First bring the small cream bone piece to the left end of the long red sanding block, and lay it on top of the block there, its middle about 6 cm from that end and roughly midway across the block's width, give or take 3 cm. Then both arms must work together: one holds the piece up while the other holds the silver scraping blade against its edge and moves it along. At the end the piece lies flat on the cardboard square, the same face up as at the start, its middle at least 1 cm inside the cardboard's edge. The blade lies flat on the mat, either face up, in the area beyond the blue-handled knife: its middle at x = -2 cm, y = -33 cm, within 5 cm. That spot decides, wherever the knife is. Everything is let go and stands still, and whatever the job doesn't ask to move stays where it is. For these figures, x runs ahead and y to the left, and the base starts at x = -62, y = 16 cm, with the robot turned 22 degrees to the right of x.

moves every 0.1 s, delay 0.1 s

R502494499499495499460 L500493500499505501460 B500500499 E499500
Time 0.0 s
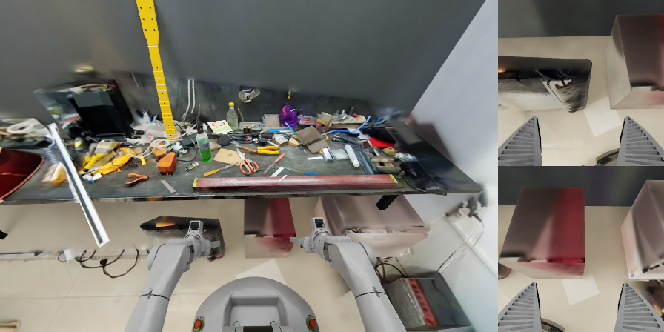C544 R565711345502588548600498501119e557605228 L448715343500589545600500499119e437604228 E500544

R504486500498491499460 L499485500498509501460
R509477500497486498460 L495477501497514502460
R511472500496483497460 L494471502497517503460
R513470500496482496460 L492468503497518504466
R513469501496481497480 L492468503497518504491
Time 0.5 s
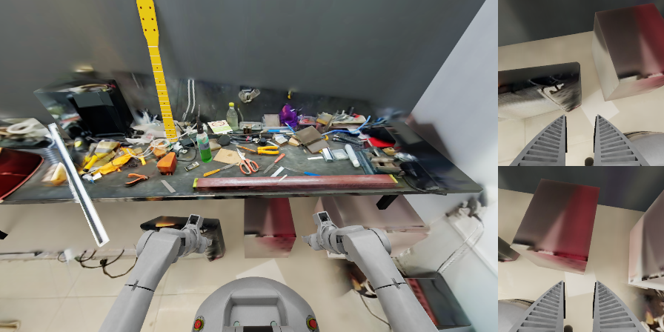C544 R568701343493590542597496526027e572605230 L450704342509592539597502474030e424601233 E500544

R513469501496481497500 L492468503497519503500
R515469502497482496500 L493468503497519503500
R514469502497482496500 L491468504497518504500
R514469501496481497500 L492467504497518503500
R515468501496481496500 L492467505497518503500
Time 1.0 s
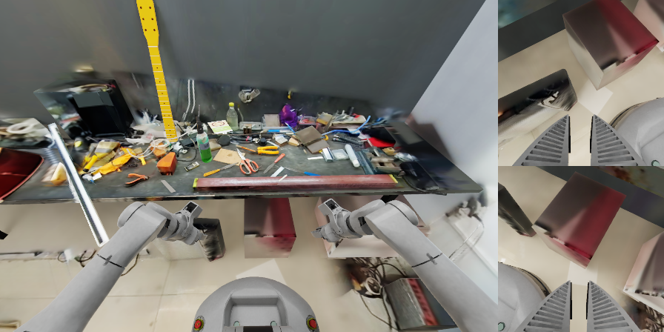C544 R572687342484594530583496556023e597598239 L449689342517594529583502444030e404588246 E500544

R516468503497482496500 L491467505497518504500
R514467503498482496500 L491467507497518504500
R514467503498481496500 L491467509498518504500
R514467501498481495500 L492466512500519504500
R516467501499482494500 L494466513500519505500
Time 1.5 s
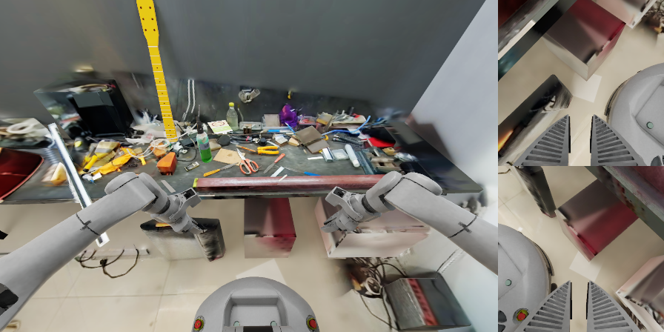C544 R578672340481597518559496580023e617582249 L448675342519597516560501420030e392570261 E500544

R515467500500482494500 L494467515501518505500
R516467500500481494500 L492466521502518505500
R516468498501481493500 L493468521502518506500
R517468498502482492500 L494468523503518506500
R516470494501482492500 L494469525504518506500
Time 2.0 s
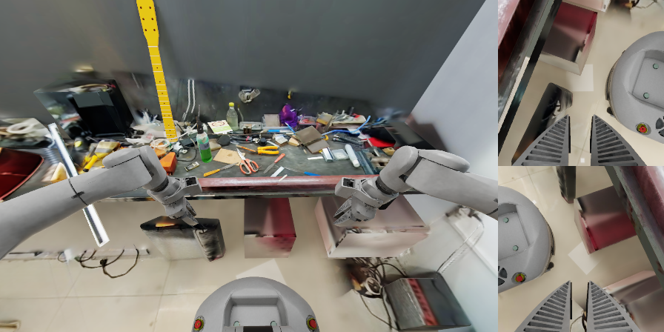C544 R584656338487598513530491595023e628565253 L447662346515598509530504405030e388553273 E500544

R516471493502482492500 L494471524504517506500e500471519
R517471493502482492500 L495473524504517506500e501471518
R516472489502482492500 L495470528504517506500
R516473488502483492500 L495471528504518506500
R515485475498482491500 L498474524504518506500
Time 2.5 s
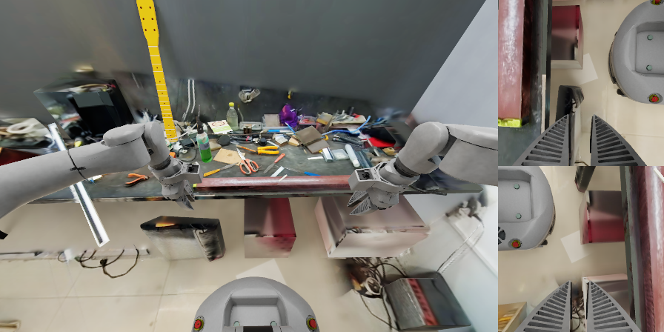C544 R593637340496598519498481598023e633552250 L445651355507599509498509400030e389542281 E500544

R508500472496487494500 L499480518503514505500e502480511
R503508478496494497500 L499486513502510503500e502480510
R501502489498497499500 L498483516503508502500
R502496497500497499500 L498486513502507502500
R501497497500497499500 L499491508501506502500
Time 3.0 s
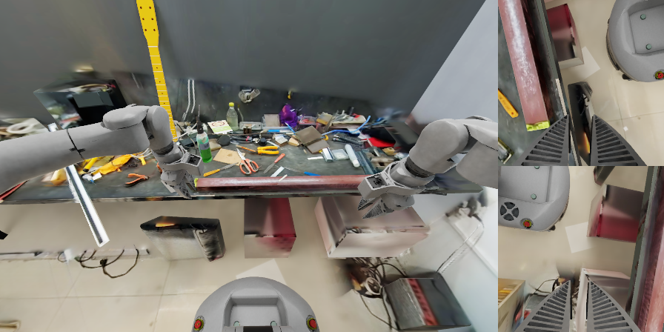C544 R596635333501599516484485598023e633551245 L444644361503599511478512403030e390535286 E500544

R500499498 L499493507501506502500e502485506
L499494506501505502500e502482507
L499486513503504501500
L499489511502504501500
L499495505501504501500
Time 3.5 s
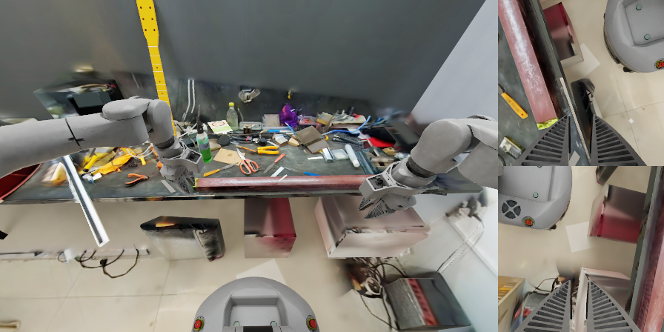C544 R596635332501599515482485597023e633552245 L444641364501599513470512406030e391530288 E500544

L499496504500504502500e502487505
L499496503500503502500e503485506
L501489510502503500500
L501492507502503500500
L500497502
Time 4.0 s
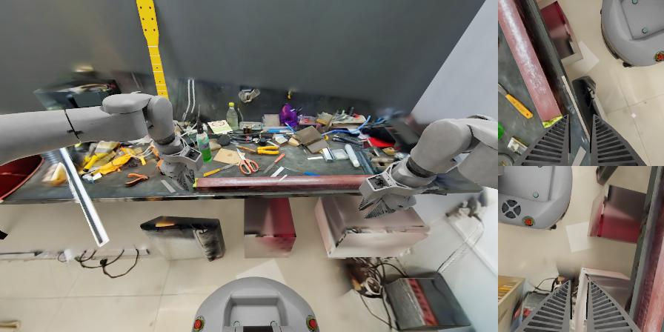C544 R596635332501599515482485597023e633552245 L444639365500599513464512408030e392526290 E500544

L500497502500502501500e503488504
L500498502e503486505
L502491508
L501494506501502500500
L501498501
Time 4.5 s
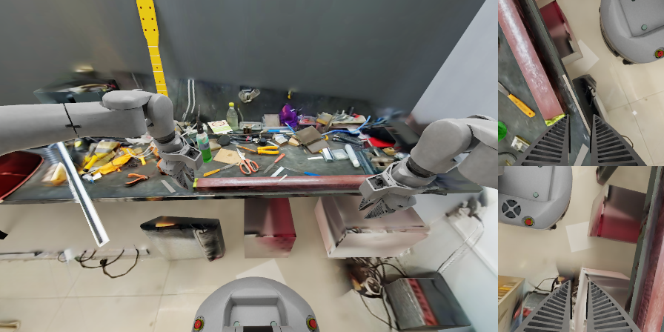C544 R596635332501599516482485597023e633552245 L443638366499599514462512409030e393523291 E500544

L501498501e503489503
Re501495500 L500498501500502501500e503487504
Re501495500 L501491508502502500500
R500502498 L502493506501502500500
L500498502500502500500
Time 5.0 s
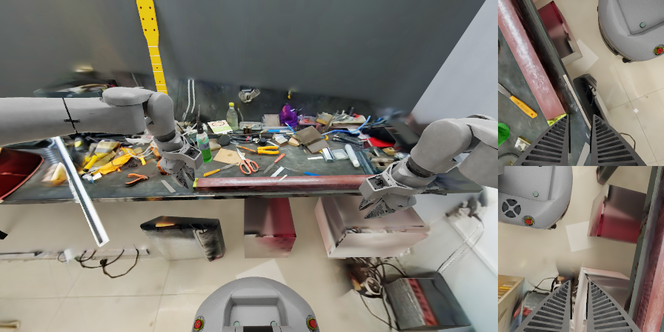C544 R596635332501599516482485597023e633551245 L443637367498599514459512410030e394519292 E500544

L500498501
L500498501500502501500e504488503
Le504488503
L502493506
L502497503
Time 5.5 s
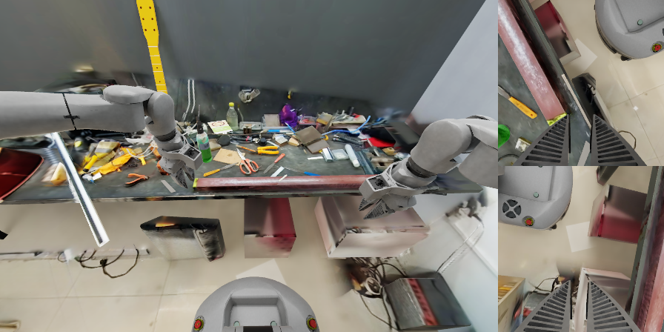C544 R596635332501599515482485597023e633551245 L443637367498599514457512411030e395517293 E500544

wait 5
B505501504
B510503509
B514504513
B518505514
B521506515
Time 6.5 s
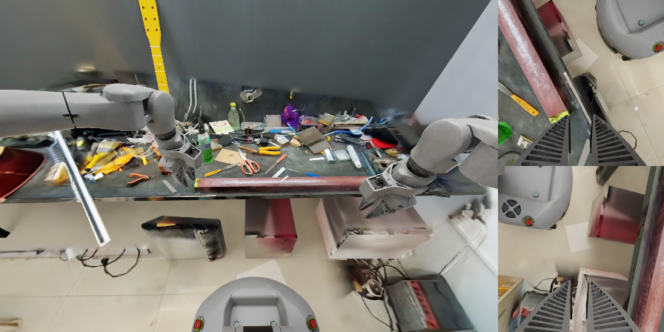C544 R595635334501599515481485597023e633551247 L442637368498599514457512410030e394517293 E500544

B521506515
B522506515
B522506515
B522506515
B522506515
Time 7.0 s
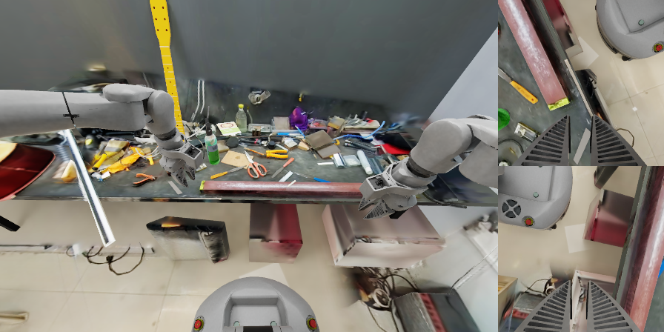C544 R594634333501599515482485597023e632550245 L441636367498599514457512411030e393516292 E500544

B522506515
B521506514
B521506515
B521506515
B521506515
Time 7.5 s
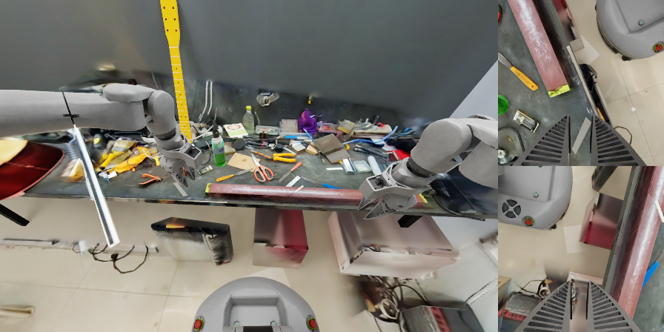C544 R594635331501599515483485597023e631551244 L442637367498599514456512411030e393516293 E500544

B522506515
B522506515
B522506515
B522506515
B522506515
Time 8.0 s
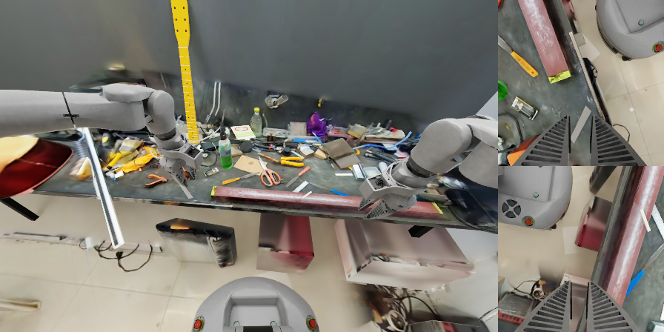C544 R600636333501599515481485597023e638551246 L447637367498599514457512410030e399517292 E500544

B522506514
B522506514
B522506515
B521506515
B521506515
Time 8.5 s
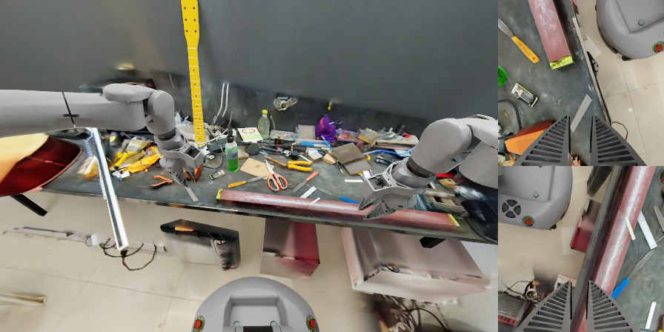C544 R595634334501599515482485597023e632550246 L442636369498599514457512411030e394516294 E500544

B521506515
B522506515
B522506515
B522506515
B522506515
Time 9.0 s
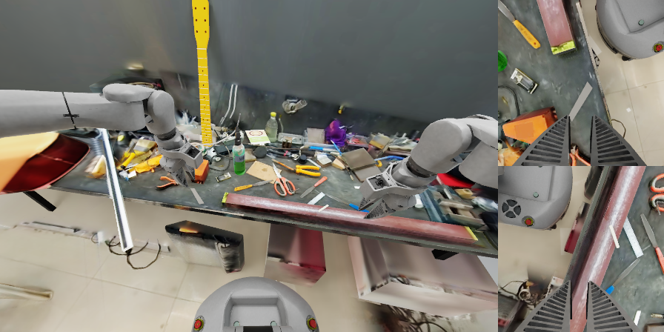C544 R593632333501599515482485597023e630548245 L440634367498599514457512411030e392513293 E500544

B522506515
B522506515
B522506515
B522506515
B522506515
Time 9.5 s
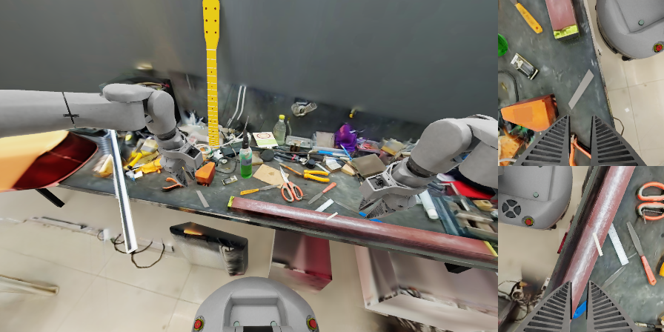C544 R596633334501599515481485597023e634549247 L443635368498599514457512410030e395515293 E500544

B522506515
B522505515
B522505515
B517504510
B512503506
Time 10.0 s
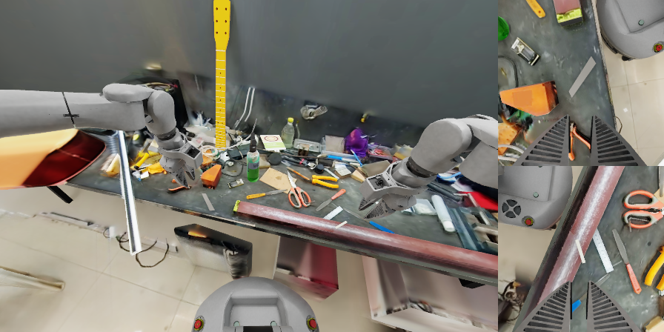C544 R593633335501599515482485597023e631549246 L441635369498599514457512411030e393515294 E500544

B507502502
hold
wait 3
R500501500e500500500
R499503499499499500500e500502501
R498507499499498500500e499504503
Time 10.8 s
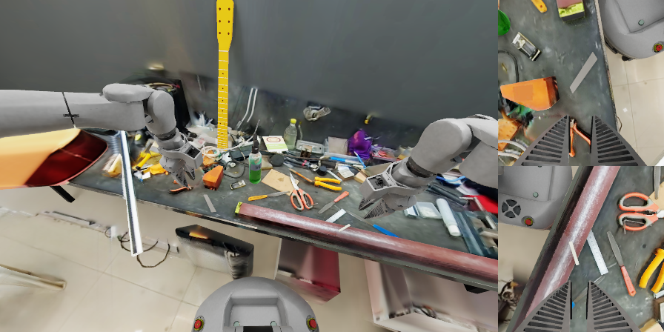C544 R596636329501599515483486597023e633551242 L444637367498599514455512411031e395516293 E500544

R498508501499497500500e499505504
R498510502499496500500e499506505
R496510504499496500500e498507507
R495511504498495500500e498508509
R494509508499494500500e498508511
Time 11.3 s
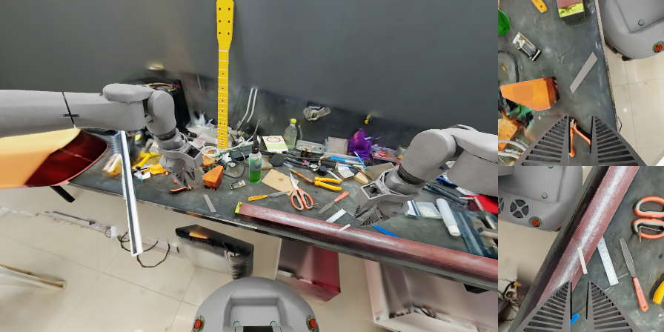C544 R594644327500600509476491597023e632554244 L444637367498599514455512411031e395516293 E500544

R494508510500494500500e498506512
R493508508499493500500e498505512
R493508508499493499500e497505513
R493505510500493499500e497504514
R493503509500493499500e498502513
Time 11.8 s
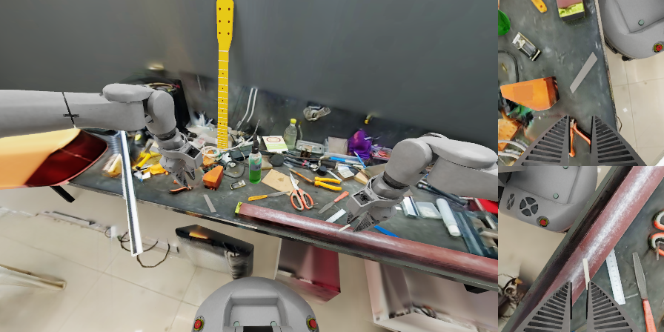C544 R590651327499600504465496594023e631557249 L444637367498599514455512411031e395516293 E500544

R495503507499493499500e498501512
R496502507500494499500e498500511
R497500508500495499500e499500509
R498501505500496499500e499500508
R499497508e499500505
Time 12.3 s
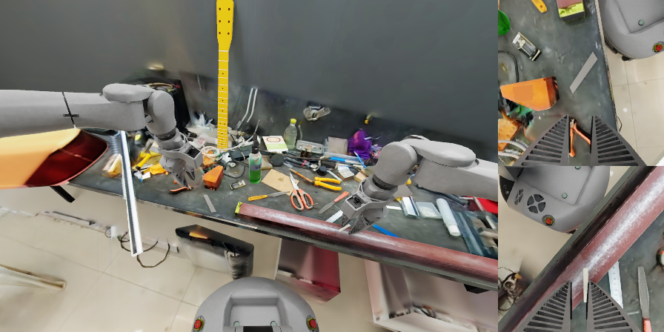C544 R588653327500600501456499590023e630557254 L444637367498599514455512411031e395516293 E500544

R500499502e500500502
hold
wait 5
R500501501499500500492
R499502501499500500492
R499499505
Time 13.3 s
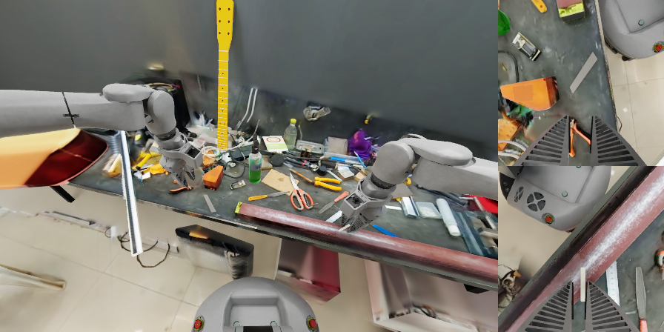C544 R588653328500600501455499589014e630557255 L444637367498599514455512411031e395516293 E500544

hold
R500502500
R500504499
R500504499
R500504499
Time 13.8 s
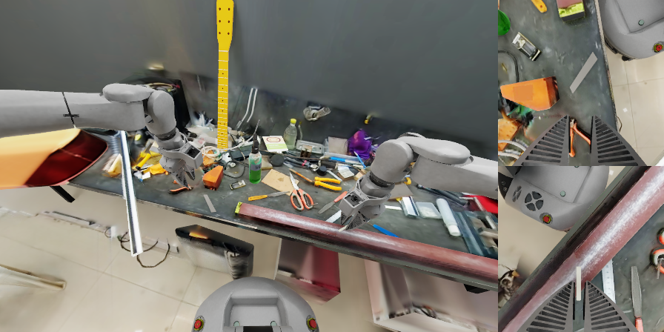C544 R587654329500600502455499589014e630557256 L444637367498599514455512411031e395516293 E500544

R501504498
R501505498
R500505498
R500505498e501496502
R500505498e501495502
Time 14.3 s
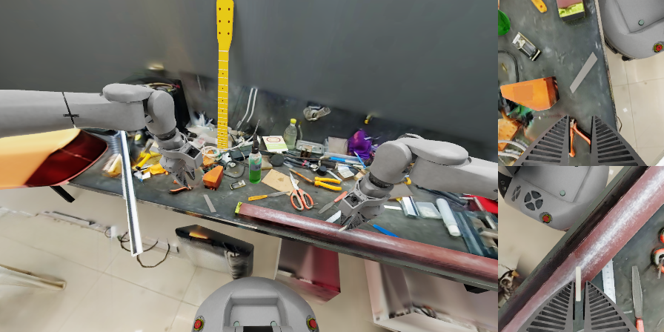C544 R587655329501600501455499589014e630558256 L444637367498599514455512411031e395516293 E500544

R500500500
R500500500500500500500
R500511488
R500506493
R500506494
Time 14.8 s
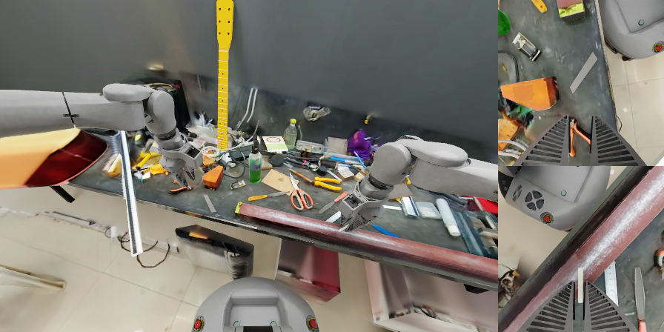C544 R588655328501600501455499589014e630558255 L444636367498599514455512411031e395516293 E500544

R500505496
R500504497
R500504497
R499504498
R499503499
R499502499
R499501499
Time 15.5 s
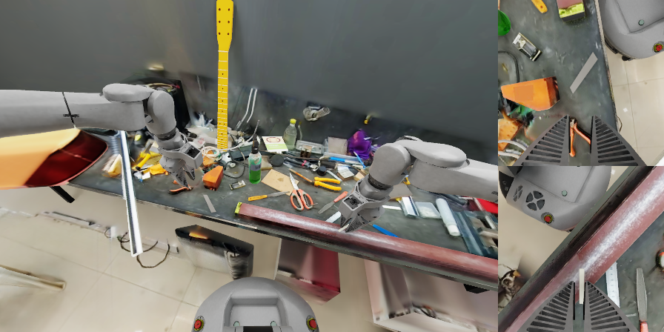C544 R588656328501600501455500589014e630558256 L444636367498599514455512411031e395516293 E500544

hold
R499501499
R499503498
R500503498499500500495
R500503498499500500495
R500502498
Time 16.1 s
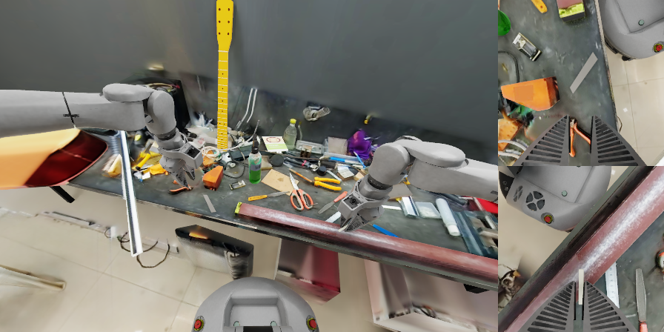C544 R587656328501600501455500589007e629558256 L444636367498599514455512411031e395516293 E500544

R500502498
R500502498
R500502498
R500502498
R500502498
R500502498499500500495
R500502498499500500495
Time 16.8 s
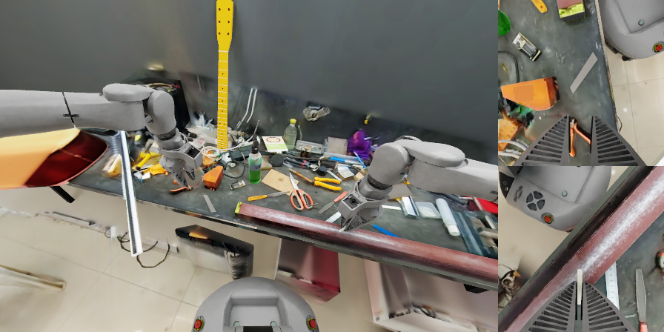C544 R587656328501600501455500589006e629558256 L444636367498599514455512411031e395516293 E500544

R500501499500500500495
R500502498
R500502498499500500496
R500501499499500500507
hold
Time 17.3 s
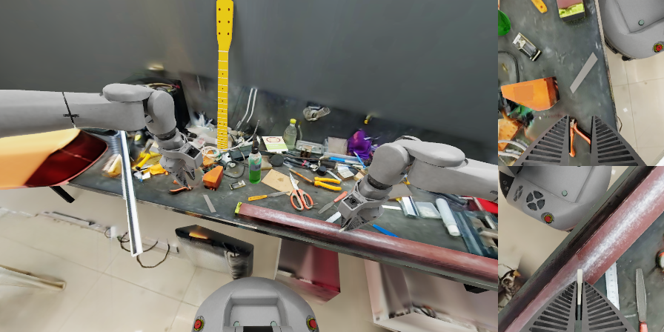C544 R587656328501600500455500589006e629558256 L444636367498599514455512411031e395516293 E500544

hold
R500501499
R500500500
hold
R500499500
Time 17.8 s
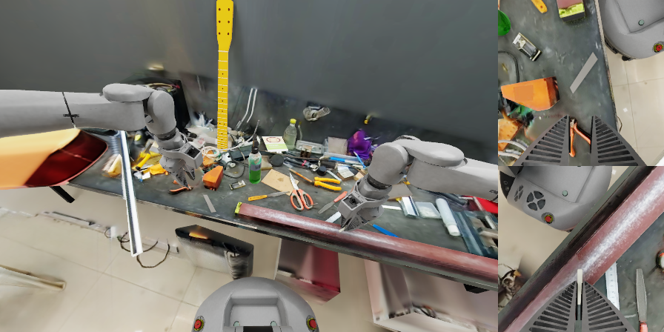C544 R587656328501600500455500589006e629558256 L444636367498599514455512411031e395516293 E500544

hold
hold
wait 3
R497489501
R495478501500499500500
R492478512503498500500
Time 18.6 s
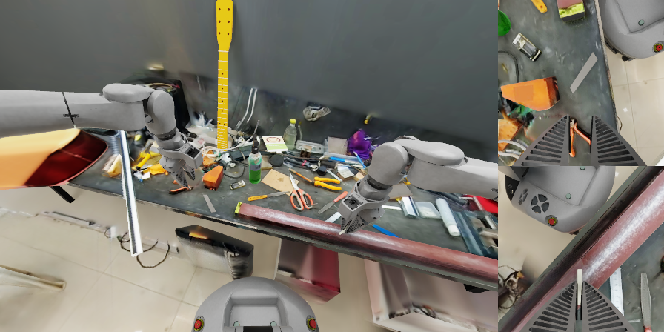C544 R586653325501600497454503589006e630556258 L444636367498599514455512411031e395516293 E500544

R489486516503497500500
R486495509501496500500
R486492515503496500500
R486493514503496500500
R485496510501496500500
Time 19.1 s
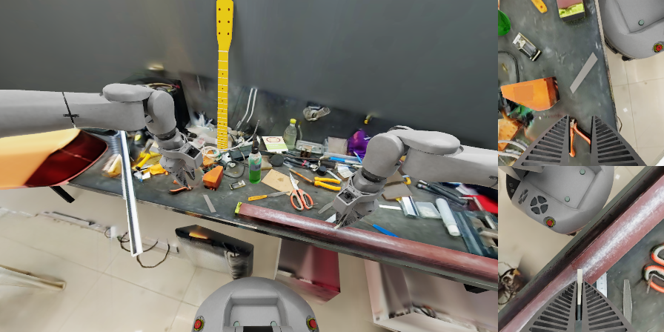C544 R580650329501600499448501586006e630552263 L444636367498599514455512411031e395516293 E500544

R485496510501496500500
R489494513502497500500
R489496510502497500500
R488498509502497499500
R486499509501497499500
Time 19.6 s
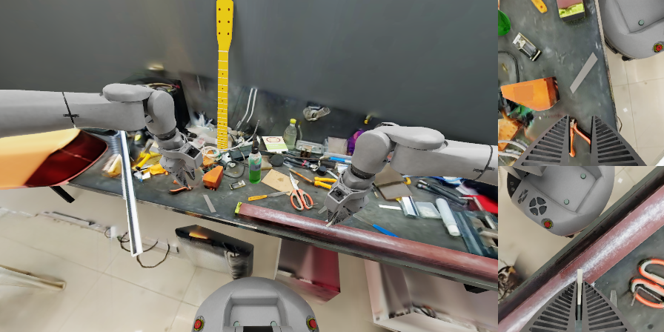C544 R573650330501600499443501582006e628552269 L444636367498599514455512411031e395516293 E500544

R485497511501496500500
R485497511502496500500
R485499508501496500500
R486500507501496500500
R487499508501497500500
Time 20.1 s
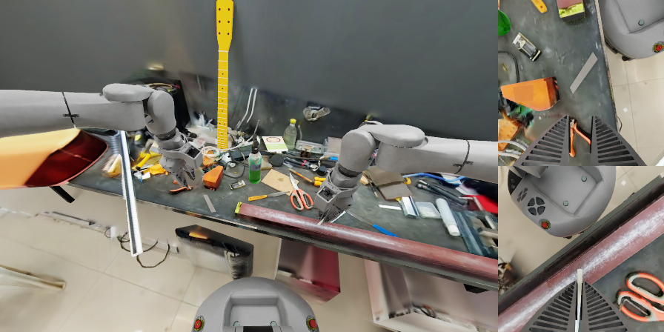C544 R566649333501600500438500578006e625552275 L444636367498599514455512411031e395516293 E500544

R487500507501497500500e495493514
R487499508501496500500e495491515
R485495513502496501500
R484497511501496501500
R484500506500496500500
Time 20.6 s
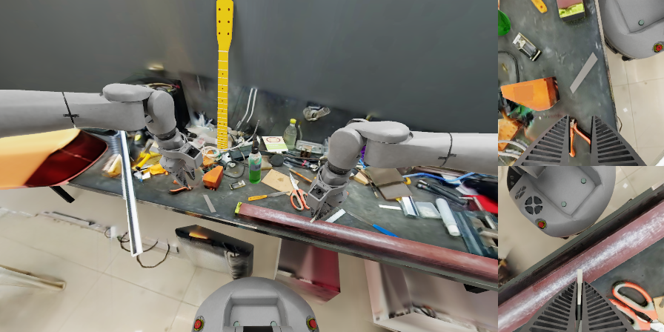C544 R559649336500600501433500574006e622549281 L444636367498599514455512411031e395516293 E500544

R485500505500496500500e492489517
R485501505500496500500e493486518
R486494515503497500500
R486496512502497500500
R486500507501497500500
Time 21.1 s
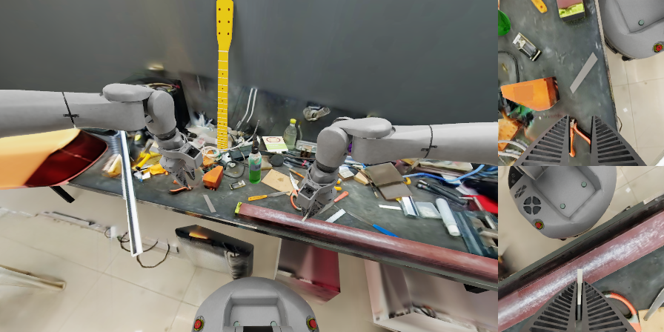C544 R553649338500600501428500570006e618546288 L444636367498599514455512411031e395516293 E500544

R485500506500496500500e491487516
R485500506500496500500e490483518
R484495514503496501500
R483497511502496501500
R485500506500496500500e488489515
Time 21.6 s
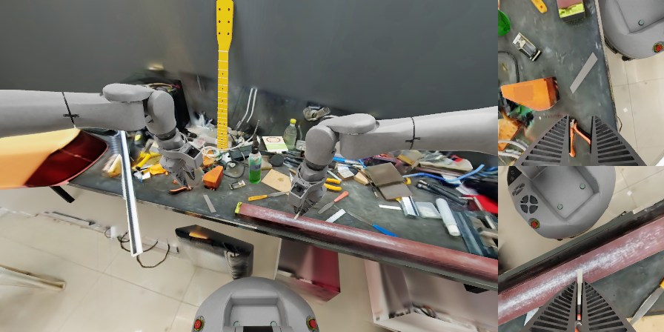C544 R546650340500600501424499565006e614543294 L444636367498599514455512411031e395516293 E500544

R486500505500496500500e488486516
R485496510502496500500
R484498509501496500500
R484500506500496500500
R484500506500496501500e487488513
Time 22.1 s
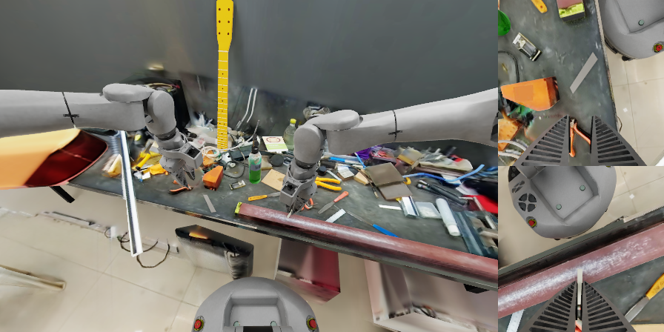C544 R539650343501600501420500560006e608539300 L444636367498599514455512411031e395516293 E500544

R484500504500496501500e486486513
R484497510502495500500
R483498508501496500500
R486500505500496500500
R485500505500496500500e487491510
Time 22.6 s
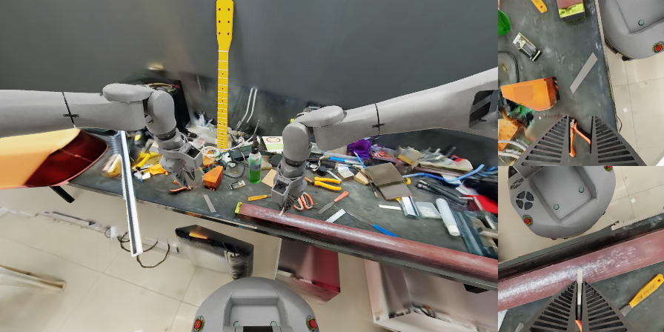C544 R532650345500600501416499554006e602536306 L444636367498599514455512411031e395516293 E500544

R484501504500496500500e485489511
R484499508501496500500
R484499507501496501500
R484500505501496501500
R483500505501496501500e485494508
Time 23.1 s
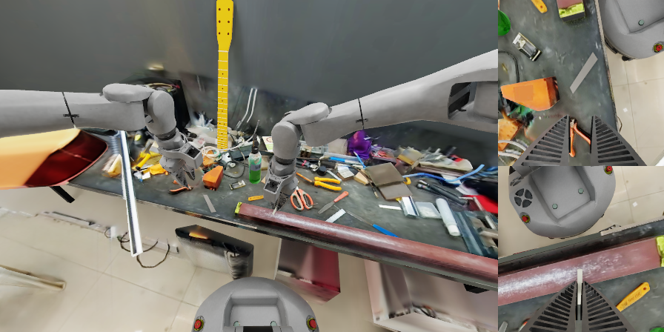C544 R525650346500600501413499548006e595534310 L444636367498599514455512411031e395516293 E500544

R482500506500496500500e483493509
R485499507500496500500
R485500505501496500500
R485500504501496500500
R484500505500496501500
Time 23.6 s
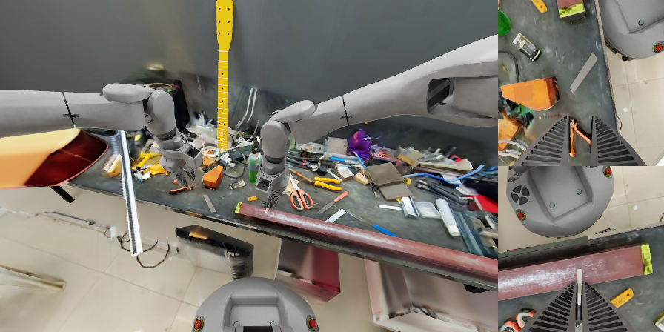C544 R518650348500600501410499543006e589532313 L444636367498599514455512411031e395516293 E500544

R485501505500496501500e485496506
R486501504500496500500e484494506
R487499505501496500500
R488500505501497500500
R489501504
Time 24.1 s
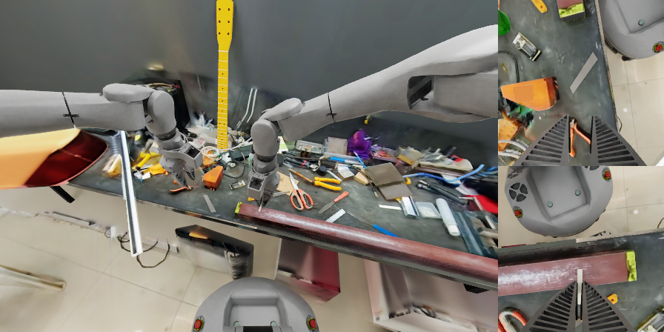C544 R512650350499600502407499537006e583532315 L444636367498599514455512411031e395516293 E500544

R490501503500498500500
R491500502500497501500
R492500502e492495503
R492502503500498500500e491495503
R493502504
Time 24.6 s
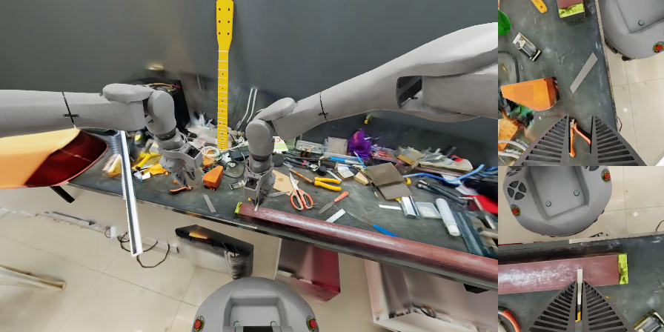C544 R509651351499600501406499534006e579532316 L444636367498599514455512411031e395516293 E500544

R494502502500498500500
R496503500
R496504500500498500500
R496504501
R497503501
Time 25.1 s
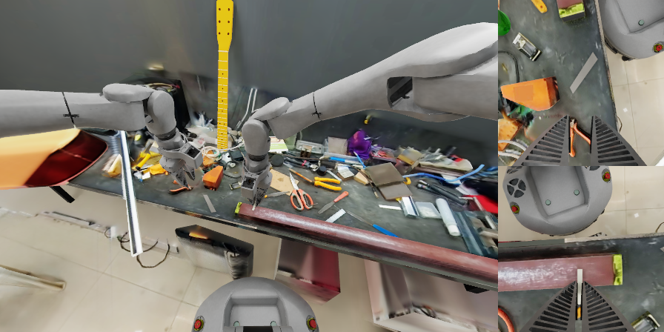C544 R507652352499600501405499532006e576532316 L444636367498599514455512411031e395516293 E500544

R497503502e496496501
R497503502501498501500e495496502
R495500502
R496500501
R497502502
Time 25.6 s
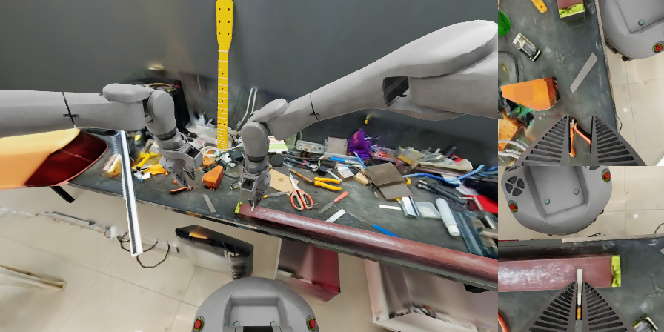C544 R506653352499600502405498531006e575531316 L444636367498599514455512411031e395516293 E500544

R497502502500499500500
R497502501
R497503501500498500500
R497503501
R497502501
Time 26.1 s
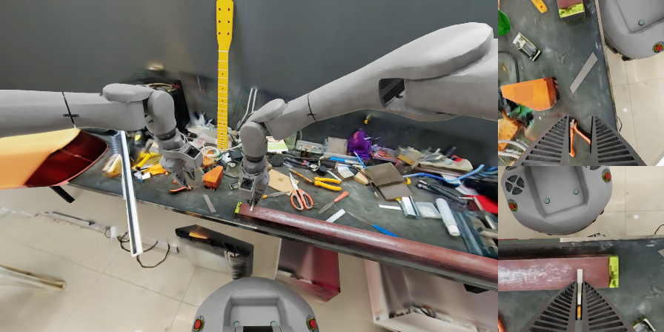C544 R505653353499600501404498529006e574532316 L444636367498599514455512411031e395516293 E500544

R497502501
R498502501
hold
hold
hold
hold
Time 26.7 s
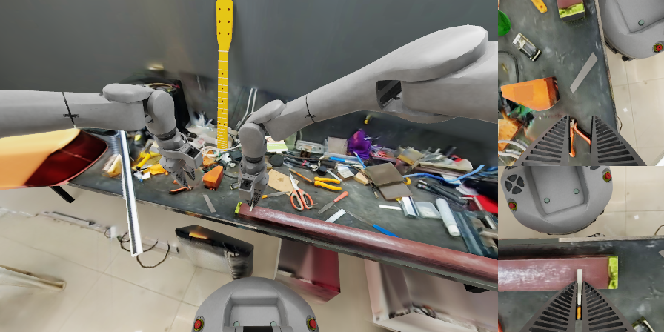C544 R504654353499600501404498529006e573532317 L444636367498599514455512411031e395516293 E500544

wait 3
R500502500
R500503500
R500503500
R500503500
R500503500
R500503500
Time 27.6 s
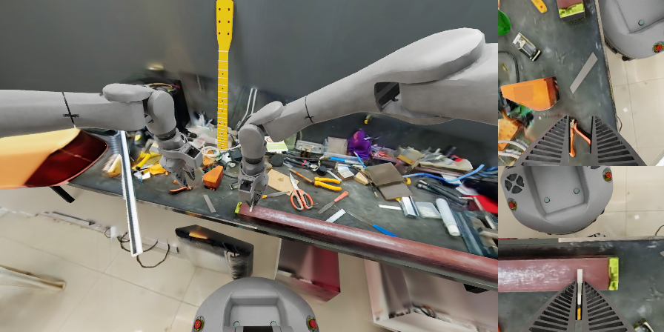C544 R504655353499600501404499529006e573533316 L444636367498599514455512411031e395516293 E500544

R500503501
R500503501
R500503500
R500504500
R501503500
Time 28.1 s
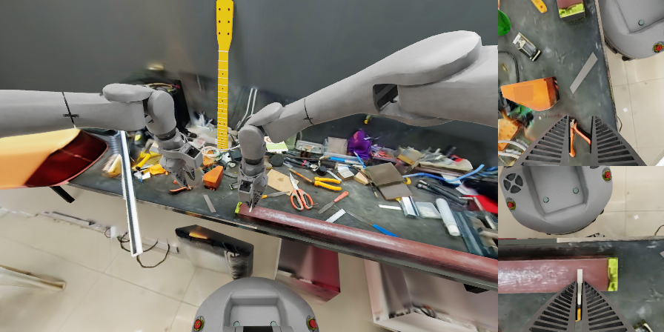C544 R504656353499600502404498528006e572534316 L444636367498599514455512411031e395516293 E500544

R500500500
hold
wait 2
R500500500500500500517
R500500500500500500517
R501499500500500500512
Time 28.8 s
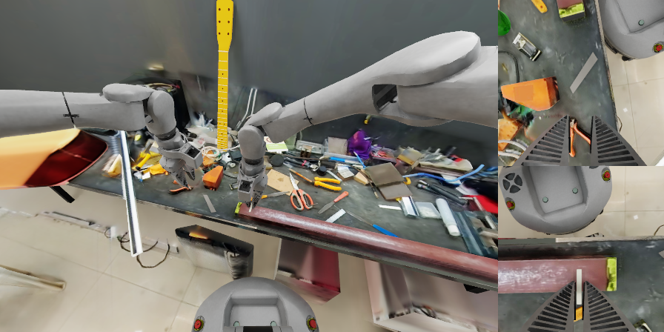C544 R503656353498600502404498528018e572534316 L444636367498599514455512411031e395516293 E500544

R502499500
R502495500
R501490500
R504484513
R506480525
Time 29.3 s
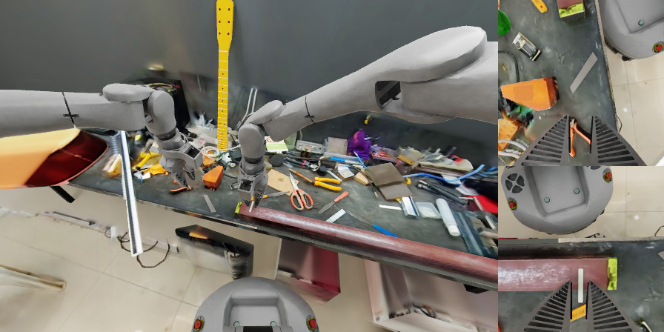C544 R505653354499600501404499528022e573532317 L444636367498599514455512411031e395516293 E500544

R503486519
R499495506
R498498500
R498498500
hold
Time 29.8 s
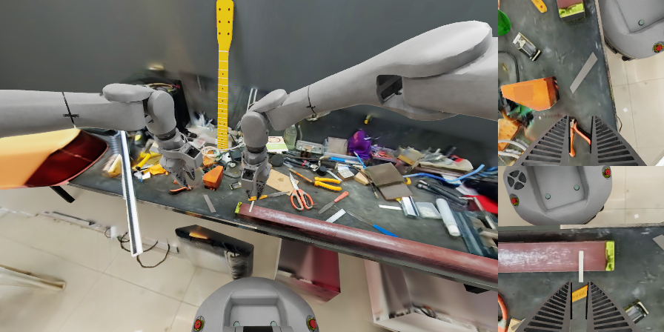C544 R506649359499600502404498528022e573531317 L444636367498599514455512411031e395516293 E500544

hold
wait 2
L502503501500502500500e501501502
L509512502499507500500e507502509
L517524502498514501500e516503518
L524532501497520502500e524504525
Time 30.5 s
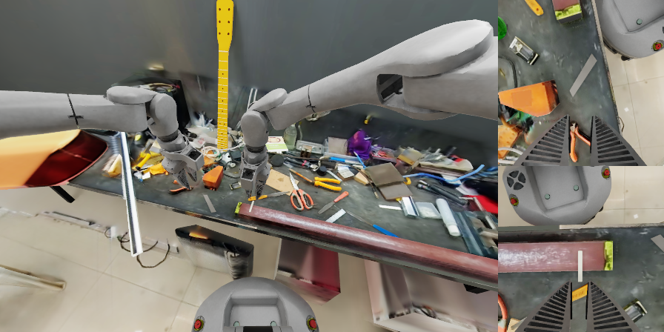C544 R506649359499600502404498528022e573531317 L448642367499599512447510416031e399517297 E500544

L527535499496524502500e529505528
L526535495495525502500e533505528
L522533491495524502500e533505525
L518528491495522502500e531504521
L512520492496518501500e526504516
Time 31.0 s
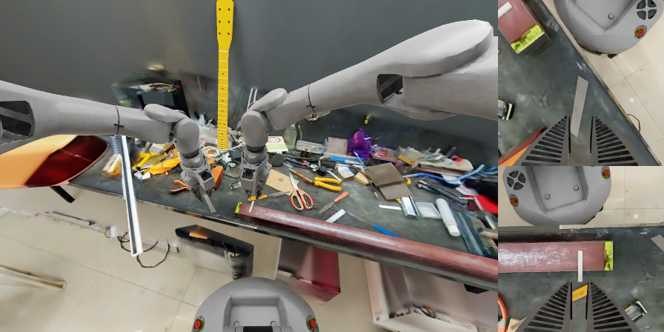C544 R506649359499600502404498528022e573531317 L459659362499600503418501443031e411519308 E500544

L507512495497511501500e516502510
L503504499499504501500e507501504
hold
hold
hold
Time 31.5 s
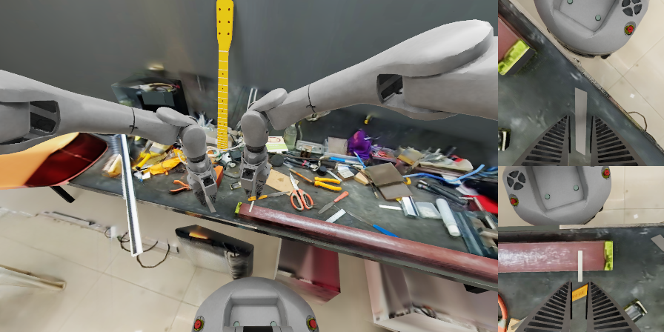C544 R506649359499600502404498529022e572532317 L460662360499600501413499451031e417520311 E500544

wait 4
R500506500e498504500
R501517499e496511500
R501521499e495513500
R502515499e496509500
R502507499
R502504500
R503503501
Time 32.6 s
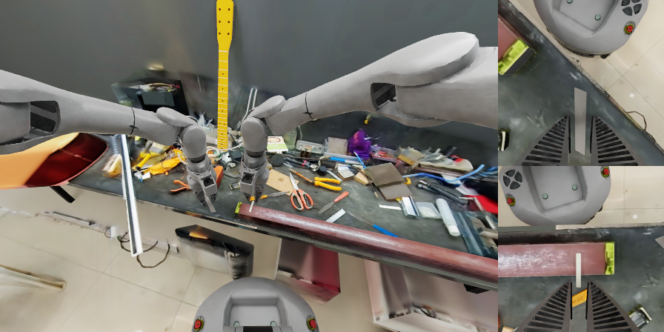C544 R505653358498600501404498529022e572534316 L460662360499600501413499451031e417520311 E500544

R503503500
R503503500
R501503500
R501502500
hold
hold
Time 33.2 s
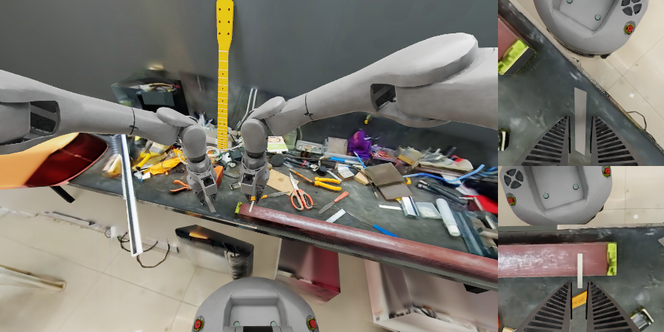C544 R506654358498600502404498528022e572535316 L461662361499600501413499451031e417520311 E500544

hold
R500501502499501499500
R501502503
R499504500
R498504498
R498504499
R499505499
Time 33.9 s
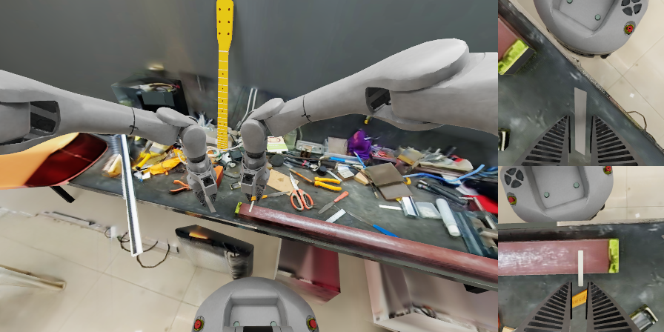C544 R506656359500600501404499529022e570536316 L461662361499600501413499451031e417520311 E500544

R499503499
Re497497501
R499500500500500499478e497496501
R497498501500500500478
R498498500500500500495
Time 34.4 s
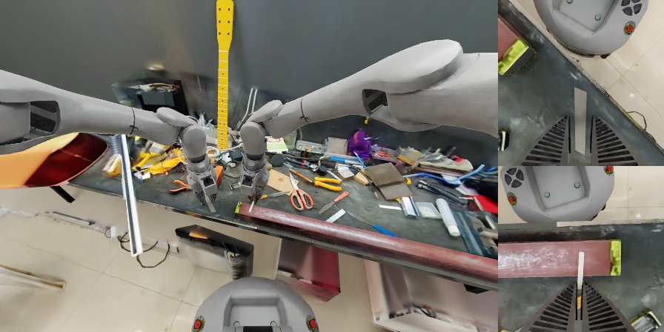C544 R506657359500600501404500529006e570535317 L461662361499600501413499451031e417520311 E500544

R499499500500500500495
R499499500500500500495
R499494500
R499488500
R499477500
R500468501
R500478502
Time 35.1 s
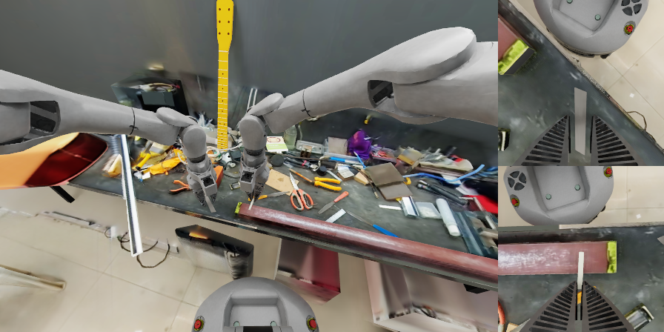C544 R506649358500600501404500529006e570532317 L461662360499600501413499451031e417520311 E500544

R500492502
hold
hold
hold
R500500498499501502495e504500500
R501500493496506505495e514498499
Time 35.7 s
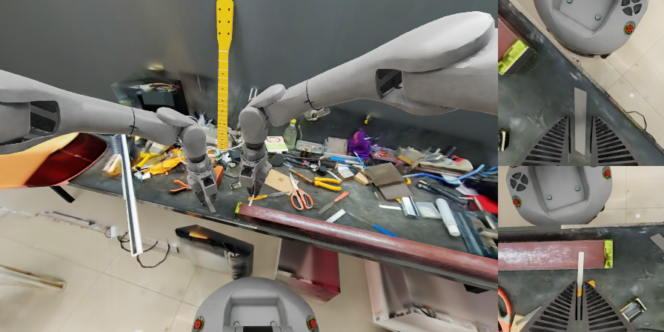C544 R506647358500600501404499530006e574529316 L460662360499600501413499451031e417520311 E500544

R501499487493512510495e526496497
R503496484491518515495e539494493
R503490483490524518495e550493488
R501483486489530521495e555493481
R499476491488534523495e558494475
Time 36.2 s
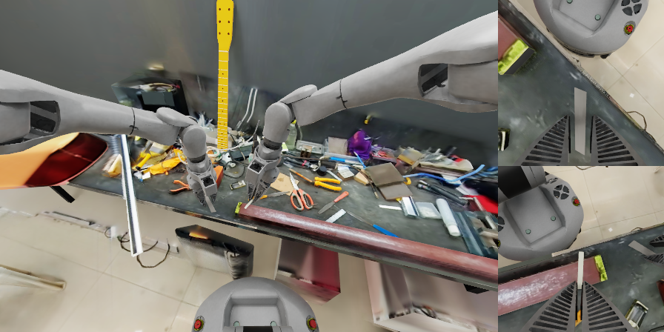C544 R504642349469594489424482562006e591527311 L460662360499600501413499451031e417520311 E500544

R499468499488536523495e557496469
R501464506488537523495e554499463
R505463511488537522495e550501459
R509465515489536519495e543503458
R511468515490532516495e535504460
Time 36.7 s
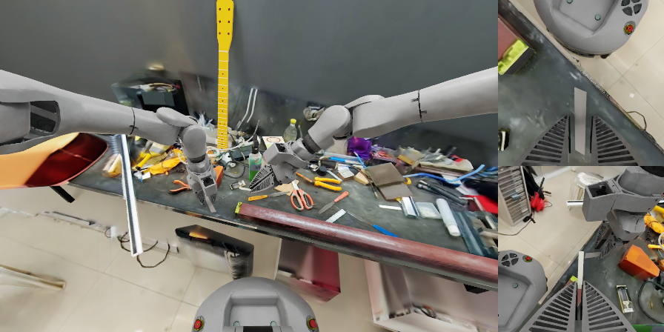C544 R503624351431572505487481597006e615526295 L461662360499600501413499451031e417520311 E500544

R512475512491526514495e527505464
R511482509493520510495e519505472
R508490506496512506495e511503482
R504497502499505502495e505502492
hold
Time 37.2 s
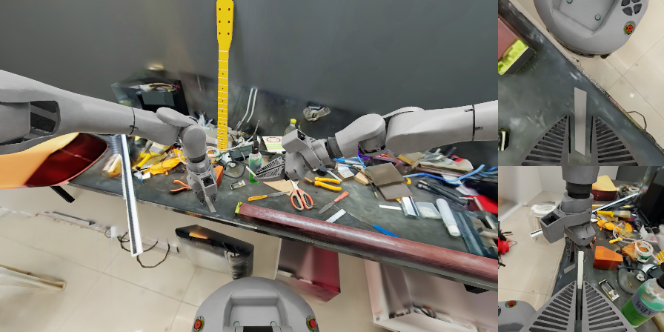C544 R506616355424562520519492598006e625527282 L461662360499600501413499451031e417520311 E500544

hold
hold
hold
L500501501500501500493
L499502502500501500493
L499502502
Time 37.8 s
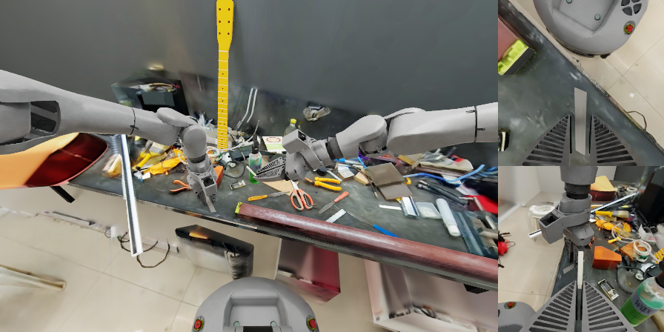C544 R506616355424562520519492598006e626528282 L460662361498600501413499451023e417520311 E500544

L500501502
L501502502
L500503501
L500503501
L500503501
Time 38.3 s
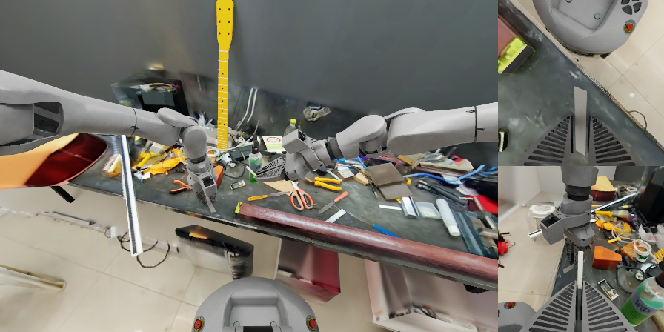C544 R506616355424562520519491598006e626528282 L460663361498600501413499451023e418521311 E500544

L500503500
L500503500
L500500500
hold
L500499500
L500499500
L499499500
hold
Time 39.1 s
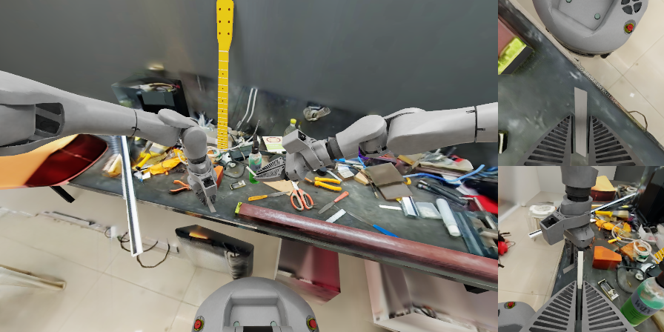C544 R507616355424562520519491598006e626528282 L461664361499600501412499452023e418521311 E500544

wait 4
L500502500
L500503500
L500504500
L500504500
L500503499
L500502500500500500491
L500502500500500500491
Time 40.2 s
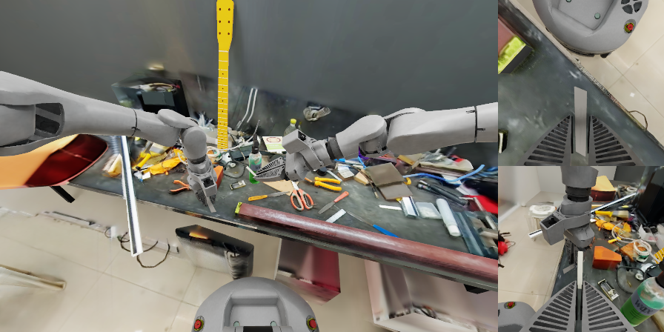C544 R507616355424562520519491598006e626528282 L461664361499600501412500452018e418521311 E500544

L499502499
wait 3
L499501500
hold
L499501499500500500485
L499501499500500500485
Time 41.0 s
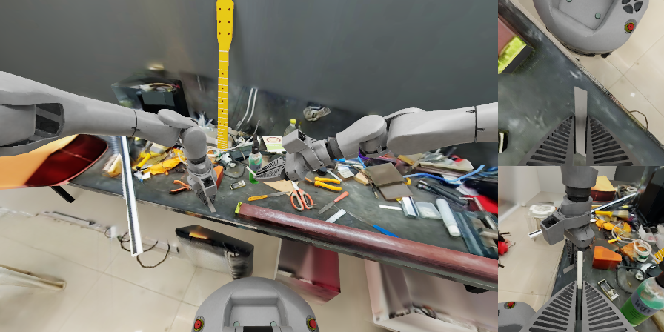C544 R507616355424562520519491598006e626528282 L461664361499600502412500452015e418521311 E500544

L499501500500499500487
L499501500500499501487
L499501499500500501487
hold
L499500500
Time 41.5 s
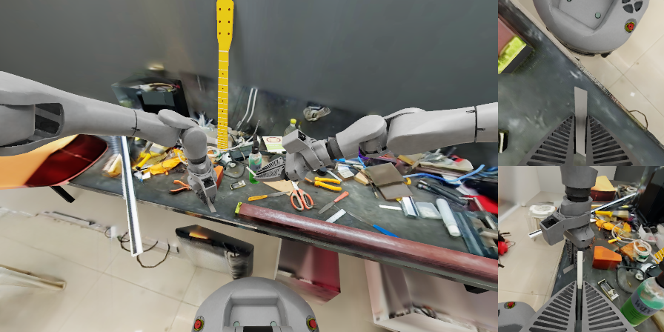C544 R507616355424562520519491598006e626528282 L461664361498600502412500452015e417520311 E500544

hold
hold
L500500500
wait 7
L503490495
L507479490
L513468489499495497490
L516462489499490495490
L515465495499488494490
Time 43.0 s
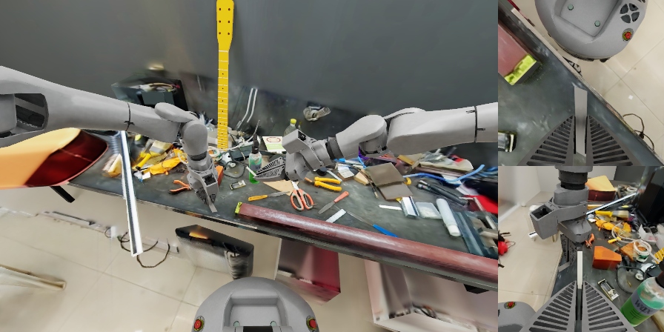C544 R507616355424562520519491598006e626528282 L464653356500600500416500446015e414515309 E500544

L514471498499487494490
L513475499498486495490e495483494
L513476499498487494490e497483495
L514475503499487494490
L513475502499487494490
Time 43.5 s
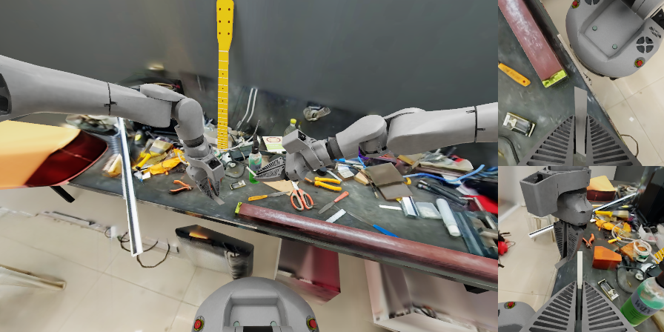C544 R507616355424562520519491598006e626528282 L471641354510599497431505428015e409508305 E500544

L513476500499487495490
L513476499498487495490
L513476500498487494490
L512477500498487494490
L513477500499486494490e494487491
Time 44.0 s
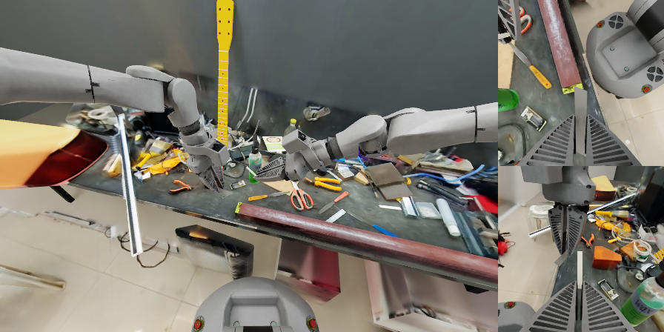C544 R507616355424562520519491598006e626528282 L477629353520598496450507414015e405504301 E500544

L513477500499486494490e494487491
L512474502499487495490
L513475501499487495490
L518473502499487494490
L522471503498487494490
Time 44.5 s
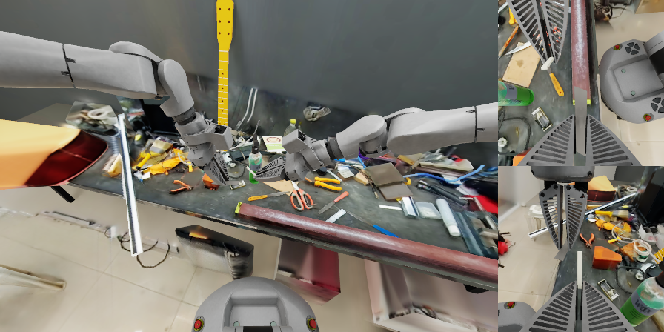C544 R507616355424562520519491598006e626528282 L484617352530595499473507404015e403499297 E500544

L521477506499492497490
L518485507
L512492505
L505496503
L502498502
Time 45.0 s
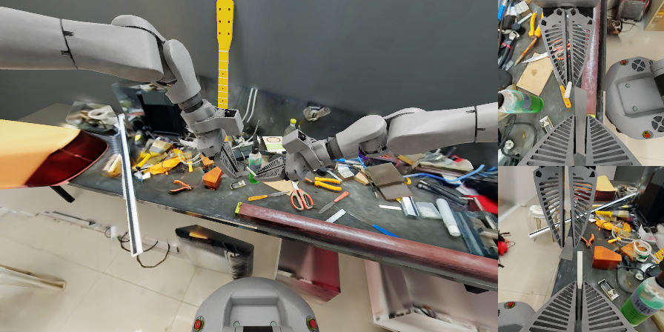C544 R507616355424562520519491598006e626528282 L491611354533595500480507402015e405497297 E500544

L502498503
L502498502
L502498502
L501499502
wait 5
L500500502
L501500503
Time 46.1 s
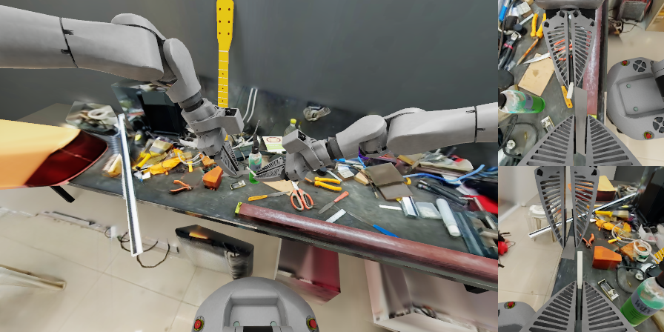C544 R507616355424562520519491598006e626528282 L491610355533594500481507402015e405497297 E500544

L501500502
L501501501
L501501502
L501500502
L500500500
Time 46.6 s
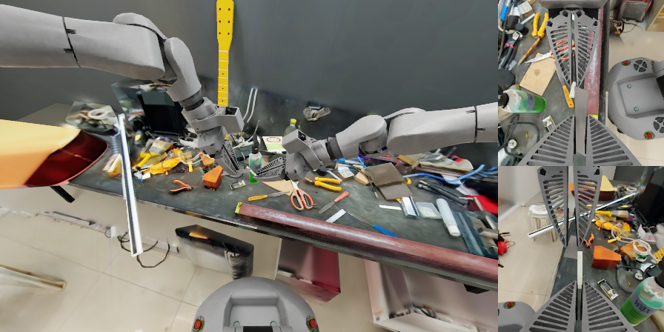C544 R507616355425562521519491598006e626528282 L492610355533594500481507402015e406497298 E500544

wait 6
L502503501
L504505501
L507508500
L508510500
L505507500
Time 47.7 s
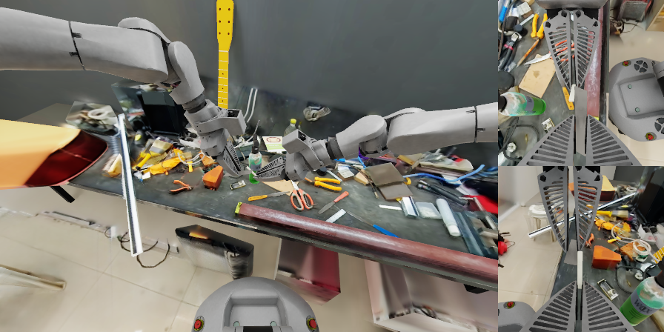C544 R507616355425562521519491598006e626528282 L494612355533594500480508402015e407497299 E500544

L503507500
L504508500
L504508500
L502506500
L501505500
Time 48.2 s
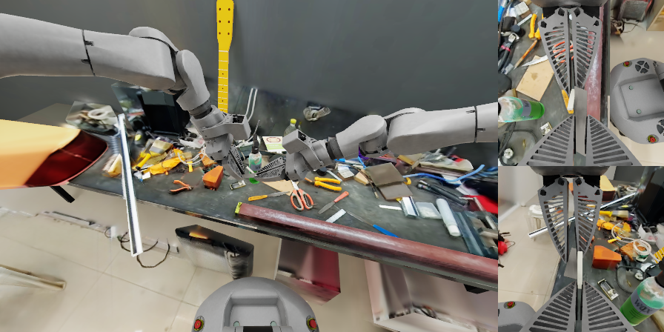C544 R507616355425562520519491598006e626528282 L496615355533594500480508402015e408499301 E500544

L499502501
L497499501
L494494501
L492491501
L491490502
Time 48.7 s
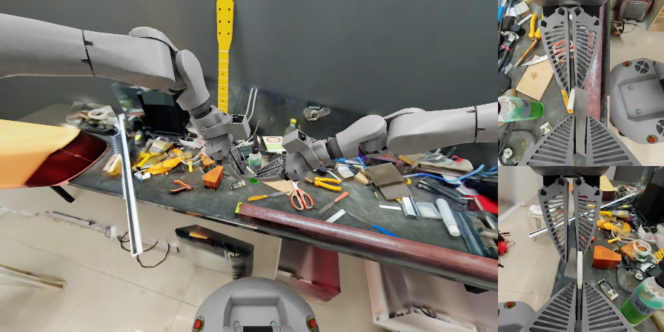C544 R507616355425562521519491598006e626528282 L495614355533594500480507402015e408498300 E500544

L490489502
L491491502
L493493502
L495497502
L497500501
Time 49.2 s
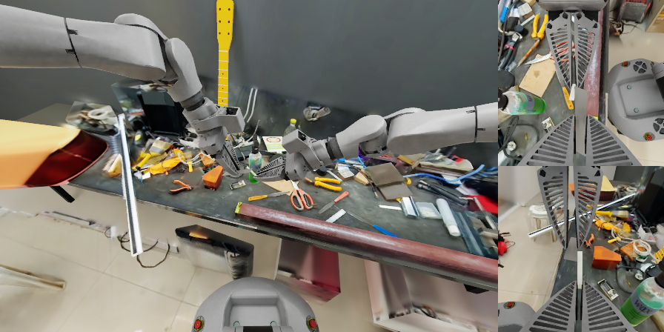C544 R507616355424562521519491598006e626528282 L492610355534594500481507402015e406497298 E500544

L498501501
L498501501
L498501501
L498501501
L498501501
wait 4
L502502501
L504505500
L507509500
L508511499
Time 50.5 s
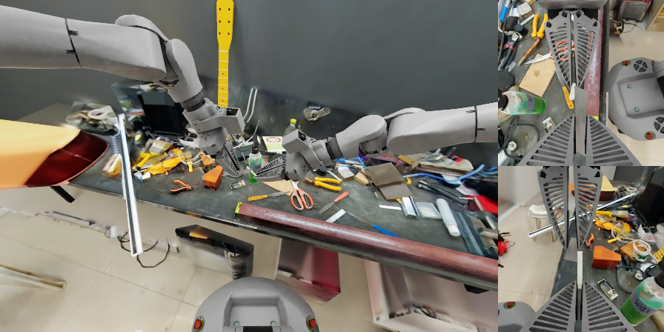C544 R507616355425562521520491598006e626528282 L493611355533594500480507402015e406497299 E500544

L509511499
L509510499
L508508499
L506505499
L503501499
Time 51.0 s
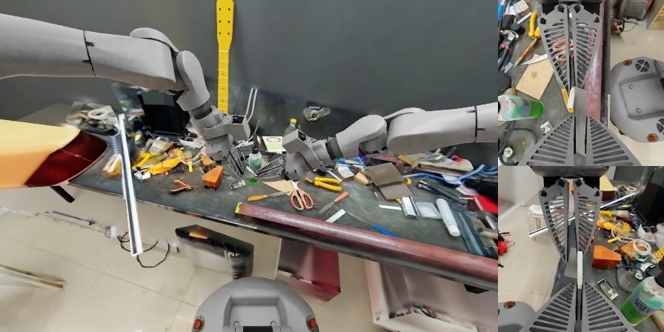C544 R507616355425562521519491598006e626528282 L496616355533595500480507402015e408499301 E500544

L500498500
L497494500
L494490500
L493489501
L493489501
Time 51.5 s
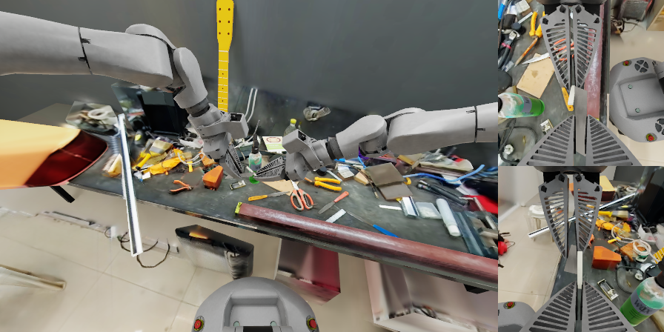C544 R507616355424562521519491598006e626528282 L494613355533594500481507402015e407498300 E500544

L495490501
L496492501
L497494498
L497495495
L493495494
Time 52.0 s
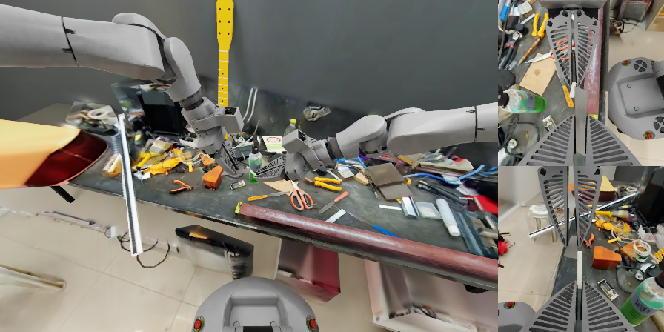C544 R507616355424562520519491598006e626528282 L491609355533594501480508402015e405496297 E500544

L490495494
L490494495
L492494495
L495496496
L495496497
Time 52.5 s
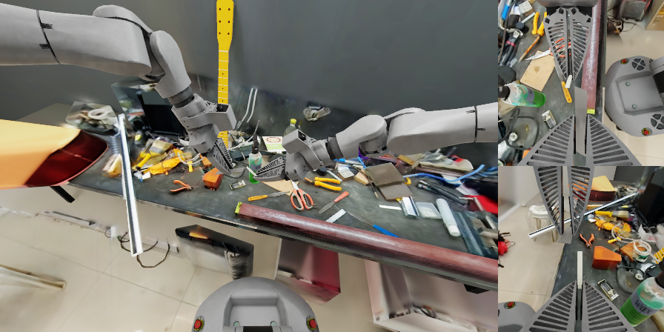C544 R507616355424562520519491598006e626528282 L486607354533594501481508402015e401495293 E500544

L495496497
L495496498
L495497498
L496498498
L497498498
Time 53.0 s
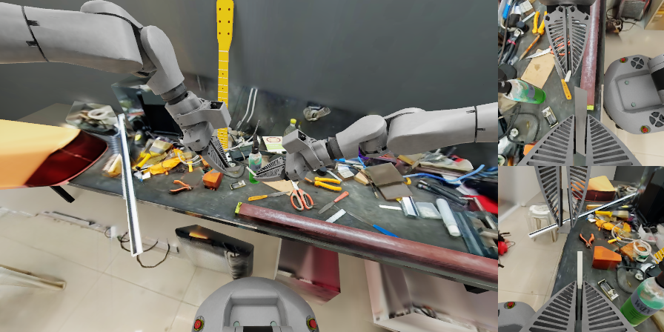C544 R507616355424562520519491598006e626528282 L483605354533594501481508402015e399495291 E500544

L497498498
L497498498
L498498498
L498498498
L498498498
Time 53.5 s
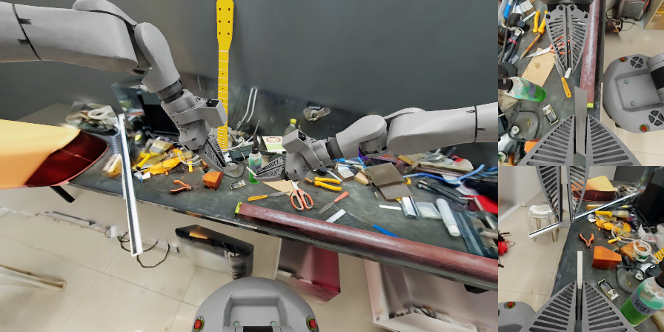C544 R507616355424562520519491598006e626528282 L481604354533594501481508402015e398495290 E500544

L498499498
L499499498
L499499498e502494499
L499499498e502493499
L502495500
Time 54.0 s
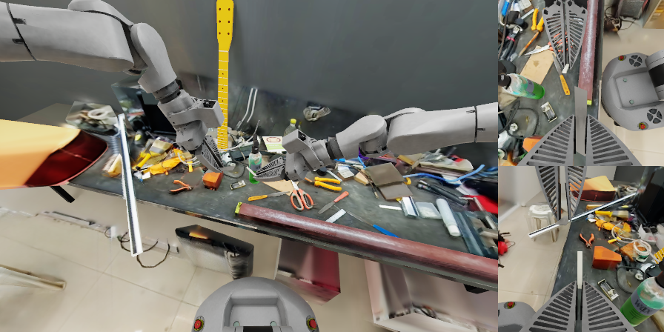C544 R507616355424562520519491598006e626528282 L479604353532595501480507402015e398494289 E500544

L502496499
L501498497
L500499497
L500499497
L500499498
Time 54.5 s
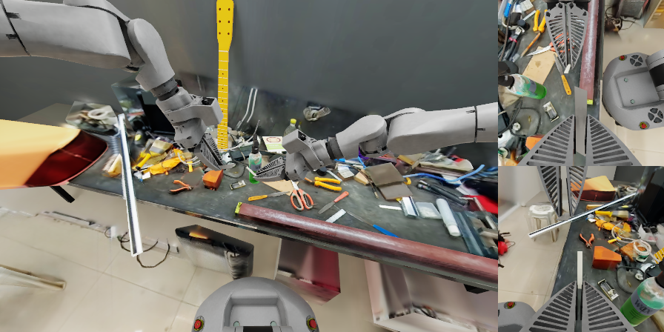C544 R507616355424562520519491598006e626528282 L479603353533595501480508402015e398493289 E500544

L499499498
L500499498
hold
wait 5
R504507503499499498495e498500504
R515525509498499492495e493500513
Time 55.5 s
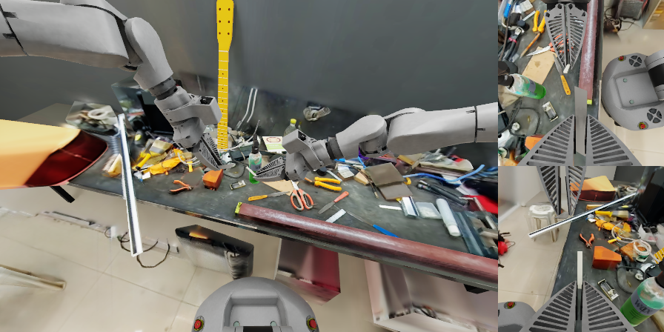C544 R507617355425563520519492598006e624528284 L478602353533594501480507402015e398493288 E500544

R530547518497499483495e485500523
R543563526496499476495e477502533
R551568532495500473495e468505539
R553564535495501471495e460509541
R549553536495503471495e453514541
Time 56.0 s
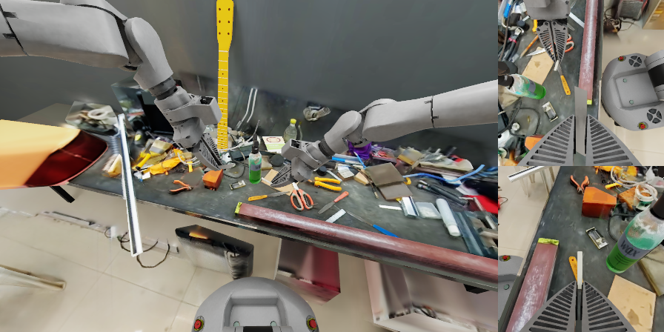C544 R530645369456589515516492598006e612530297 L478602353533594500480507402015e398493288 E500544

R540542533495505473495e449517537
R528532527495506477495e447520531
R516522519496506481495e449520524
R507515510497507485495e455518516
R501510504497506490495e465515510
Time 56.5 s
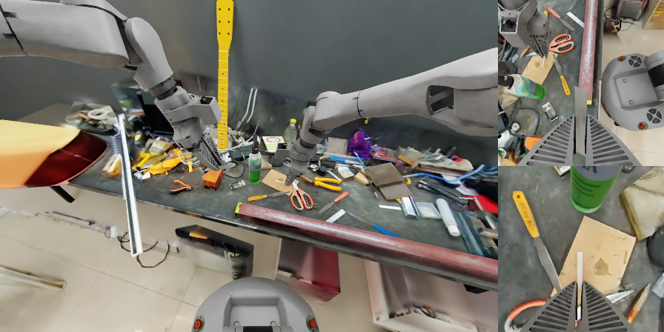C544 R544658383495599510524491597006e591537311 L478602353533594500480507402015e398493288 E500544

R498506500498503494495e478510505
R498503500e490505502
hold
hold
hold
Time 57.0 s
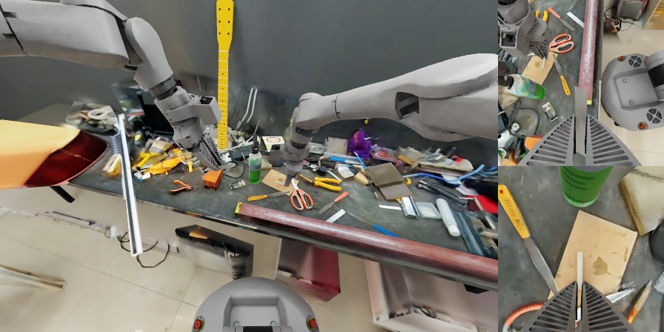C544 R544660383500600509526492596006e583540313 L479602353533594500480507402015e398493288 E500544

hold
R500501500
R500502500
R500503500
R500503501
R499503501
R498502501
R498502500
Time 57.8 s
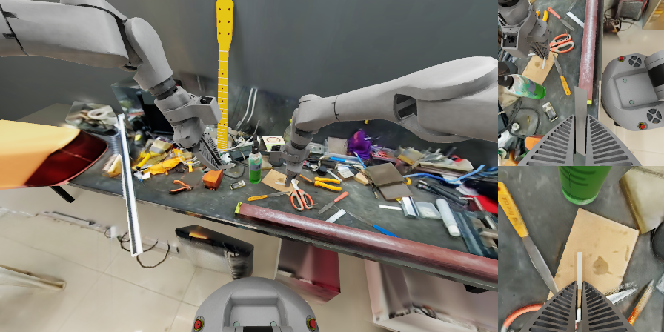C544 R544661382500600508526492596006e582541313 L479602353533594500480507402015e398493288 E500544

R499503501
R499503501
R500500500
hold
R500499500
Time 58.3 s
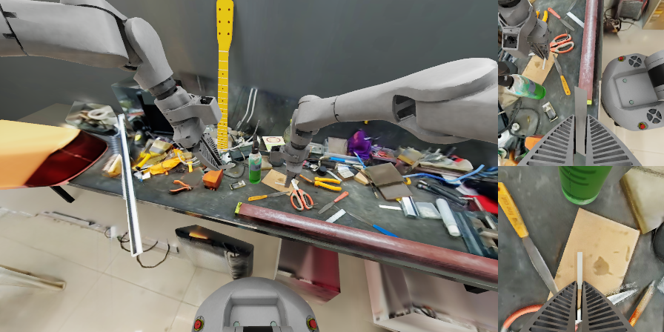C544 R544661382500600508526492596006e582541313 L479602353533594500480507402015e398493288 E500544

hold
R500500500500500500514
R500500500500500500511
R500499500500500500509
R499499499
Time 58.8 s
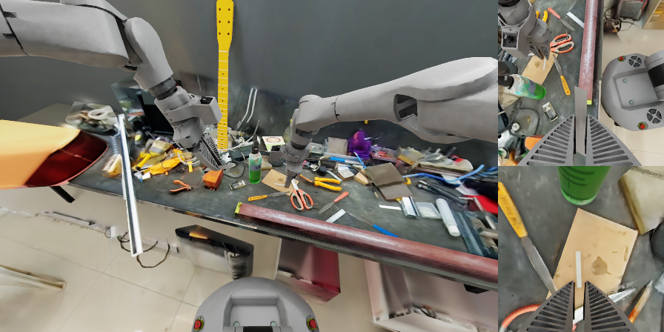C544 R544661383500600509526491596015e583540313 L479602353533594500480507402015e398493288 E500544

R499494499
R500490500
R515477493
R530466486
R540460485
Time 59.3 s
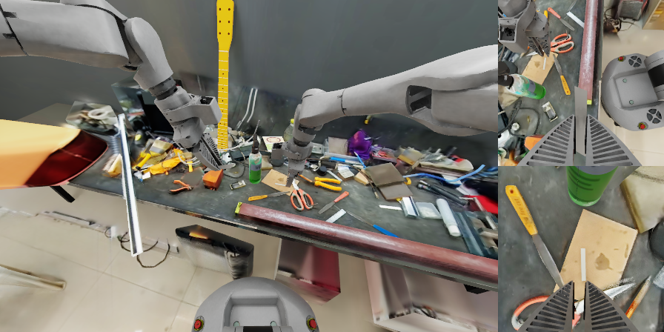C544 R549653379500600508525492596015e590534311 L478602353533594500481507402015e398493288 E500544

R540459485
R540459485
R539459485
R539459486
R539459486
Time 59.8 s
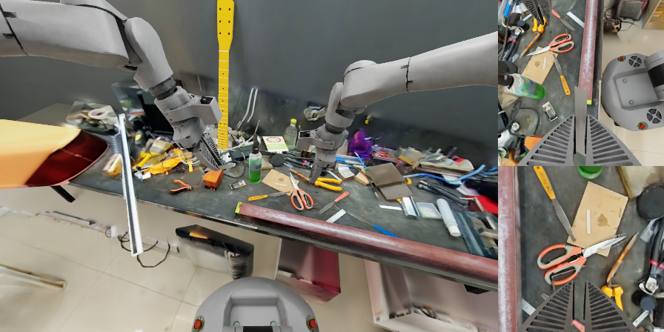C544 R568634369500600508526493596015e609519301 L479602353533594500480507402015e398493288 E500544

R538458487
R536458487
R520473494
R505488502
R501498502
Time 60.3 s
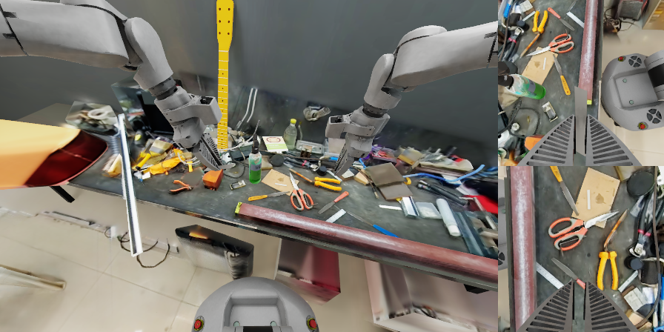C544 R581620363500600508527492596015e619510289 L479602353533594500480507402015e398493288 E500544

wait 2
B502497495
B502493489
B502489484
B502485482
B501483480
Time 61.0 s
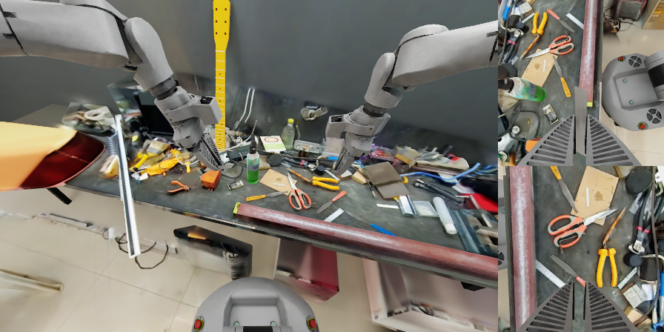C544 R582620364500600509526492596015e620510290 L479602354533594500481507402015e399493289 E500544

B501482480
B501481480
B501481481
B501481481
B501482481
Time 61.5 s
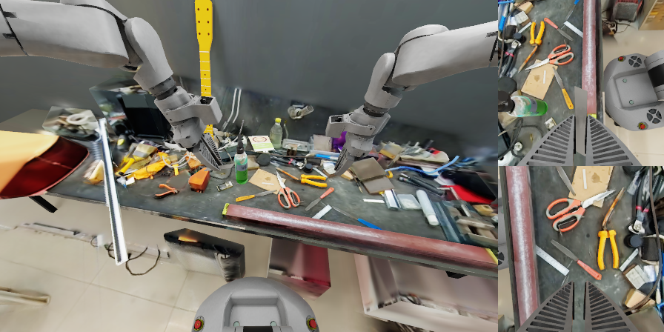C544 R586618363500600509526492596015e623508288 L483600352533594500480507402015e402491288 E500544

B501482481
B501482480
B501482480
B501482480
B501482480
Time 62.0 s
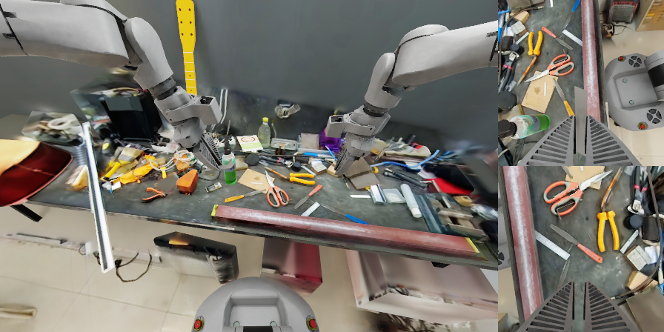C544 R582619365500600509526492596015e620510291 L479602354533594501481507402015e399492289 E500544

B501482481
B501482481
B501481481
B501481481
B501481480
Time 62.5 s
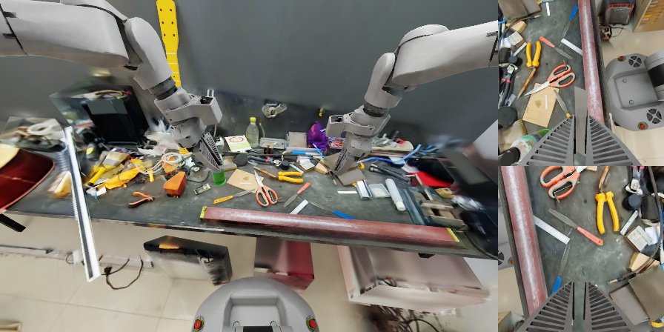C543 R582620364500600509526492596015e620510290 L479602352533594501481507402015e398493287 E500544

B501482480
B501482480
B501482481
B501482481
B501482481
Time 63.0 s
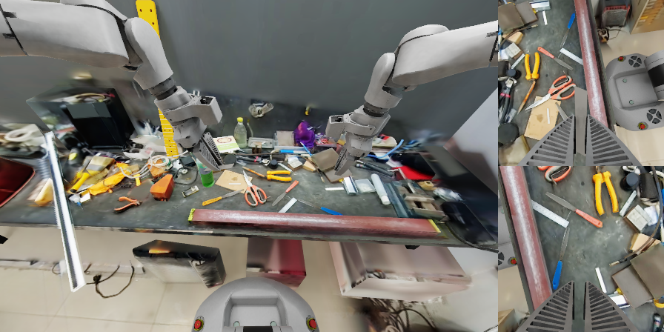C544 R584619363500600509526492596015e622510289 L481602353533594500480507402015e401493288 E500544

B501482480
B501482480
B501482480
B501482481
B501482481
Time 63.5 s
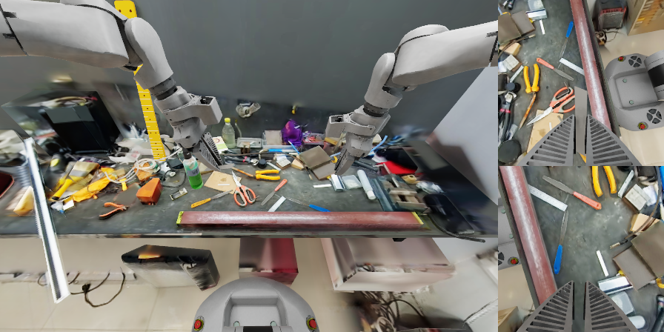C544 R583619367500600509525492596015e621510293 L480601355533594501482507402015e400492289 E500544

B501482481
B501482481
B501482480
B501482480
B501482480
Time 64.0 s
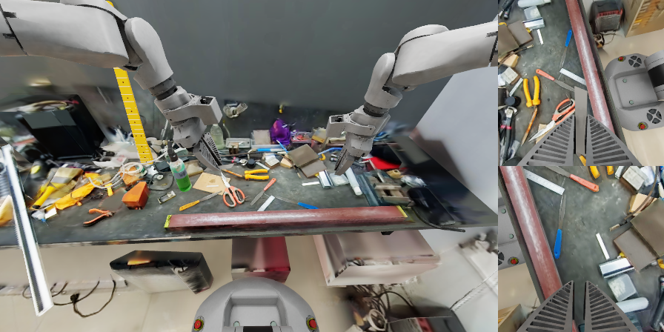C544 R584621366500600509528492596015e620512291 L481604357533594500479507403015e399494293 E500544

B501482480
B501482481
B500482481
B500482481
B500482481
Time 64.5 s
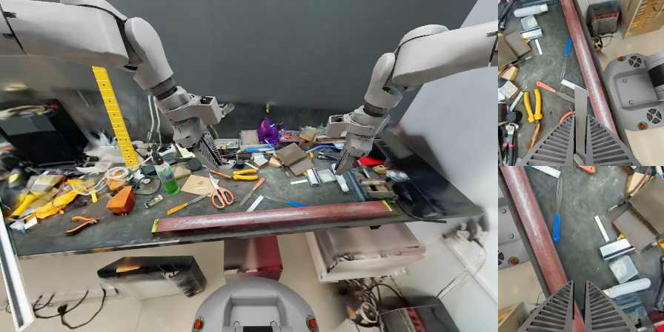C544 R581619365500600509526492596015e619509291 L478601354533594500481507402015e398492289 E500544

B499482480
B499482480
B498482480
B498482480
B498482481
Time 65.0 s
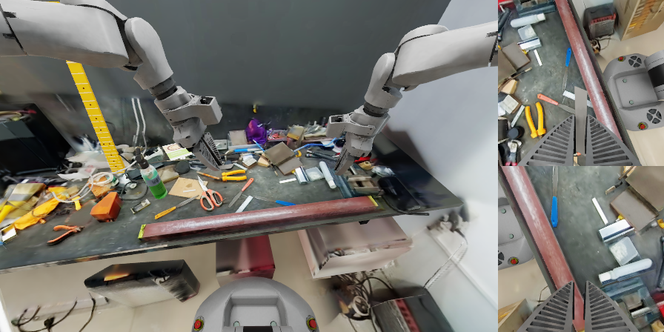C544 R581620364500600509526492596015e619510290 L478602352533594501481507402015e398493287 E500544

B498482481
B497482481
B497482480
B497482480
B498486486
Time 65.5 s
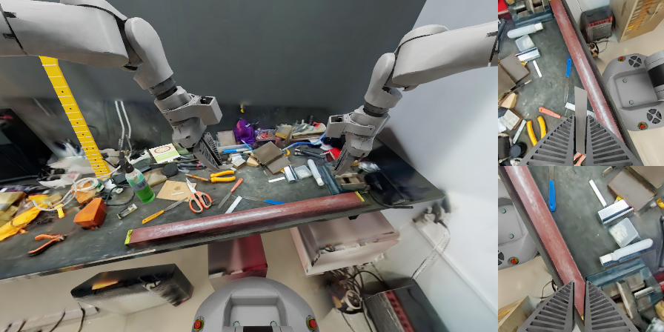C544 R580620362500600509525492596015e618511289 L477603351533594501481507402015e397493285 E500544

B498490492
B498494497
hold
hold
hold
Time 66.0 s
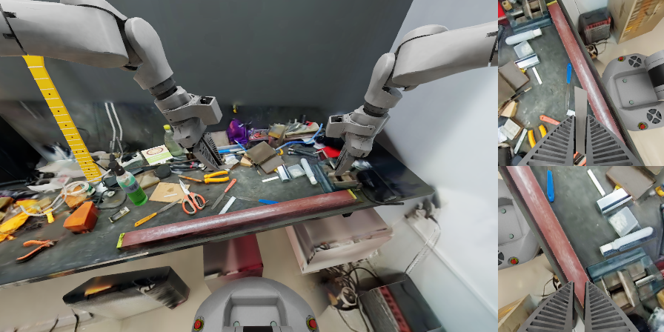C544 R579620366500600509525492596015e618510292 L476602354533594501482507402015e398493290 E500544

hold
L499503503500499501490e503500504
L499512511500499503490e510501512
L498524522500498506490e519504523
L499537530500497509490e530509533
L502547536501497511490e539514539
L509555537502498511490e547520542
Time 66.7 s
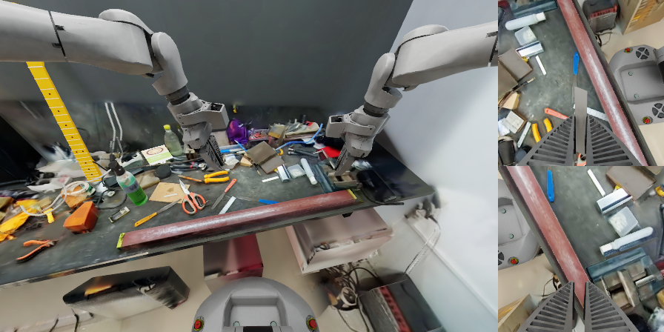C544 R579620366500600509525492596015e618510292 L476615366523597502485506401015e409497300 E500544

L517560535503500511490e554527541
L526563530503501511490e560534538
L535563524503501510490e563540532
L542561516504502508490e563543523
L546557507504502507490e560542514
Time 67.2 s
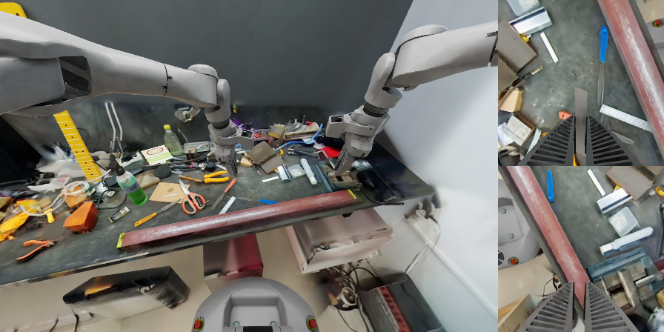C544 R579620366500600509525492596015e618510292 L489644382506599509484510402015e435512316 E500544

L545550500503502505490e555539507
L542541495503502503490e546533502
L533530495502502502490e534525499
L520518496e522515498
L507508498e509506499
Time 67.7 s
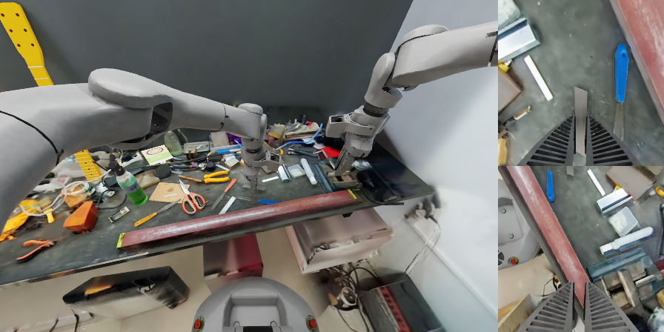C544 R579620366500600509525492596015e618510292 L507661381502599513480513403015e455525319 E500544

L501502500
hold
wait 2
L500501501
L500502501
L500503500
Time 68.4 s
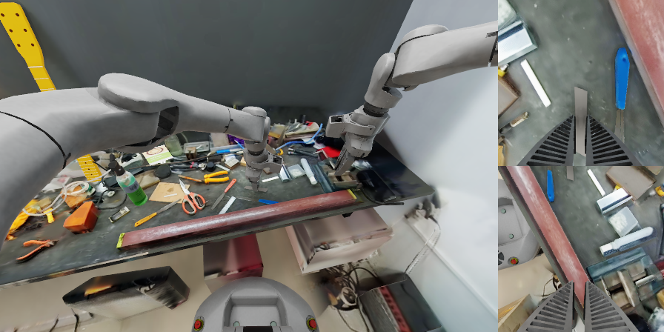C544 R579620366500600509525492596015e618510292 L507662381501599513480513403015e457527319 E500544

L500503500
L500503500
L500503500
L500503501
L500502501
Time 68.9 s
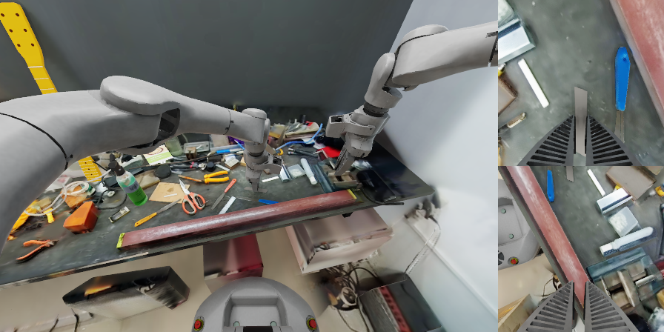C544 R579620366500600509525492596015e618510292 L507663381501599513481513403015e457528319 E500544

L500500500
hold
L500499500
L499498500
hold
L499499501500499500515
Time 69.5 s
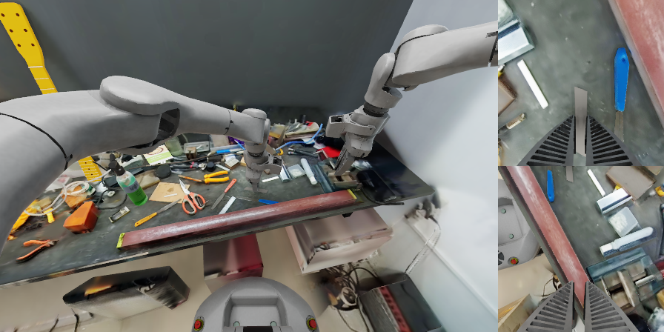C544 R579620366500600509525492596015e618510292 L508663381502599513480513403015e457527319 E500544

L499499501500499500515
L499498500500500500513
L500498500
L500494500
L500489500
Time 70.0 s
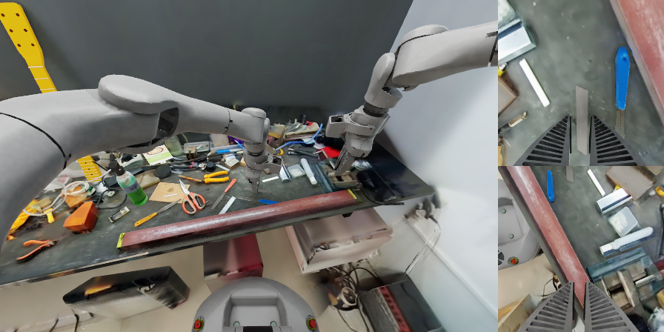C544 R579620366500600509525492596015e618510292 L507662381501599513480513403028e456525319 E500544

L500476492
L500464484
L499458483
L499457484
L499457484
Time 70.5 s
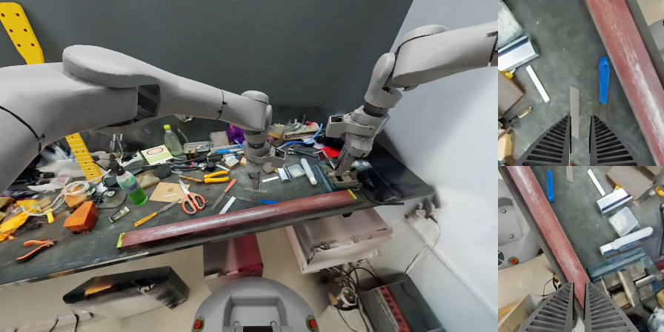C544 R579620366500600509525492596015e618510292 L508646374501599512480512403028e450516319 E500544

L499458484
L499474492
L499491498
L499499498
L499500498
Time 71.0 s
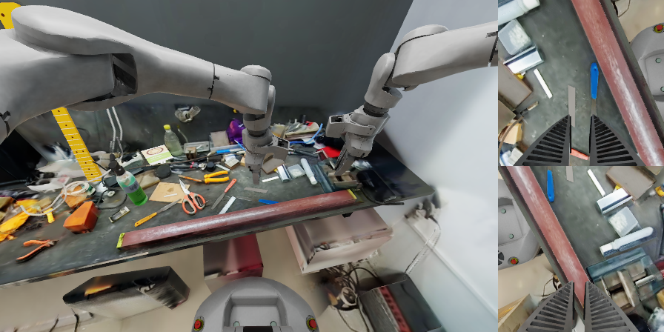C544 R579620366500600509525492596015e618510292 L507635370501599513480513403028e445508318 E500544

hold
hold
hold
hold
hold
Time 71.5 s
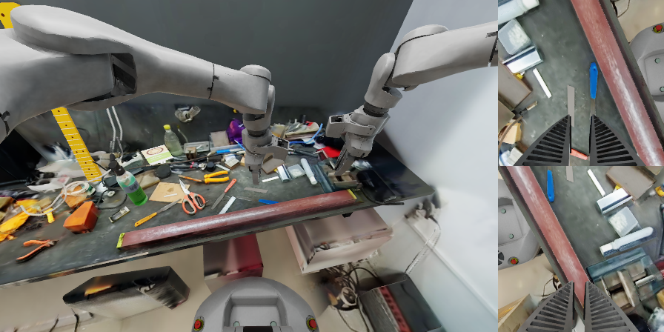C544 R579620366500600509525492596015e618510292 L507635370501599513481513403028e445508318 E500544

hold
hold
hold
hold
hold
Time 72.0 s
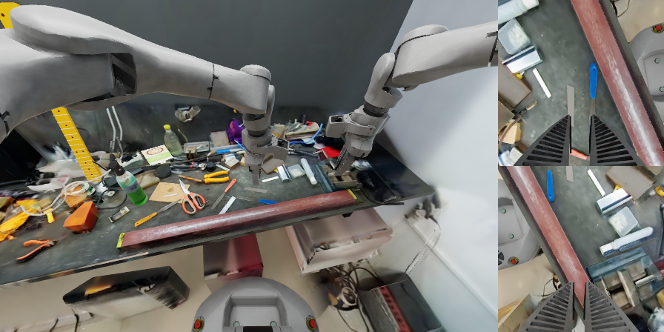C544 R579620366500600509525492596015e618510292 L507635370501599513481513403028e445508318 E500544

hold
hold
hold
hold
hold
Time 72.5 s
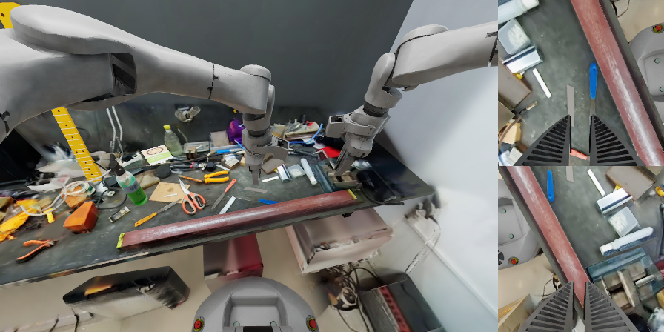C544 R579620366500600509525492596015e618510292 L507635370501599513481513403028e445508318 E500544

done
